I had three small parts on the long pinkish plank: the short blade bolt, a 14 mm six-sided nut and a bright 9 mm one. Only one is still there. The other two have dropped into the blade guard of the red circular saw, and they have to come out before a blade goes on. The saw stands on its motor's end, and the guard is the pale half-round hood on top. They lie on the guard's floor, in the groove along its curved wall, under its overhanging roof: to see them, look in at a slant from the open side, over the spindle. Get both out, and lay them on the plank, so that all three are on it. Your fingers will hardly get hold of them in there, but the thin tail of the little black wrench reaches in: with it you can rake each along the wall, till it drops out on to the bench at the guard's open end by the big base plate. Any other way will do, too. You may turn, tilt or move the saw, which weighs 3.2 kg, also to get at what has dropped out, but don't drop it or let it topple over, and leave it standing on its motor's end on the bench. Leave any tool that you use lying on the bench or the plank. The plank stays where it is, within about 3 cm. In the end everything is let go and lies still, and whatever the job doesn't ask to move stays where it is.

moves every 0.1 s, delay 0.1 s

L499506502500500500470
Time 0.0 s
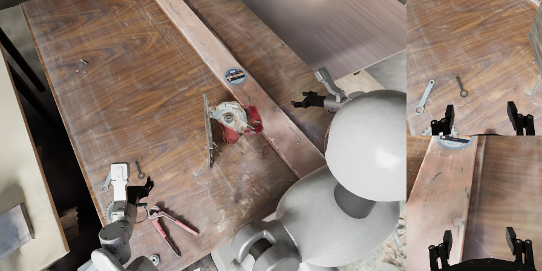C560 R607737435447561560576502565071e653727323 L452702329496558582600498506071e501701224

L498511504500499500469
L497513505501499500480
L497513506
L497514505e502499498
L498513505500499500500e502499497
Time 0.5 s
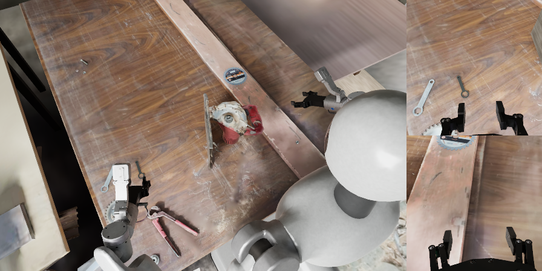C560 R607737435447561560576502565071e653727323 L451707331495557582600498507041e502702225

L498514504
L498513505500499500500
L497514505
L498514505
L497513505501499500500
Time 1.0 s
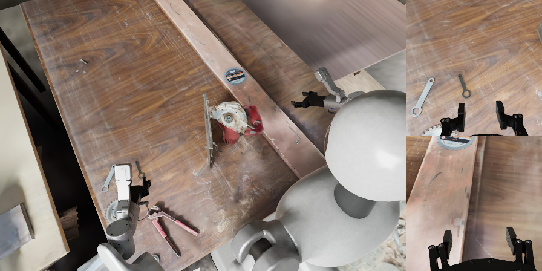C560 R607737435447561560576502565071e653727323 L450714334494557582600499509041e503703225

L497513505
L498513506
L498513505501499500500
L497512505
L497513505
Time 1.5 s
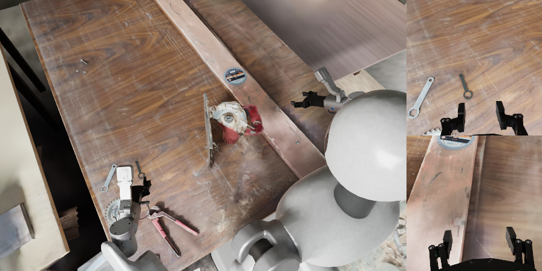C560 R607737435447561560576502565071e653727323 L448721336492556582600499510041e504705226

L497513506500499500500
L498514506
L498513506501499500500
L497513505
L497513505501499500500
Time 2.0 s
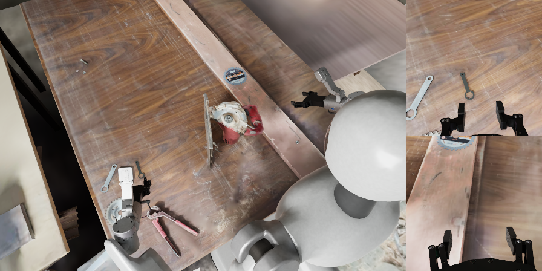C560 R607737435447561560576502565071e653727323 L447728339491556583599499511041e505707228

L497512505
L498513505500499500500
L497513506
L498513506501499500500
L497513506
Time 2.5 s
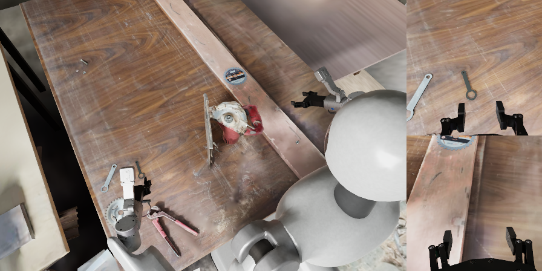C560 R607737435447561560576502565071e653727323 L446735341490555583599499513041e506709230

L498514505
L497512505501499500500
L498513505
L498513506500499500500
L497513506500498500500
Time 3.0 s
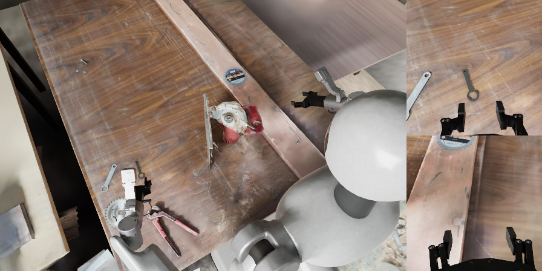C560 R607737435447561560576502565071e653727323 L445742344488554583599499514041e507712232

L497512506
L498513506
L498512506501499501500
L498512505
L499508503
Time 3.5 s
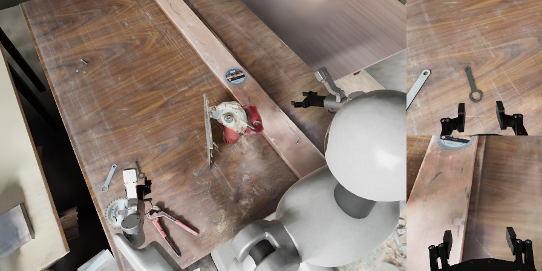C560 R607737435447561560576502565071e653727323 L443748346486554583599500516041e507713235

L498507503
L498507504
L499508504
L498507504
L498507503501499500500
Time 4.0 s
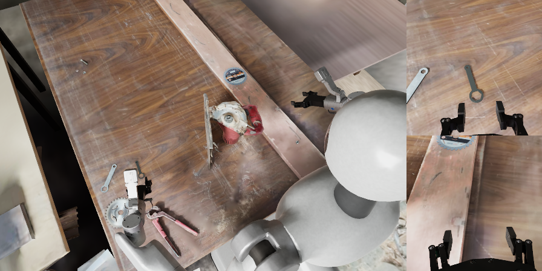C560 R607737435447561560576502565071e653727323 L443752348486554583599500516041e507714237

L499506503
L500506503
L499504503
L498504502
L499504502
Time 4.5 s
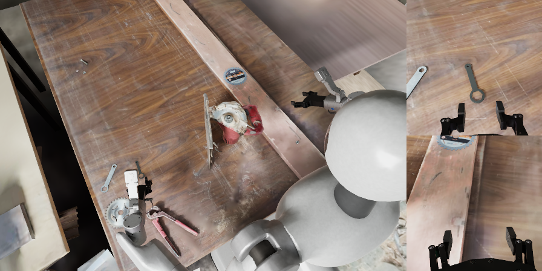C560 R607737435447561560576502565071e653727323 L442755349486553583599500517041e507715238

L499504502
L499504502
L499504502
L499504503500499500500
L499504503
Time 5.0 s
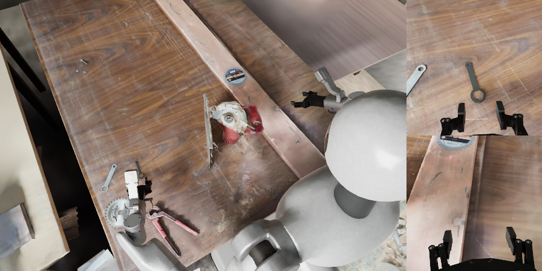C560 R607737435447561560576502565071e653727323 L442757350485553583598500517041e507716239

L500504502
L499504502
L499504502
L499502502
hold
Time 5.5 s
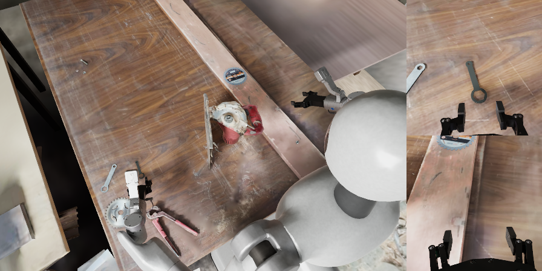C560 R607737435447561560576502565071e653727323 L441759350485553583598500518041e507716241

hold
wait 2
L499503505
L498506510501499500500
L498507513
L499505509
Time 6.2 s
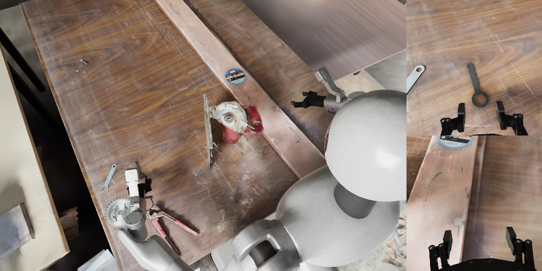C560 R607737435447561560576502565071e653727323 L441761353484553583598500519041e507717243

L498504509
L497506510
L498506511
L498506510
L499506509
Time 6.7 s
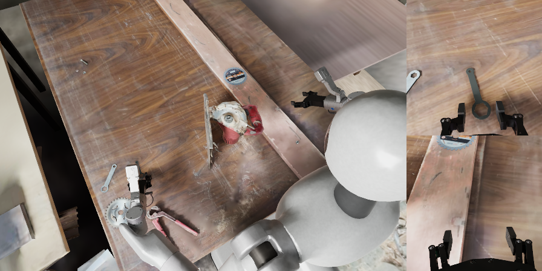C560 R607737435447561560576502565071e653727323 L440764358484553584598500519041e505718247

L499505505
L500504502
L500503500499500500460
L501503499499500500460
L501502499499500500473
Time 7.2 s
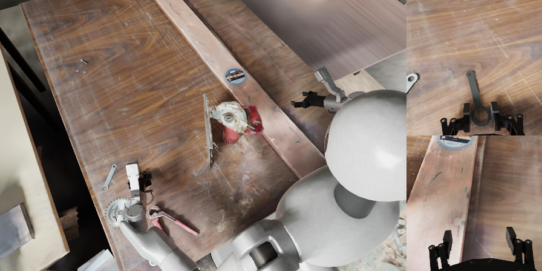C560 R607737435447561560576502565071e653727323 L439765360484552584598500519027e505719250

L501502499500500500475
L501502499500500500475
L501502499499500499475
L501496498
L502490498
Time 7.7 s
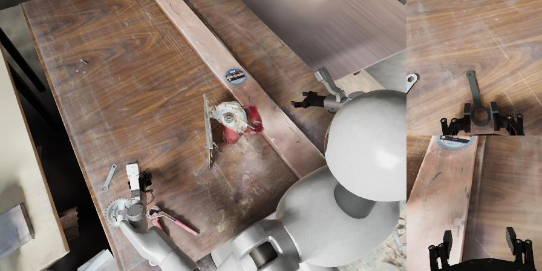C560 R607737435447561560576502565071e653727323 L439765360484553583598500519026e505719250

L502486498
L502486498
L501490498
L501489498
L501487498
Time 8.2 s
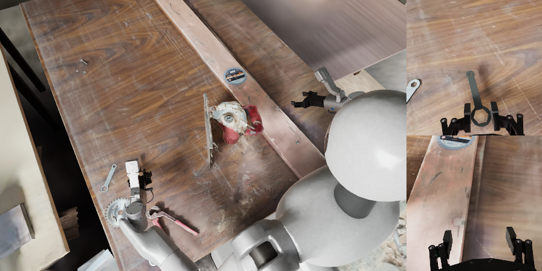C560 R607737435447561560576502565071e653727323 L440759360484553583598500519026e505718248

L501485498
L502486498
L502490498
L500496499
hold
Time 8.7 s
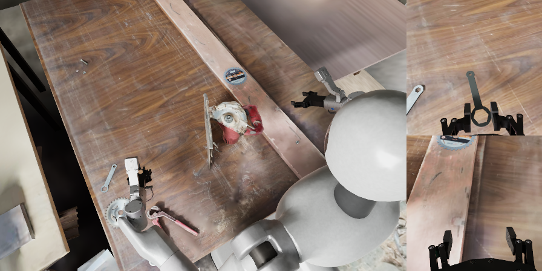C560 R607737435447561560576502565071e653727323 L441753360484553583598500519026e505718246

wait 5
L504495499500501500490
L508490499500503500490
L509488499500504501490
L508489499500504501490
L509489499500504500490
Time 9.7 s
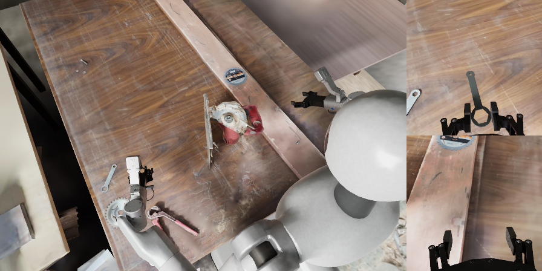C560 R607737435447561560576502565071e653727323 L444749359488553584599500514026e504716245

L509489498500504500490
L509489498500504500490
L506492499
L505492499499503501490
L508490499499504501490
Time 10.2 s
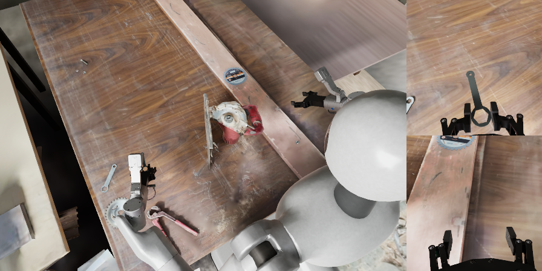C560 R607737435447561560576502565071e653727323 L448744359493553584600500508026e502715243

L509489499500504500490
L509489499500504500490
L508489499500504500490
L509488499500504500490
L509489498499504501490
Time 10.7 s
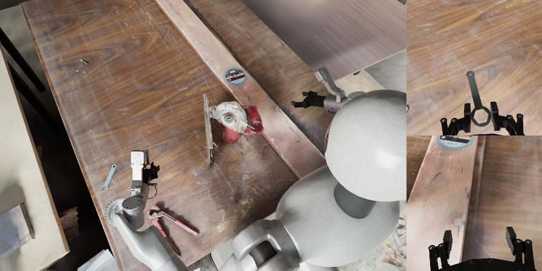C560 R607737435447561560576502565071e653727323 L452738359500553585600500501026e500712241

L506492499
L506492499500503500490
L509491499500504500490
L509490499500504500490
L510489499500504500490
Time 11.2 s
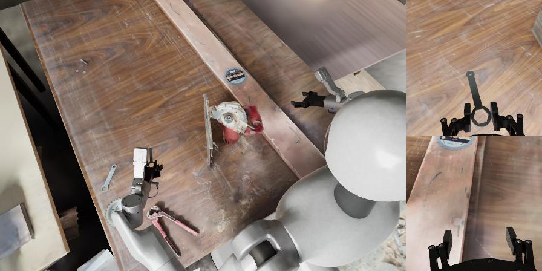C560 R607737435447561560576502565071e653727323 L456733358505554584600500494026e498710239

L509489499500504500490
L509489499500504500490
L509490499499504501490
L506493499
L507493499500502500490
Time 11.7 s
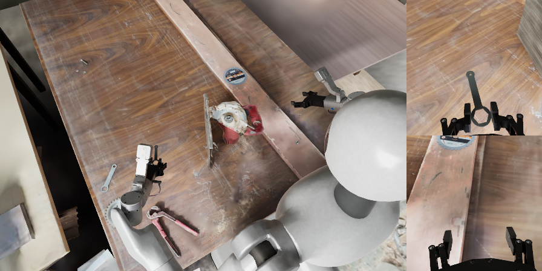C560 R607737435447561560576502565071e653727323 L461728358511554583599501487026e496708238

L510492499500503500490
L511491499500504500490
L511491499500505500490
L511491499499505500490
L510490499500504501490
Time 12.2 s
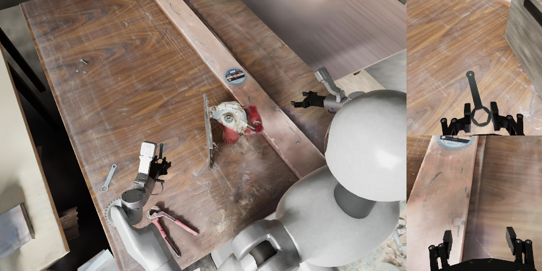C560 R607737435447561560576502565071e653727323 L466723357517554582598500480026e494706238

L510489500500504501490
L507494499
L507494500500503500490
L511492499500504500490
L512491499500504501490
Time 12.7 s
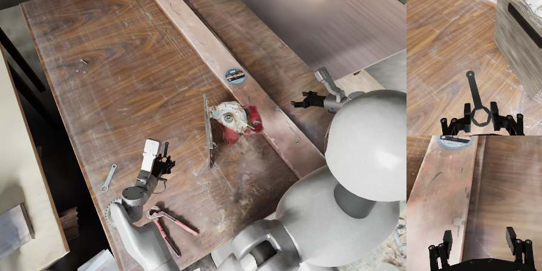C560 R607737435447561560576502565071e653727323 L471719357522555581597500474026e493705237

L512492499500504500490
L512493499500504500490
L512492499500504501490
L513491499500504500490
L508495500
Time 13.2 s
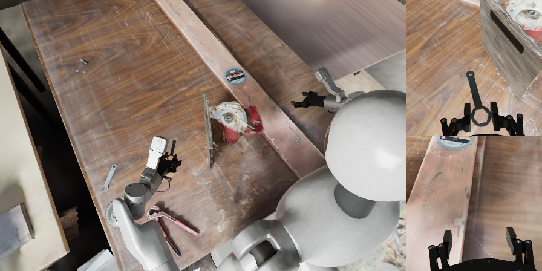C560 R607737435447561560576502565071e653727323 L477715356527555579594500467026e491703237

L507496500500503501490
L511494500500504501490e494492497
L514493500500504500490
L514496498499504500490
L515496498499505500490
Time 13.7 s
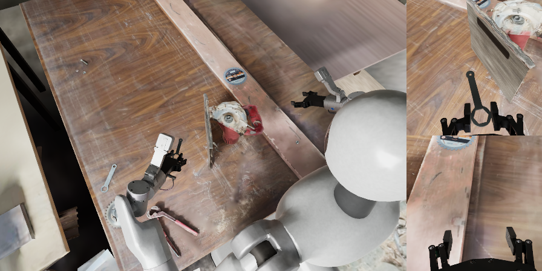C560 R607737435447561560576502565071e653727323 L482712356532555577592500462026e489700236

L514495499500505500490
L512494500500504500490
L510495500e495492497
L509496500500503501490e495491496
L509498498500503501490
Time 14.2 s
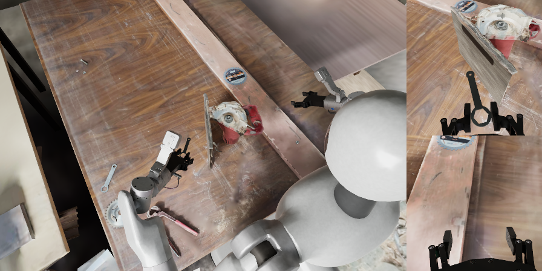C560 R607737435447561560576502565071e653727323 L488709356537555575590500456026e487698236

L509497499500503500490
L509497499
L508497500500502500490
L507497500500503500490e495493498
L506497500e495491498
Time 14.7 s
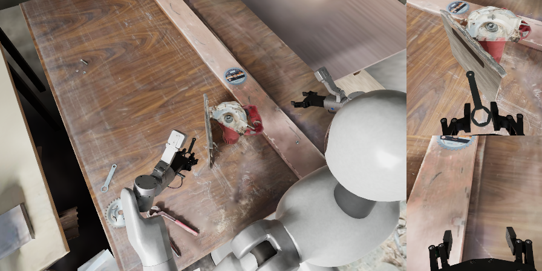C560 R607737435447561560576502565071e653727323 L493708355541555573587500451026e486697236

L504499500500501501490
L505500499
L505499499500502500490
L505499499
L504498500
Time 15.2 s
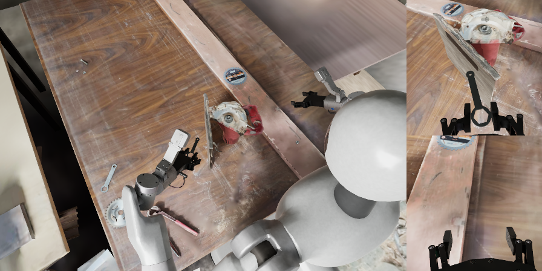C560 R607737435447561560576502565071e653727323 L495707355542555572586500449026e485694235

L505498500500502500490
L505498500e496493499
L504498500
L504500499500502501490
L505499500
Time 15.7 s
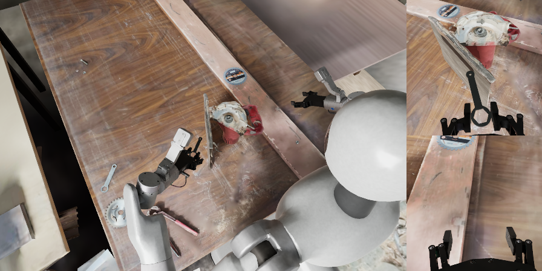C560 R607737435447561560576502565071e653727323 L497706355544555571585500447026e484693235

L505498500
L503498500
hold
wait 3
L503498505498502500490
L507496509496503501490
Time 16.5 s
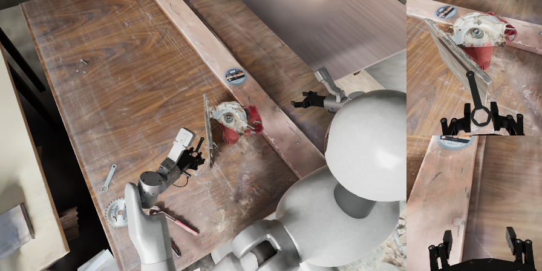C560 R607737435447561560576502565071e653727323 L499705355545556569584500446026e483692236

L506494511496503502490
L506493511496503502490
L506494512496502502490
L506493512496502501490
L507493512496503501490
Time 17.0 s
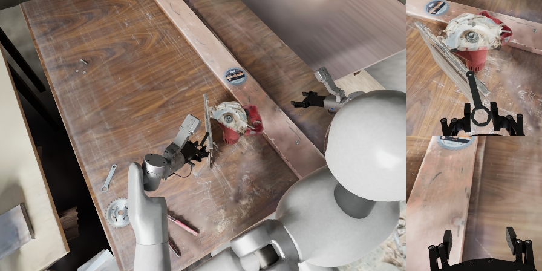C560 R607737435447561560576502565071e653727323 L503703360547562562581497442026e476687245

L505494509497502501490
L505495509497502501490e491491516
L506496511496503501490e490489520
L506495512496503502490
L507494512496503502490
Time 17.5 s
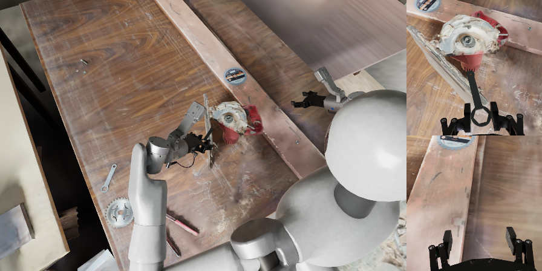C560 R607737435447561560576502565071e653727323 L506701365549568555579493439026e471684256

L508494512496503501490
L508494513496503501490
L508495512496503501490e493483521
L508496512496503501490e493480520
L504499512495502502490
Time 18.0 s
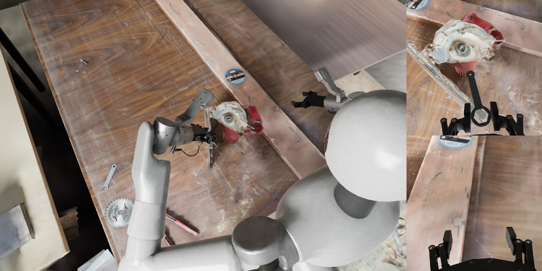C560 R607737435447561560576502565071e653727323 L511699371550573547576489435026e468680268

L507499512495503501490
L509499512495504501490
L508499512495503502490e498480523
L508499513495503502490e498477522
L502499508497502502490
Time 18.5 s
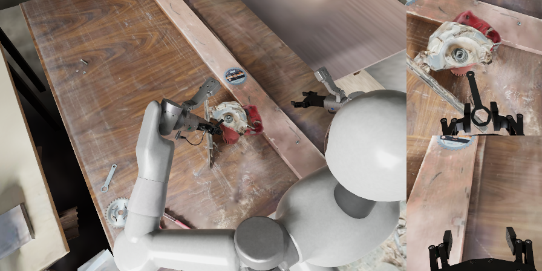C560 R607737435447561560576502565071e653727323 L515699376551578536572484433026e467673280

L505501507497502501490
L506504510495503501490
L508504512494504501490e502480522
L507503512495503501490e503478520
L504502511496502502490
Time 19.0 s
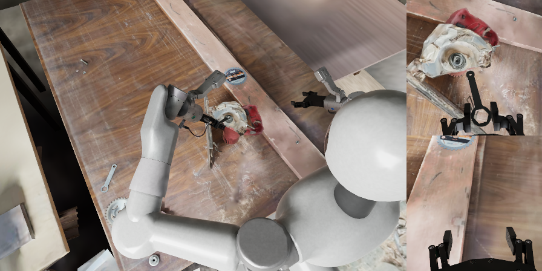C560 R607737435447561560576502565071e653727323 L518701381551581527569479431026e468665289

L505503509496502502490
L505503507497502501490
L505502507497502501490e504482512
L504502507497502501490e504479512
L501502507497502502490
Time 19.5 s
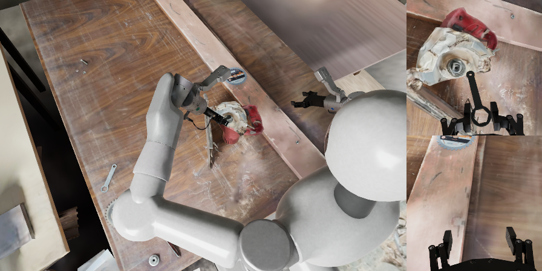C560 R607737435447561560576502565071e653727323 L521702385551584520567476430026e470659297

L502503506497502501490
L502502505
L502501504498501501490e504485507
L502502504e505481507
L500502505499501502490
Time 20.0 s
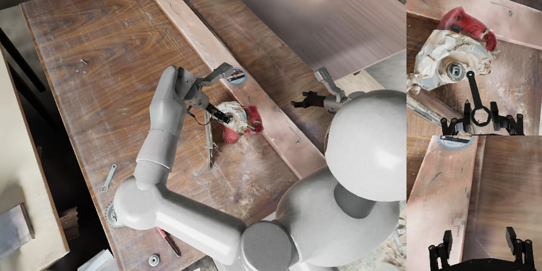C560 R607737435447561560576502565071e653727323 L523703387551585514565473429026e473653302

L501502504498501501490
L502501504498502501490
L502501504e506485507
L502501504499501501490e506483506
L498502504498501502490
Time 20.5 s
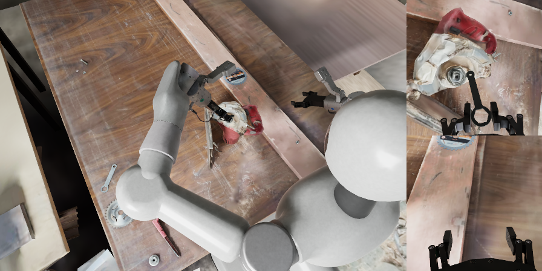C560 R607737435447561560576502565071e653727323 L524704389550586511564472429026e475647306

L501502504
L502502504498501501490
L502502503e508486508
L501501503e507484505
L496500502
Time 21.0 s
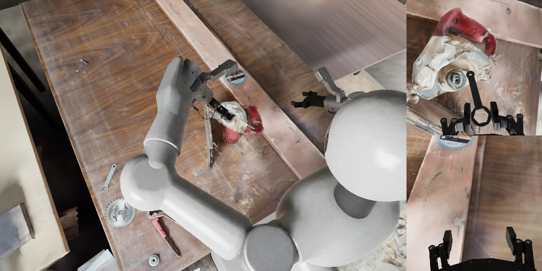C560 R607737435447561560576502565071e653727323 L525705391550586507563470429026e478643309

hold
hold
hold
L503505502
L505510504
L507513504
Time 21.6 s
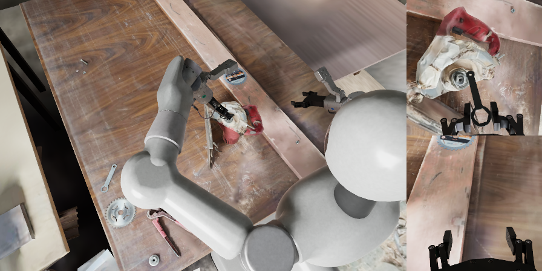C560 R607737435447561560576502565071e653727323 L525706392549587508564471429026e479641310

L506512504
L507511505e507498508
L509510507e508497510
L506510507
L504506504
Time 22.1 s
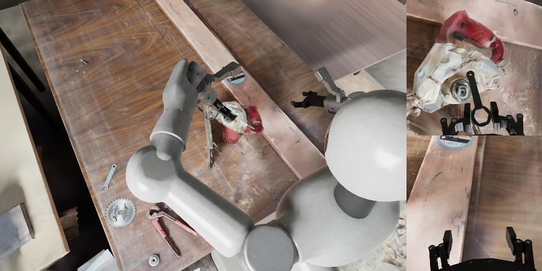C560 R607737435447561560576502565071e653727323 L529711395549587508564471429026e482642314

L506507504
L508508507
L509508507
L508508506
L508509506
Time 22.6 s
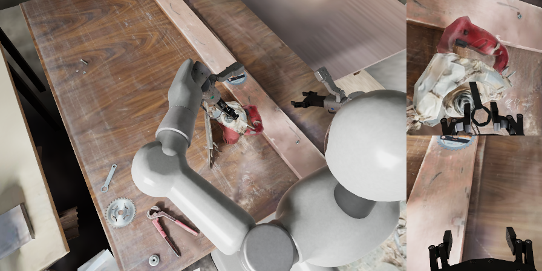C560 R607737435447561560576502565071e653727323 L532714398549587508564471429026e484644317

L504506507498493498490e502503503
L500502508498486497490e496505497
L495502507498483498490
L496501505497483496490
L497501504497483496490
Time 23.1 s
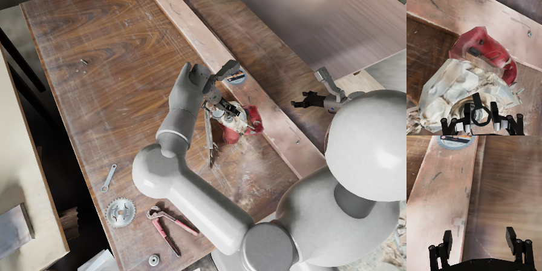C560 R607737435447561560576502565071e653727323 L533716402549586516576467444026e483648316

L498502503498482497490
L498502502499483498490e489505487
L498501500499483498490e491496487
L494501500500483500490
L496501499500483499490
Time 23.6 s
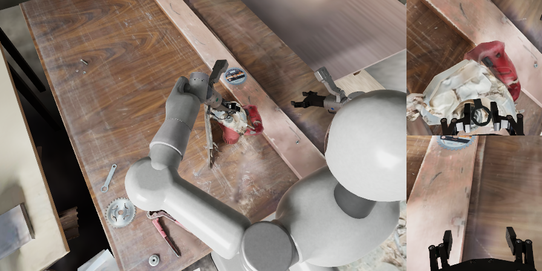C560 R607737435447561560576502565071e653727323 L532716404546584530588462473026e478652311

L497501499500483499490
L496501499500483500490
L496501498500482500490
L493501498500482500490
L492501498500482500490
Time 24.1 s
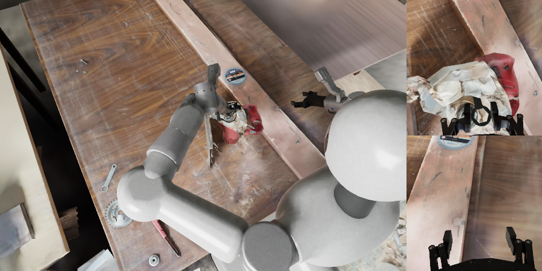C560 R607737435447561560576502565071e653727323 L532716404536583543591459503026e475653305

L492501498500482499490e496561490
L502502497500482495490
L501502497500482496490
L501502497500483497490
L502502497501483497490
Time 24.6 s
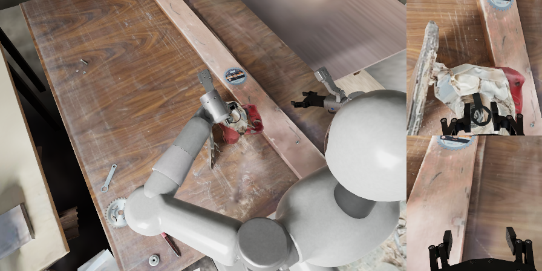C560 R607737435447561560576502565071e653727323 L528716404520582553584457534026e474671302

L501502496501483498490
L501502495501484498490e506519500
L500502494501484498490e507521500
L501502493501483497490
L500502490501484498490
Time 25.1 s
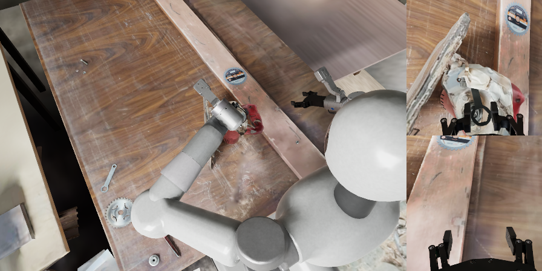C560 R607737435447561560576502565071e653727323 L527716402505580559567453558026e476678302

L500502489501486498490
L500502489500493499490
L497502489499498500490
L494502488
L494502488
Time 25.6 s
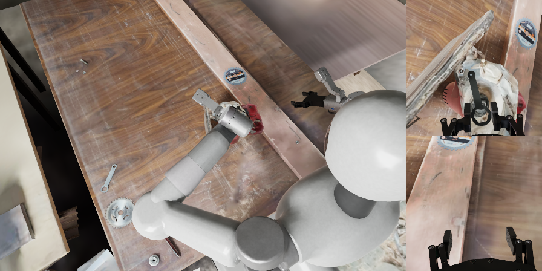C560 R607737435447561560576502565071e653727323 L527716397497580560556452567026e476679301

L497496491500503502490
L500490494500507504490
L501485497500509505490
L500490499500505503490
L499492498501508505490
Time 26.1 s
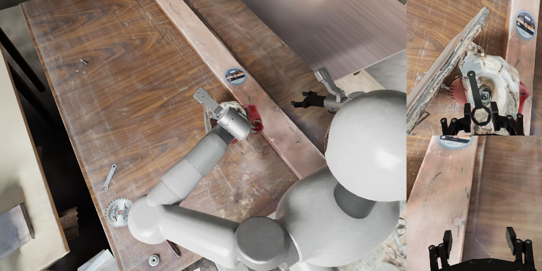C560 R607737435447561560576502565071e653727323 L526712394498580560564455562026e474677298

L500492495500513508490e493485494
L499492495500514508490e493483493
L498493496501514508490
L498497496501513508490
L499498496500513508490
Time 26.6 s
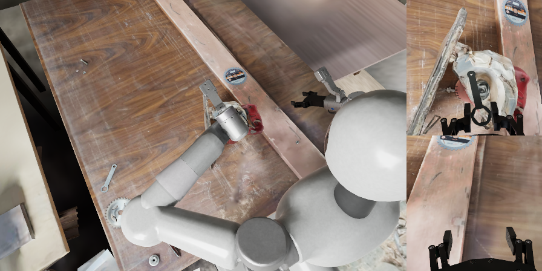C560 R607737435447561560576502565071e653727323 L527709392502580560582464544026e471672296

L499499497500508505490
L498499497500508505490
L499499496500512507490
L498498498501508505490
L498499497500508505490e496488495
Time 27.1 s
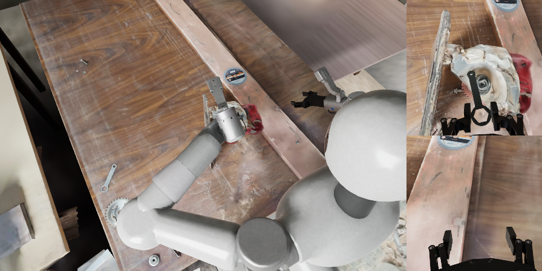C560 R607737435447561560576502565071e653727323 L527708390505580560593474527026e470669294

L499500495500512507490e496486494
L497498498500508505490
L498499499
hold
hold
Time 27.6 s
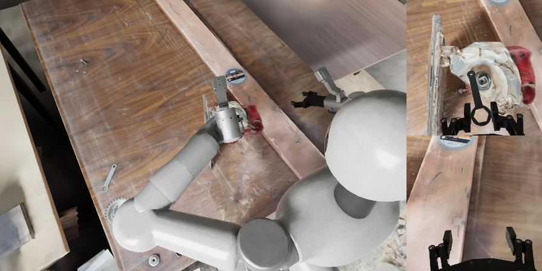C560 R607737435447561560576502565071e653727323 L527708389507580559597480516026e468665291

hold
L498500494503505501490
L497500488505509502490
L495502485505509502490
L496501485505510501490
L496502485505510501490
L495502485506510502490
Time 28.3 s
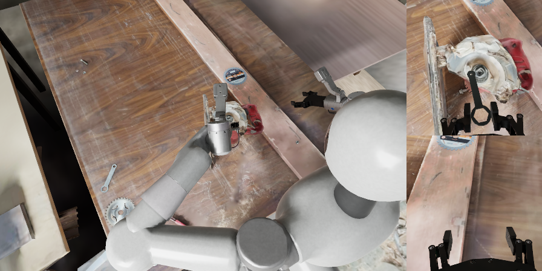C560 R607737435447561560576502565071e653727323 L525708383515575565598482497026e466666279

L496502484505510502490
L495502484505509502490
L495501486505509502490
L496502485504509501490
L496501487504509501490
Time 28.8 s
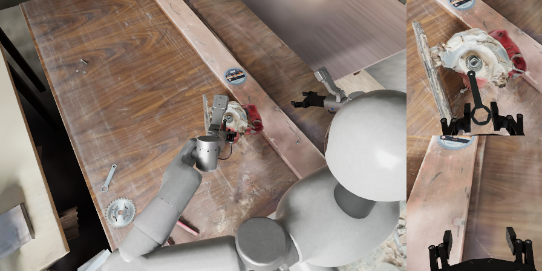C560 R607737435447561560576502565071e653727323 L524707376526568569596487476026e465665264

L495502488504507502490
L496502490504506501490
L498502490503506500490
L497502491502505501490
L498501492502505501490
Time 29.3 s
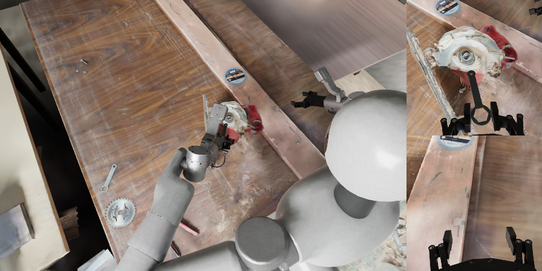C560 R607737435447561560576502565071e653727323 L522707371534564569592492462026e466663254

L499501493503505501490
L498501494503504501490
L498502494502503500490
L499501495501502500490
L499501495501502500490
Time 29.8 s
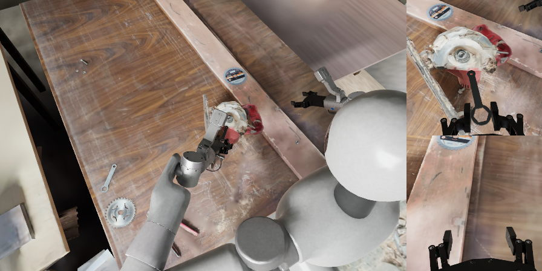C560 R607737435447561560576502565071e653727323 L521707368538561570589495455026e467661248

L499501495502503501490
L498502495501503501490
L499501495501503500490
L498501496502503500490
L498502495502503501490
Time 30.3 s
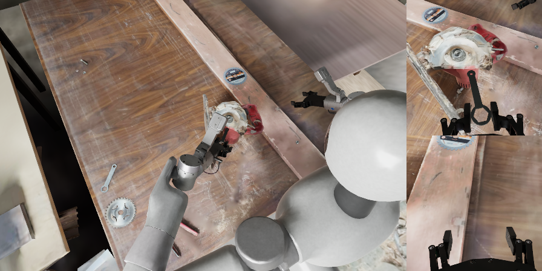C560 R607737435447561560576502565071e653727323 L521707365542559569586498450026e468660245

L498501495501503501490
L499501495501503500490
L498501496502503500490
L498502496501502500490
L498501498
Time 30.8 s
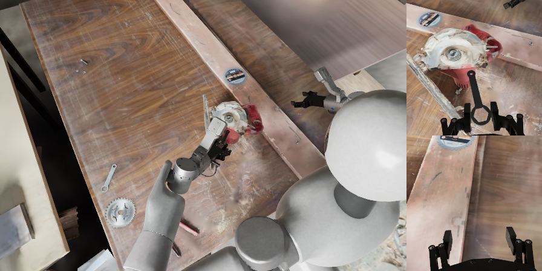C560 R607737435447561560576502565071e653727323 L521707363545557568583500445026e469659243

hold
hold
hold
L494500499
L488500499
L484499500
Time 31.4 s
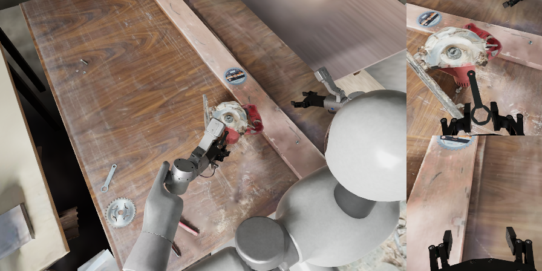C560 R607737435447561560576502565071e653727323 L519707362546557568583500444026e470659242

L484499500
L485498500
L485498500
L484497500
L489498500
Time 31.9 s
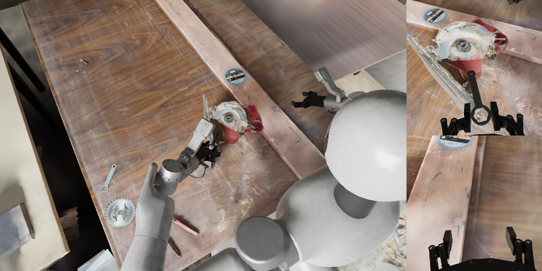C560 R607737435447561560576502565071e653727323 L512707362546557568583499444026e470658240

L489499500
L487499500
L484500500
L485499500
L485500500
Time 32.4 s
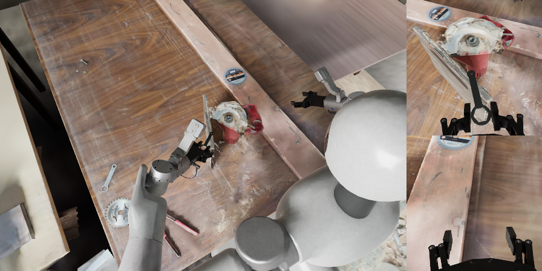C560 R607737435447561560576502565071e653727323 L505707362546557568583499444026e471657239

L485500500
L486500500
L487502501
L487505502
L488507502
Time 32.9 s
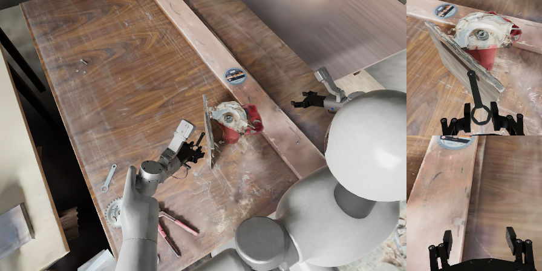C560 R607737435447561560576502565071e653727323 L498708362545557568583500445026e471657239

L489508501
L489509501501500500490
L490509501
L491510501
L492511502
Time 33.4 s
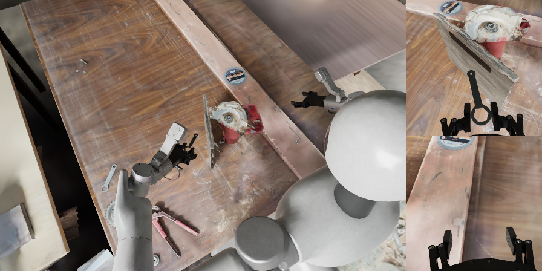C560 R607737435447561560576502565071e653727323 L491712362545557569583501445026e470658240

L492512502
L492512502
L492512502500500499490
L493512502
L495510501
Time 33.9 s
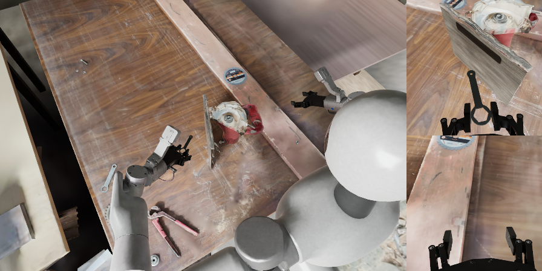C560 R607737435447561560576502565071e653727323 L487717363545556569583501445026e469660243

L496510502
L496512502501500499490
L495514502
L494515502
L495514503
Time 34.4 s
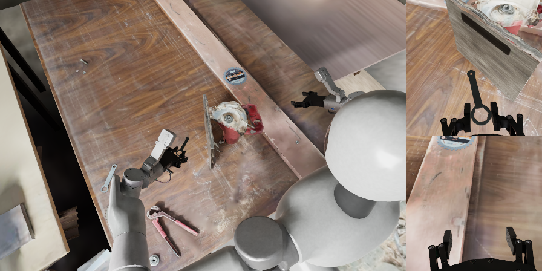C560 R607737435447561560576502565071e653727323 L483723364546555570584500445026e469661245

L495514503
L495513502
L498508501
L498509502e500509503
L497512503501500499490e500511505
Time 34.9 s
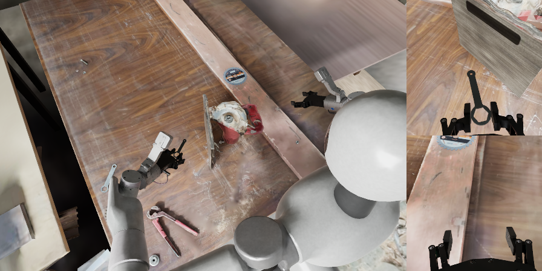C560 R607737435447561560576502565071e653727323 L480728365546555570584501445026e468664248

L496515502
L495515502
L495514503
L496514503
L496514502
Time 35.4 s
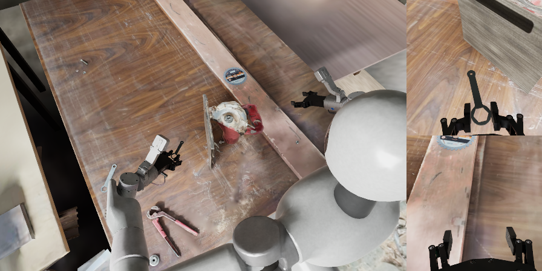C560 R607737435447561560576502565071e653727323 L477735367546554571584500445026e468668251

L498510501
L498510502501500499490
L497512503
L496515502
L496514503
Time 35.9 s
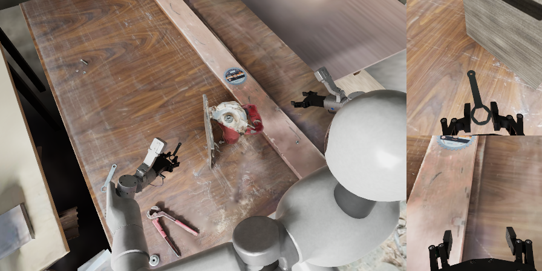C560 R607737435447561560576502565071e653727323 L475740368546553571584500446026e467671254

L495514503
L496514502
L496514502
L498510502
L498510502
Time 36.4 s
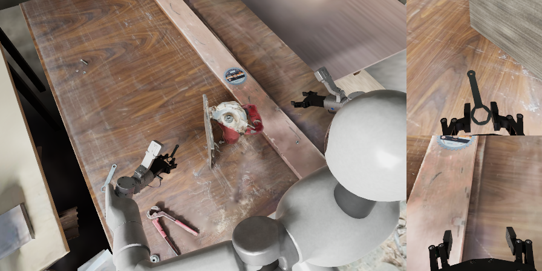C560 R607737435447561560576502565071e653727323 L472746369546553571584500446026e467674258

L497512502501500499490
L496515502
L496515502
L497513503
L498512502
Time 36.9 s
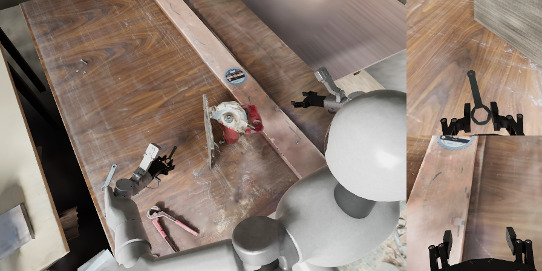C560 R607737435447561560576502565071e653727323 L469752370546552572584500446026e468678262

L498511502e504512505
L499509501e503511504
L500508502
L501508501
L501508501
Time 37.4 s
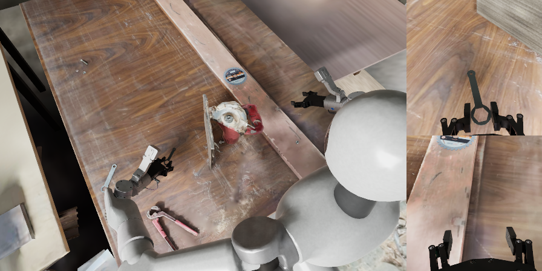C560 R607737435447561560576502565071e653727323 L468757371546552572584500446026e469682264

L501508500
L502507500
L502506500
L502506501
L502506500
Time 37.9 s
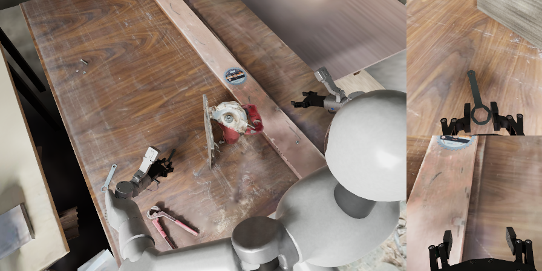C560 R607737435447561560576502565071e653727323 L467760371546552572584500446026e470684266

L502506500
L501506500
L502506501
L502506500
L502505500
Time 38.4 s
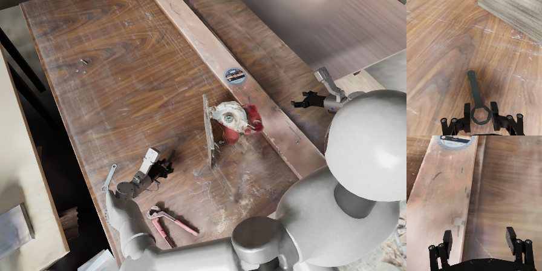C560 R607737435447561560576502565071e653727323 L467762371546552572584500446026e470685267

L502505500
L502505500
L502506500
L502504500
L503502500501500499517
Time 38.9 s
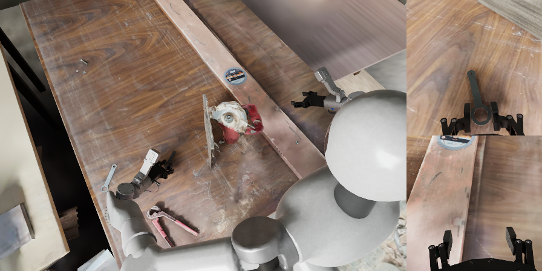C560 R607737435447561560576502565071e653727323 L467764371546552572584500446026e471686268

L502501500501500499517
L502501501500500500514
L501500502
hold
hold
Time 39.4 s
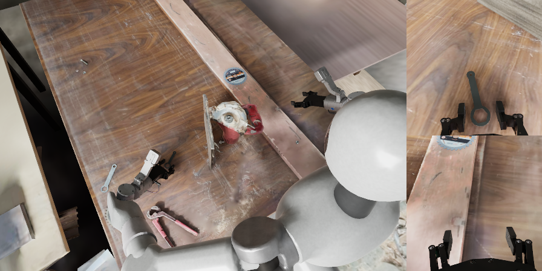C560 R607737435447561560576502565071e653727323 L468765371546552572584500446041e471686268

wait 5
L500494499
L500488499
L497484499
L498484499
L498486499
L497487497
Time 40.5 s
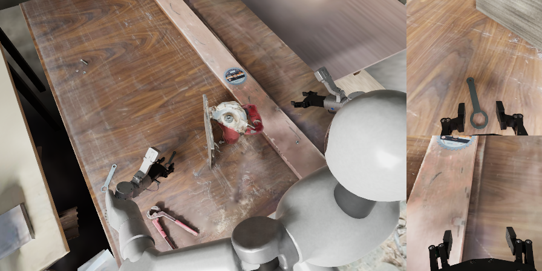C560 R607737435447561560576502565071e653727323 L468759371547552572584500446041e470683265

L495487495
L495487493
L495486493
L495486494
L495486494
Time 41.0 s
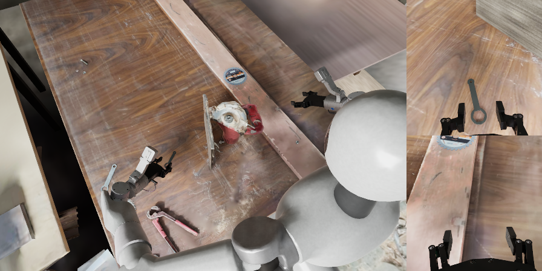C560 R607737435447561560576502565071e653727323 L466753368546552572584500446041e468679261

L496486494
L496488494
L496488494
L495487494
L495486494
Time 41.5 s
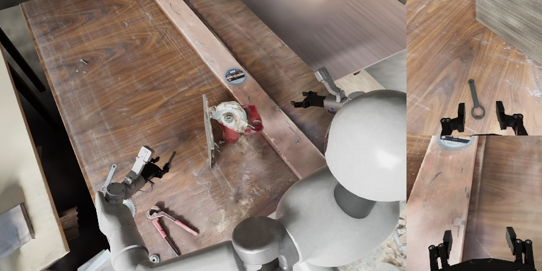C560 R607737435447561560576502565071e653727323 L464747365546552572584500446041e468676257

L495486494
L495486493
L495486493
L495487493
L495487494
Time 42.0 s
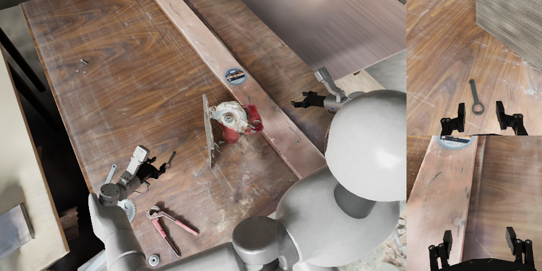C560 R607737435447561560576502565071e653727323 L462740362546552572584500446041e468672254

L497491496
L499496499
Le501504499
hold
L501501499
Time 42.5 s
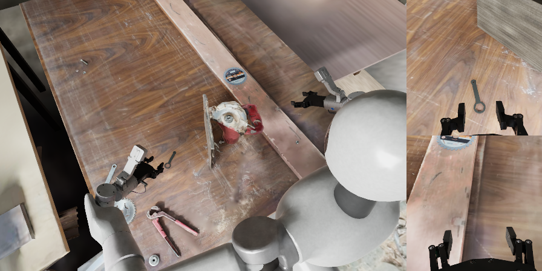C560 R607737435447561560576502565071e653727322 L461737361546552572584501446041e468671252

L502502499
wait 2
R495507490502495503500
R489514479505489505500
R490522473504488506500
R490523472504489506500
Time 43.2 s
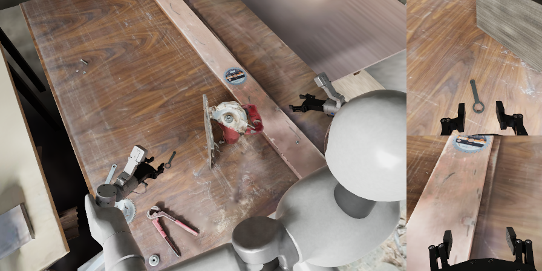C560 R603739430438554557568502573071e653727317 L461737360546552572584500446041e468672252

R491521475503490505500
R493518478502491504500
R495514483502493503500
R497509490501496502500e510496494
R497507492501497502500e511496496
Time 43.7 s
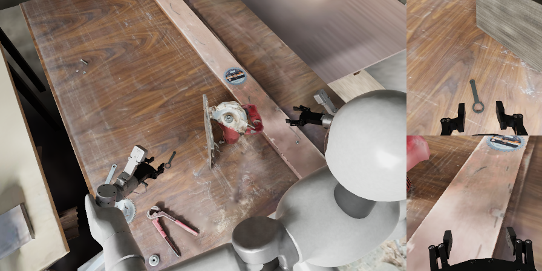C560 R599746420425545549555501583071e655725308 L461737360546552572584500446041e468672252

R498508491502496501500
R498508491501496501500
R498506493500497501500
R498505495501497501500
R497505495501497501500
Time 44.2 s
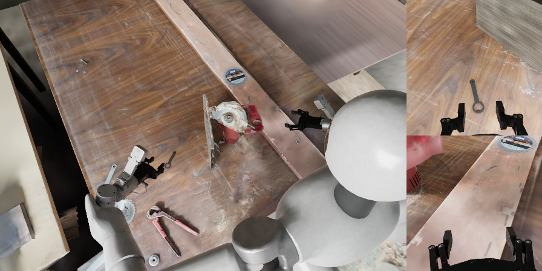C560 R597749417421541546550500586071e657724306 L461737360546552572584500446041e468672252

R498505494500498501500
R498504494500498501500e509497498
R498503495501498501500e509497499
R500503497
R500502499
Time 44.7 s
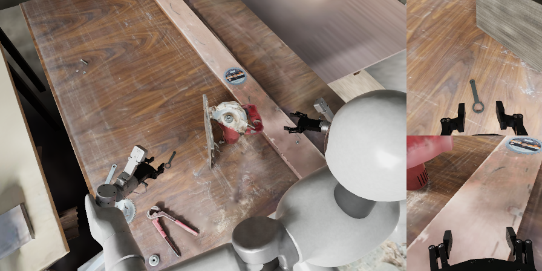C560 R596750414419539543547500588071e659723306 L461737360546552572584500446041e468672252

hold
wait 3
R491502512499497500500
R483503524499494499500
R479499530501493499500
R479498531501493499500
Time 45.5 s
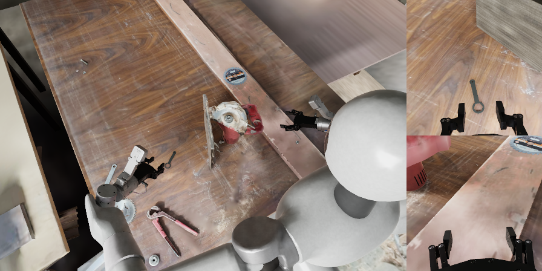C560 R592753420417540538542501591071e659724315 L461737360546552572584500446041e468672252

R478499531500493499500
R479498531501493499500
R479498530501493499500
R479499531500494499500e494490546
R480498529500494500500e494488543
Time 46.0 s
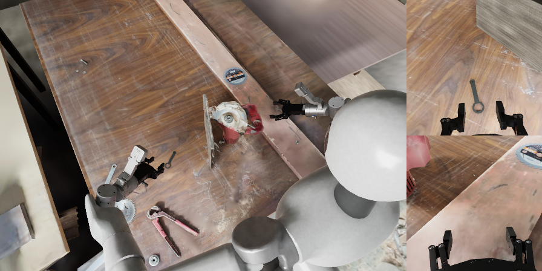C560 R581754434414542527530501595071e655724336 L461737360546552572584500446041e468672252

R489498520501496499500
R490497516501497500500
R489499514500497500500
R490498514500497499500
R492497512501497500500e499490520
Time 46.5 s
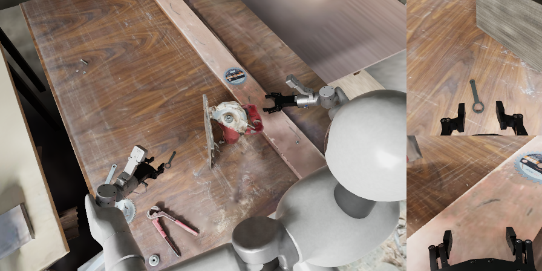C560 R575755443412543521524501597071e652719351 L461737360546552572584500446041e468672252

R493498510500498500500e501490517
R497500509500498499500
R496498507
R496498506
R495499505500499500500
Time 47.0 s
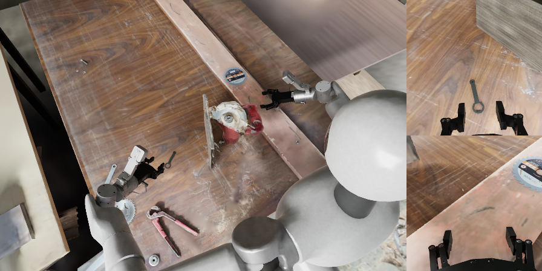C560 R572755447412543519521500598071e651716358 L461737360546552572584500446041e468672252

R495499504
R495499504500498500500e501493509
R496499502e503494507
R501499503
hold
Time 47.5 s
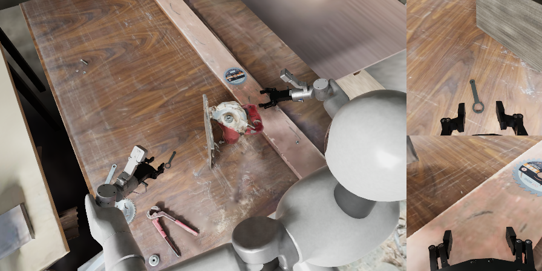C560 R571755449411543517519500598071e651714360 L461737360546552572584500446041e468672252

hold
hold
R501499485500501500467
R502499470501502501467
R503504461500502501478
R504505460499502500495
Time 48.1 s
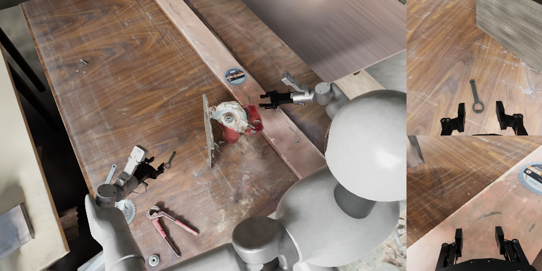C560 R571753442411542519521499598041e655717353 L461737360546552572584500446041e468672252

R503504460499502501500
R503503460
R501504460499502501500
R500503461500503501500
R500504462
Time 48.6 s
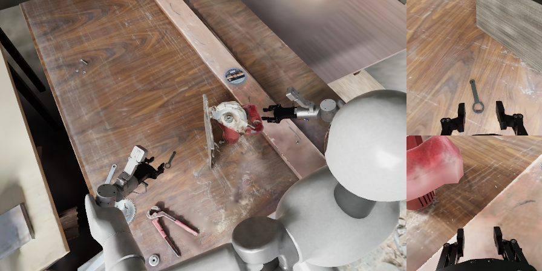C560 R571753424412540523525499597039e662722335 L461737360546552572584500446041e468672252

R496504463499502502500
R491503464500503502500
R491504469500503502500
R485504473499503502500
R478504473499504502500
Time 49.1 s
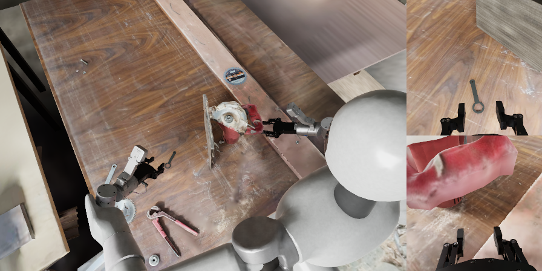C560 R568754408412538528530499595039e664723318 L461737360546552572584500446041e468672252

R480502477500503502500
R481504481500502502500
R480505486500503502500
R480505487499502502500
R487503492500501502500
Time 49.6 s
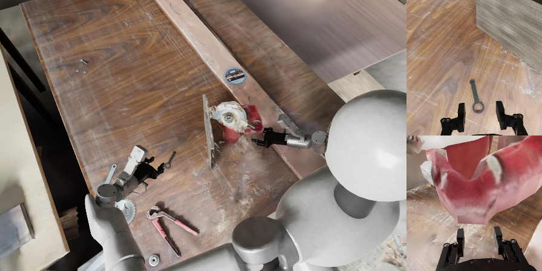C560 R557756399412535533535499594039e659724310 L461737360546552572584500446041e468672252

R490504497500501501500
R491506498500502501500
R490504499
R492503499
R493502500
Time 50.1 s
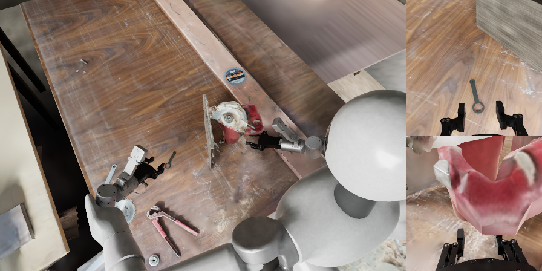C560 R552759397413533535537500593039e656725308 L461737360546552572584500446041e468672252

R494502500500501501500
R494502499
R494502499e502500504
R494502500500501500500e503500505
R498502500
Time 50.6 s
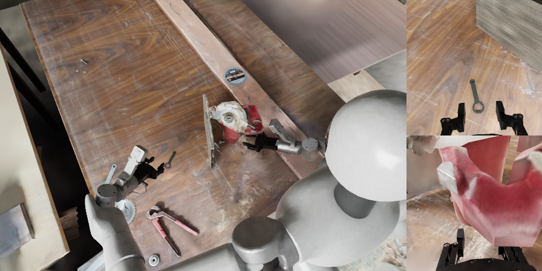C560 R549760397413532537539500592039e654726309 L461737360546552572584500446041e468672252

hold
hold
hold
R494500502
R487500505
R483499506
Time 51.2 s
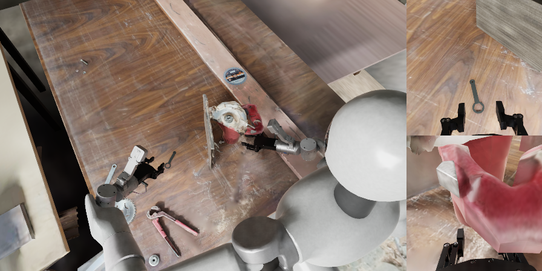C560 R548760398413533537539500592039e654726310 L461737360546552572584500446041e468672252

R483499506
R486499506
R487499506e497502513
R488499505e499501513
R488498505
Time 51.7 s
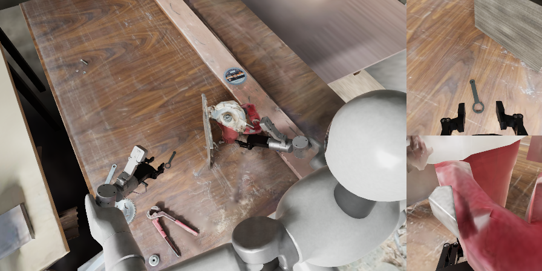C560 R541761401413533537539500592039e650727315 L461737360546552572584500446041e468672252

R487498504
R485498504
R482498503
R479498502500498501500e492501514
R477497500e492501516
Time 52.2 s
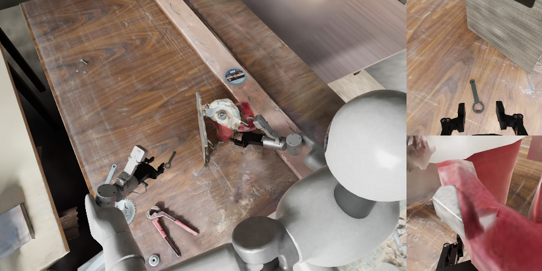C560 R535761403413533537539500592039e646728319 L461737360546552572584500446041e468672252

R477498499
R477497499
R476497498500498501500
R476497498e490500515
R476497498500497501500e491499517
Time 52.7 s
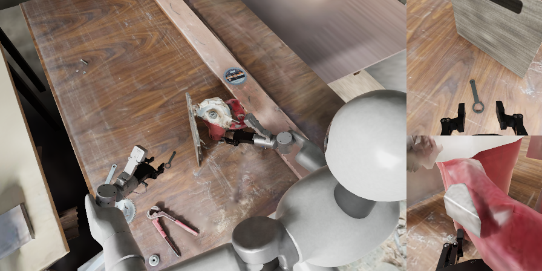C560 R526761405413533537539500592039e641728325 L461737360546552572584500446041e468672252

R477497498500496500500
R476497498
R475497497
R475497497
R476497497500497501500e490497517
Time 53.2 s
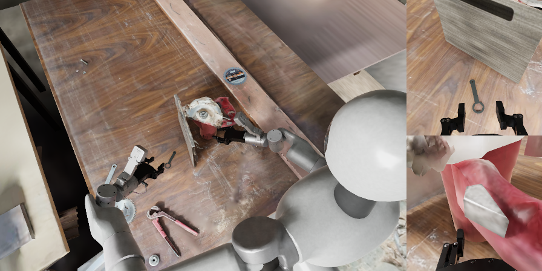C560 R516761406412533535537500593040e635728331 L461737360546552572584500446041e468672252

R476497497500497501500e491496519
R500500500500500500500
R500500500500500500500
R503503497
R503500498
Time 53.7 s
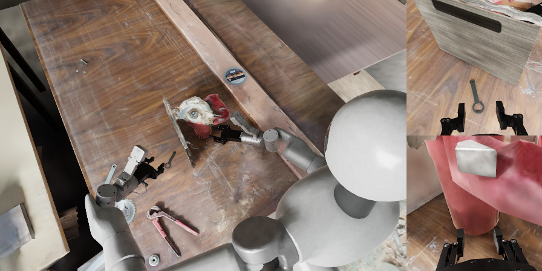C560 R514761407412533535537501593039e634728333 L461737360546552572584500446041e468672252

R502500499
hold
hold
hold
hold
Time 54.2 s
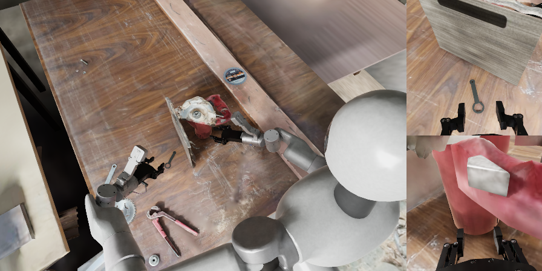C560 R514761407412533535537501593039e634728332 L461737360546552572584500446041e468672252

hold
hold
hold
hold
hold
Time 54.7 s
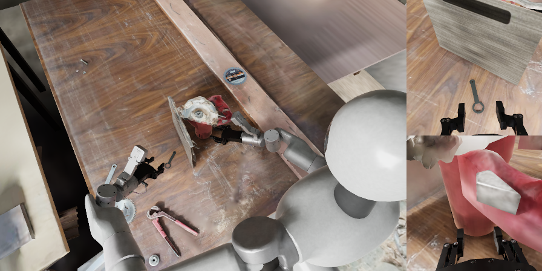C560 R514761407412533535537501593039e635728332 L461737360546552572584500446041e468672252

hold
R509494496
R518487492500499499500
R525493490499493496500
R527499490499488494500
R528502494500488492500
R523502495501488493500
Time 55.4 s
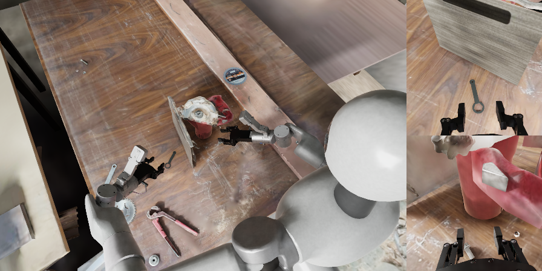C560 R524758401410538523525501597039e644727334 L461737360546552572584500446041e468672252

R518501496501490495500
R510501500500495497500
R508501499500496497500
R508501497500495497500
R509501498500495497500
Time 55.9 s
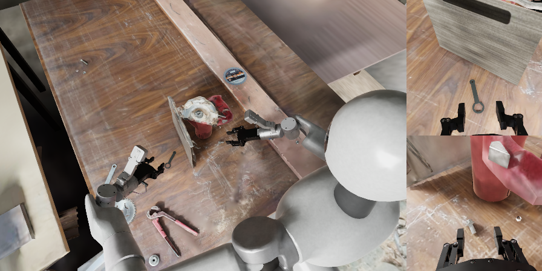C560 R531759398411545510511500599039e651724339 L461737360546552572584500446041e468672252

R507501499500496497500
R506501500500496498500
R505500499500496498500
R506501500500497498500
R506501499500497498500
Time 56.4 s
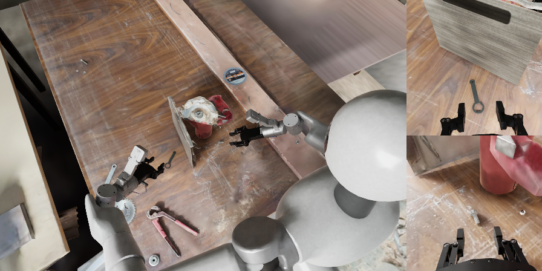C560 R534759397412548503504501600039e653722343 L461737360546552572584500446041e468672252

R504501500
hold
hold
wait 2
R491503499500497501500
R482506499500494503500
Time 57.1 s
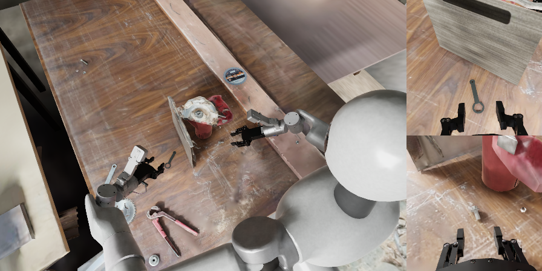C560 R535760397413549500501501600039e653722345 L461737360546552572584500446041e468672252

R476505500500494504500
R476505500500494504500
R478505499500495503500
R480505500500496502500
R483505499
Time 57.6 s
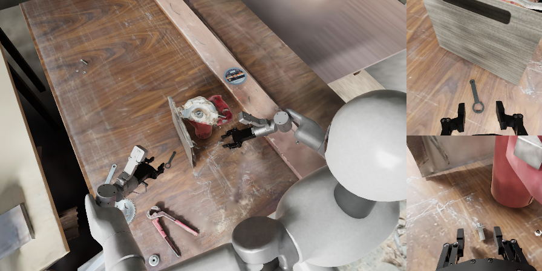C560 R525764396411545491490501600039e644722349 L461737360546552572584500446041e468672252

R486506499
R492504499
R496501500
R499501501501500500461
R499501500501500500461
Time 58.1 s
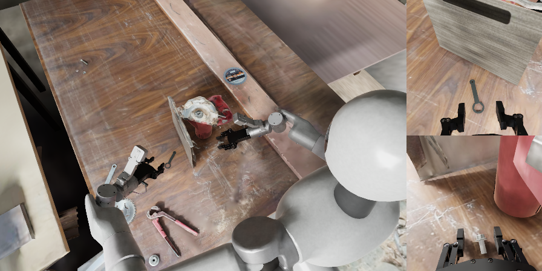C560 R520765396411544489489501599032e640721351 L461737360546552572584500446041e468672252

R500501500500501500475
R500500500500501500486
R500500500500500500486
R499500500500500500486
R506490501
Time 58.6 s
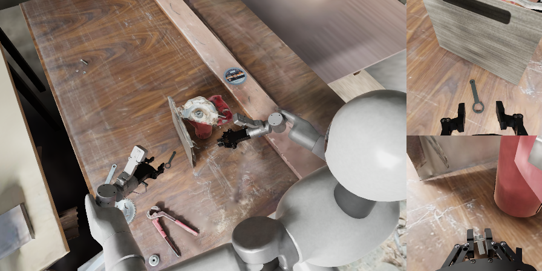C560 R520766396411544490489500599015e640721351 L461737360546552572584500446041e468672252

R513480502
R517476503
R517477502
R510487501
R503497501
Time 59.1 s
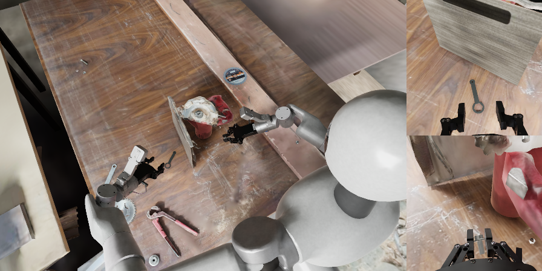C560 R526756397411544490489500599015e646721351 L461737360546552572584500446041e468672252

hold
hold
R514499506500502500490
R528497512500504500490
R534498515500505499490
R534499514500505499490
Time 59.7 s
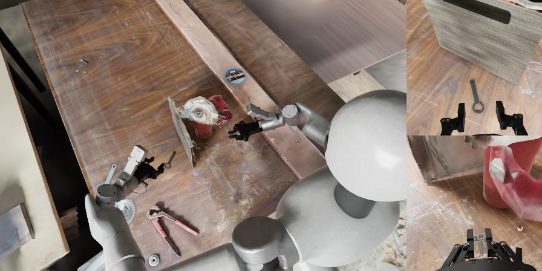C560 R533754400410544493493500600015e652720350 L461737360546552572584500446041e468672252

R534498514500505499490
R534498514500505499490
R534499514500504499490
R535501513500504499490
R534500514501504499490
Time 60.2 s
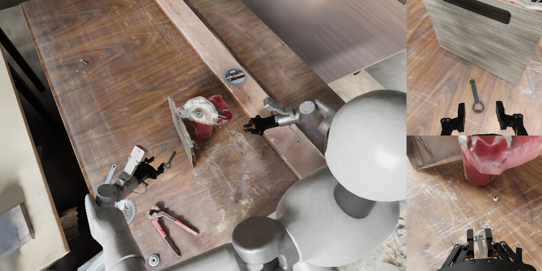C560 R550753407410545501501501600015e663718347 L461737360546552572584500446041e468672252

R534502513
R534504514e512496495
R533506515500502499490e509497495
R519504509
R516504506
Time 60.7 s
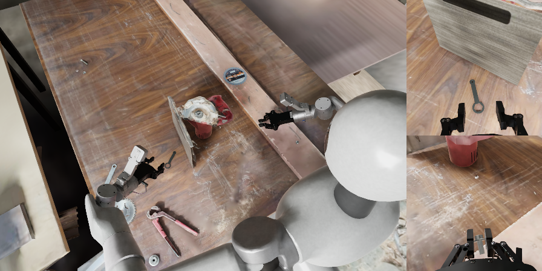C560 R566754414411545504504500600015e669715344 L461737360546552572584500446041e468672252

R518504507
R520505509
R516504507
R512503505
R510503504
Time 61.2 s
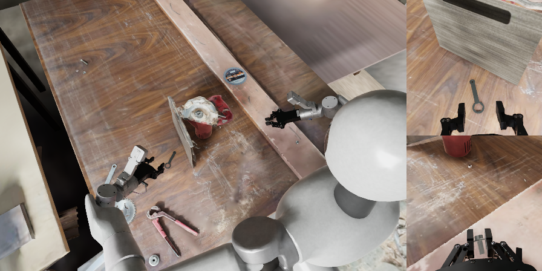C560 R574755417411545504505500600015e672713345 L461737360546552572584500446041e468672252

R507502503
R504504502
R502505501
R502505501
R501505501
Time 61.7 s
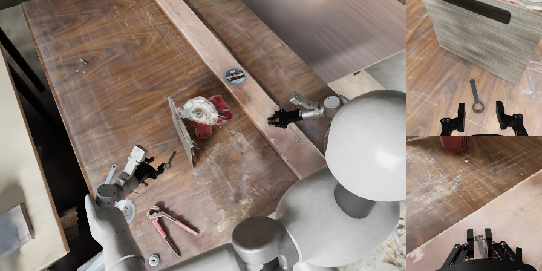C560 R577757418411546504505500600015e672713345 L461737360546552572584500446041e468672252

R500505501
R500504500
R500502500500500501516
R499501500500500500516
R499500500500500500514
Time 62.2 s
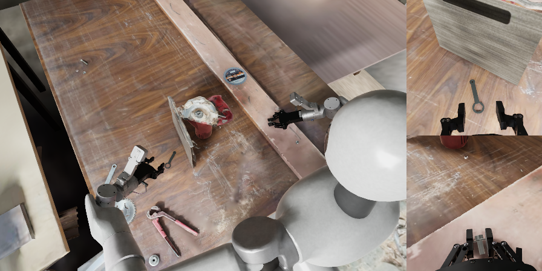C560 R577759418411545504505500600021e672713345 L461737360546552572584500446041e468672252

hold
hold
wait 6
R498487500
R496473499
R483479498501502500489
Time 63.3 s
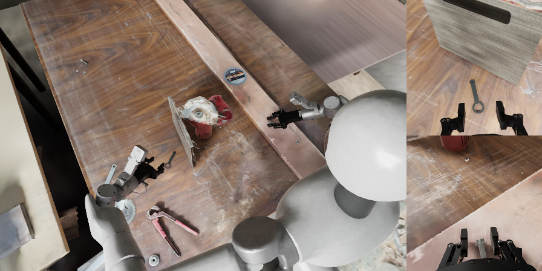C560 R576756418411545504505501600030e672713345 L461737360546552572584500446041e468672252

R471494497500503500489
R464499493499502500493
R463498495500502500500
R462498494501502501500
R462499494501503501500
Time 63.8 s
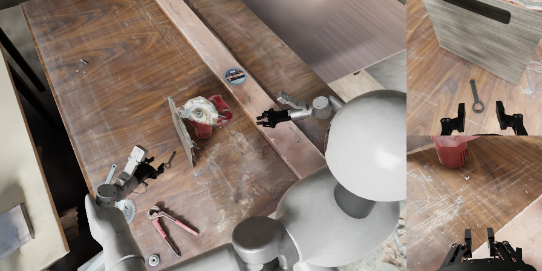C560 R562754417412547509510500599020e667716345 L461737360546552572584500446041e468672252

R474499496
R474499496500501501500
R469502497500503500500
R465501494
R475499496499501501500
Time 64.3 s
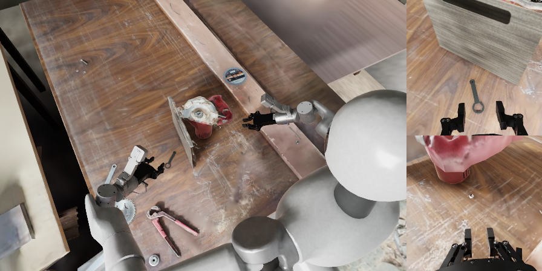C560 R547755415413547513515500599020e657720345 L461737360546552572584500446041e468672252

R481503500
R483507502
R484506501
R487504501501501500500e487503499
R489503501e489503498
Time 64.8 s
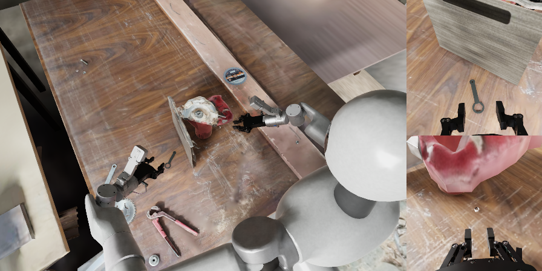C560 R538758415413547514516500599020e650722346 L461737360546552572584500446041e468672252

R491502500
R493502501
R494501501
R494501501
R494501501
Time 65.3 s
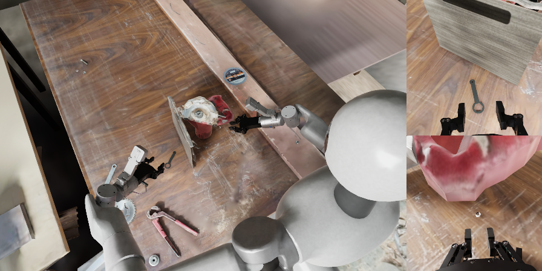C560 R534760415413547515516500599020e646723346 L461737360546552572584500446041e468672252

R494501501
R496500501
hold
hold
hold
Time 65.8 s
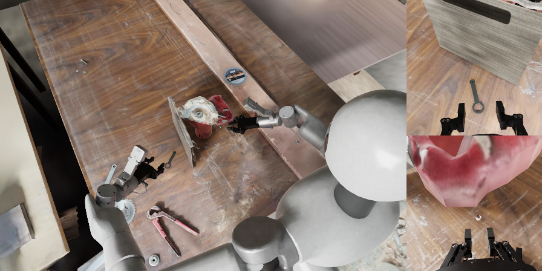C560 R532761415413547515516500599020e644723347 L461737360546552572584500446041e468672252

hold
R493502502
R486505503
R481505503
R481505503
R483505503
R486505503
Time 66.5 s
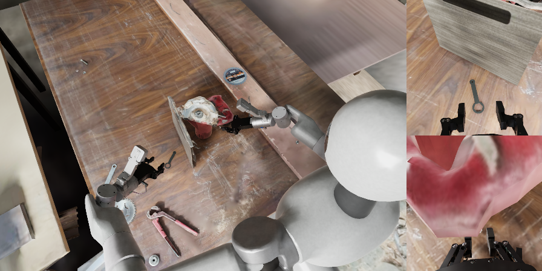C560 R525764417413547515517500599020e638722349 L461737360546552572584500446041e468672252

R490504502
R492504502
R496503501
R499502500
R501502500499500500480
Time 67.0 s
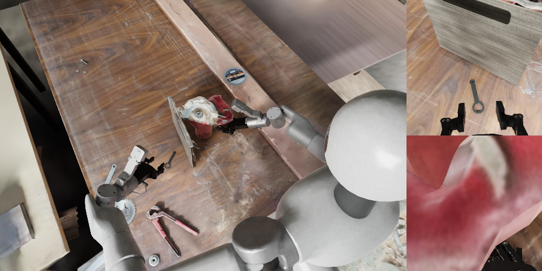C560 R521766418413546515516500599020e634722350 L461737360546552572584500446041e468672252

R501502500499501500480
R501501499500500500491
R501501499500500500494
R501501499500500500494
R501501499500500500494
R507492499
R512483498
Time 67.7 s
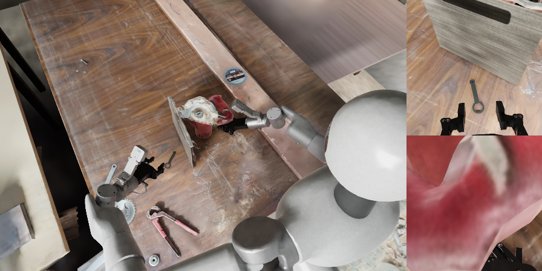C560 R521765417413546515517500599007e635722350 L461737360546552572584500446041e468672252

R516479498
R517480497
R511489499
R504498500
R501501499
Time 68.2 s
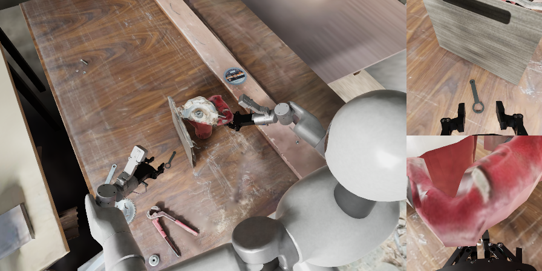C560 R527757417413546515517499599007e641722349 L461737360546552572584500446041e468672252

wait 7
R513497508499499499494
R526493515
R532491523
R531493521501499499494
R531494520
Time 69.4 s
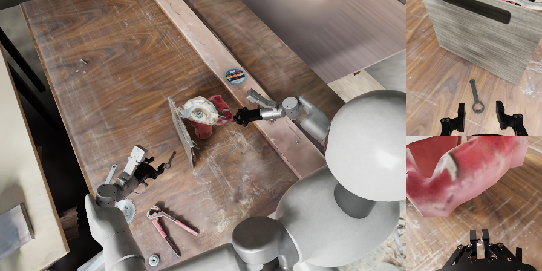C560 R536755421413547513515501599007e646720351 L461737360546552572584500446041e468672252

R531494522
R531498521501499499494
R531501521
R530502522
R518501513
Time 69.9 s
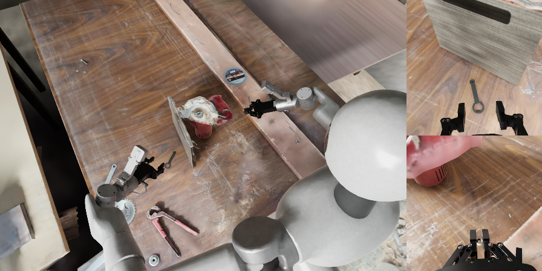C560 R552754431413548511513500599007e653717355 L461737360546552572584500446041e468672252

R515502511
R516504511
R518505513
R513503510
R510502508
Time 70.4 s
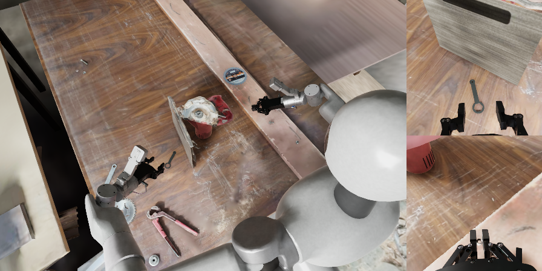C560 R561756436413548512513500599007e655714357 L461737360546552572584500446041e468672252

R509501507
R506500505
R503502504
R501504502
R501505501
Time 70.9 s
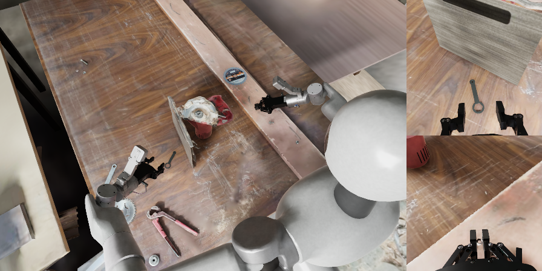C560 R564757439413548512514500599007e656714358 L461737360546552572584500446041e468672252

R500505501
R500506501
R499504501
R499502500500500500516
R499500500500500500516
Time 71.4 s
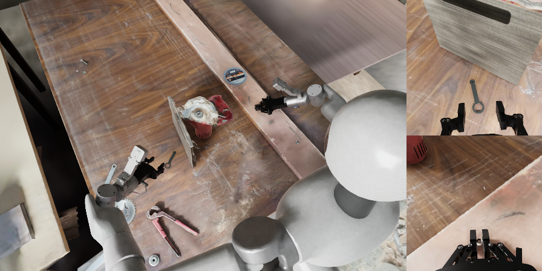C560 R565759439413548512514500599009e655714359 L461737360546552572584500446041e468672252

R499500500500500500512
hold
hold
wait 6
R501491499
R502482499
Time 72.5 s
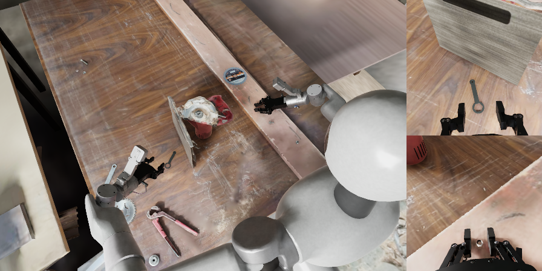C560 R564759439413548512514500599021e656713359 L461737360546552572584500446041e468672252

R514473500
R524471498
R532471497
R534471496
R536471496
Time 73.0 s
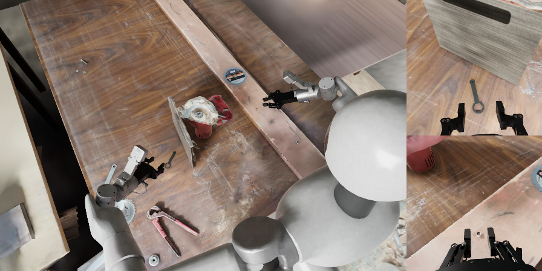C560 R574746438413548512514501599021e664711356 L461737360546552572584500446041e468672252

R535471496
R521484497
R507495499e509494500
Re504496502
R501498500
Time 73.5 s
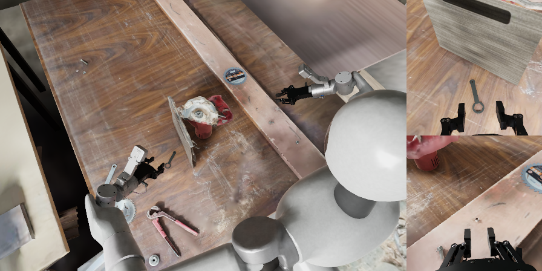C560 R584738436413548512514501599021e673707354 L461737360546552572584500446041e468672252

R500497500
R500497500
R500498501
R500498501
hold
R500498500
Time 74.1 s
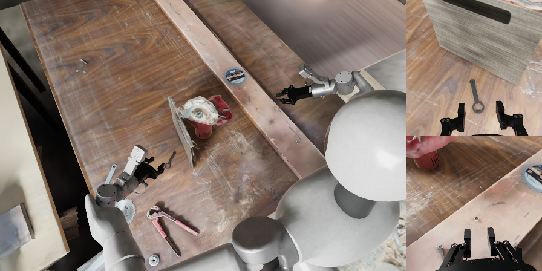C560 R584737436413548512514500599021e674707354 L461737360546552572584500446041e468672252

R500498500
hold
hold
hold
hold
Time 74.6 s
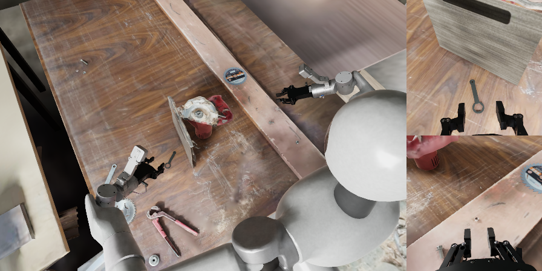C560 R584737436413548512514500599021e674707354 L461737360546552572584500446041e468672252

hold
hold
hold
hold
hold
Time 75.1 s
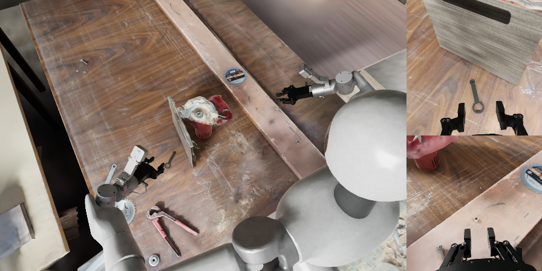C560 R584737436413548512514500599021e674707354 L461737360546552572584500446041e468672252

done
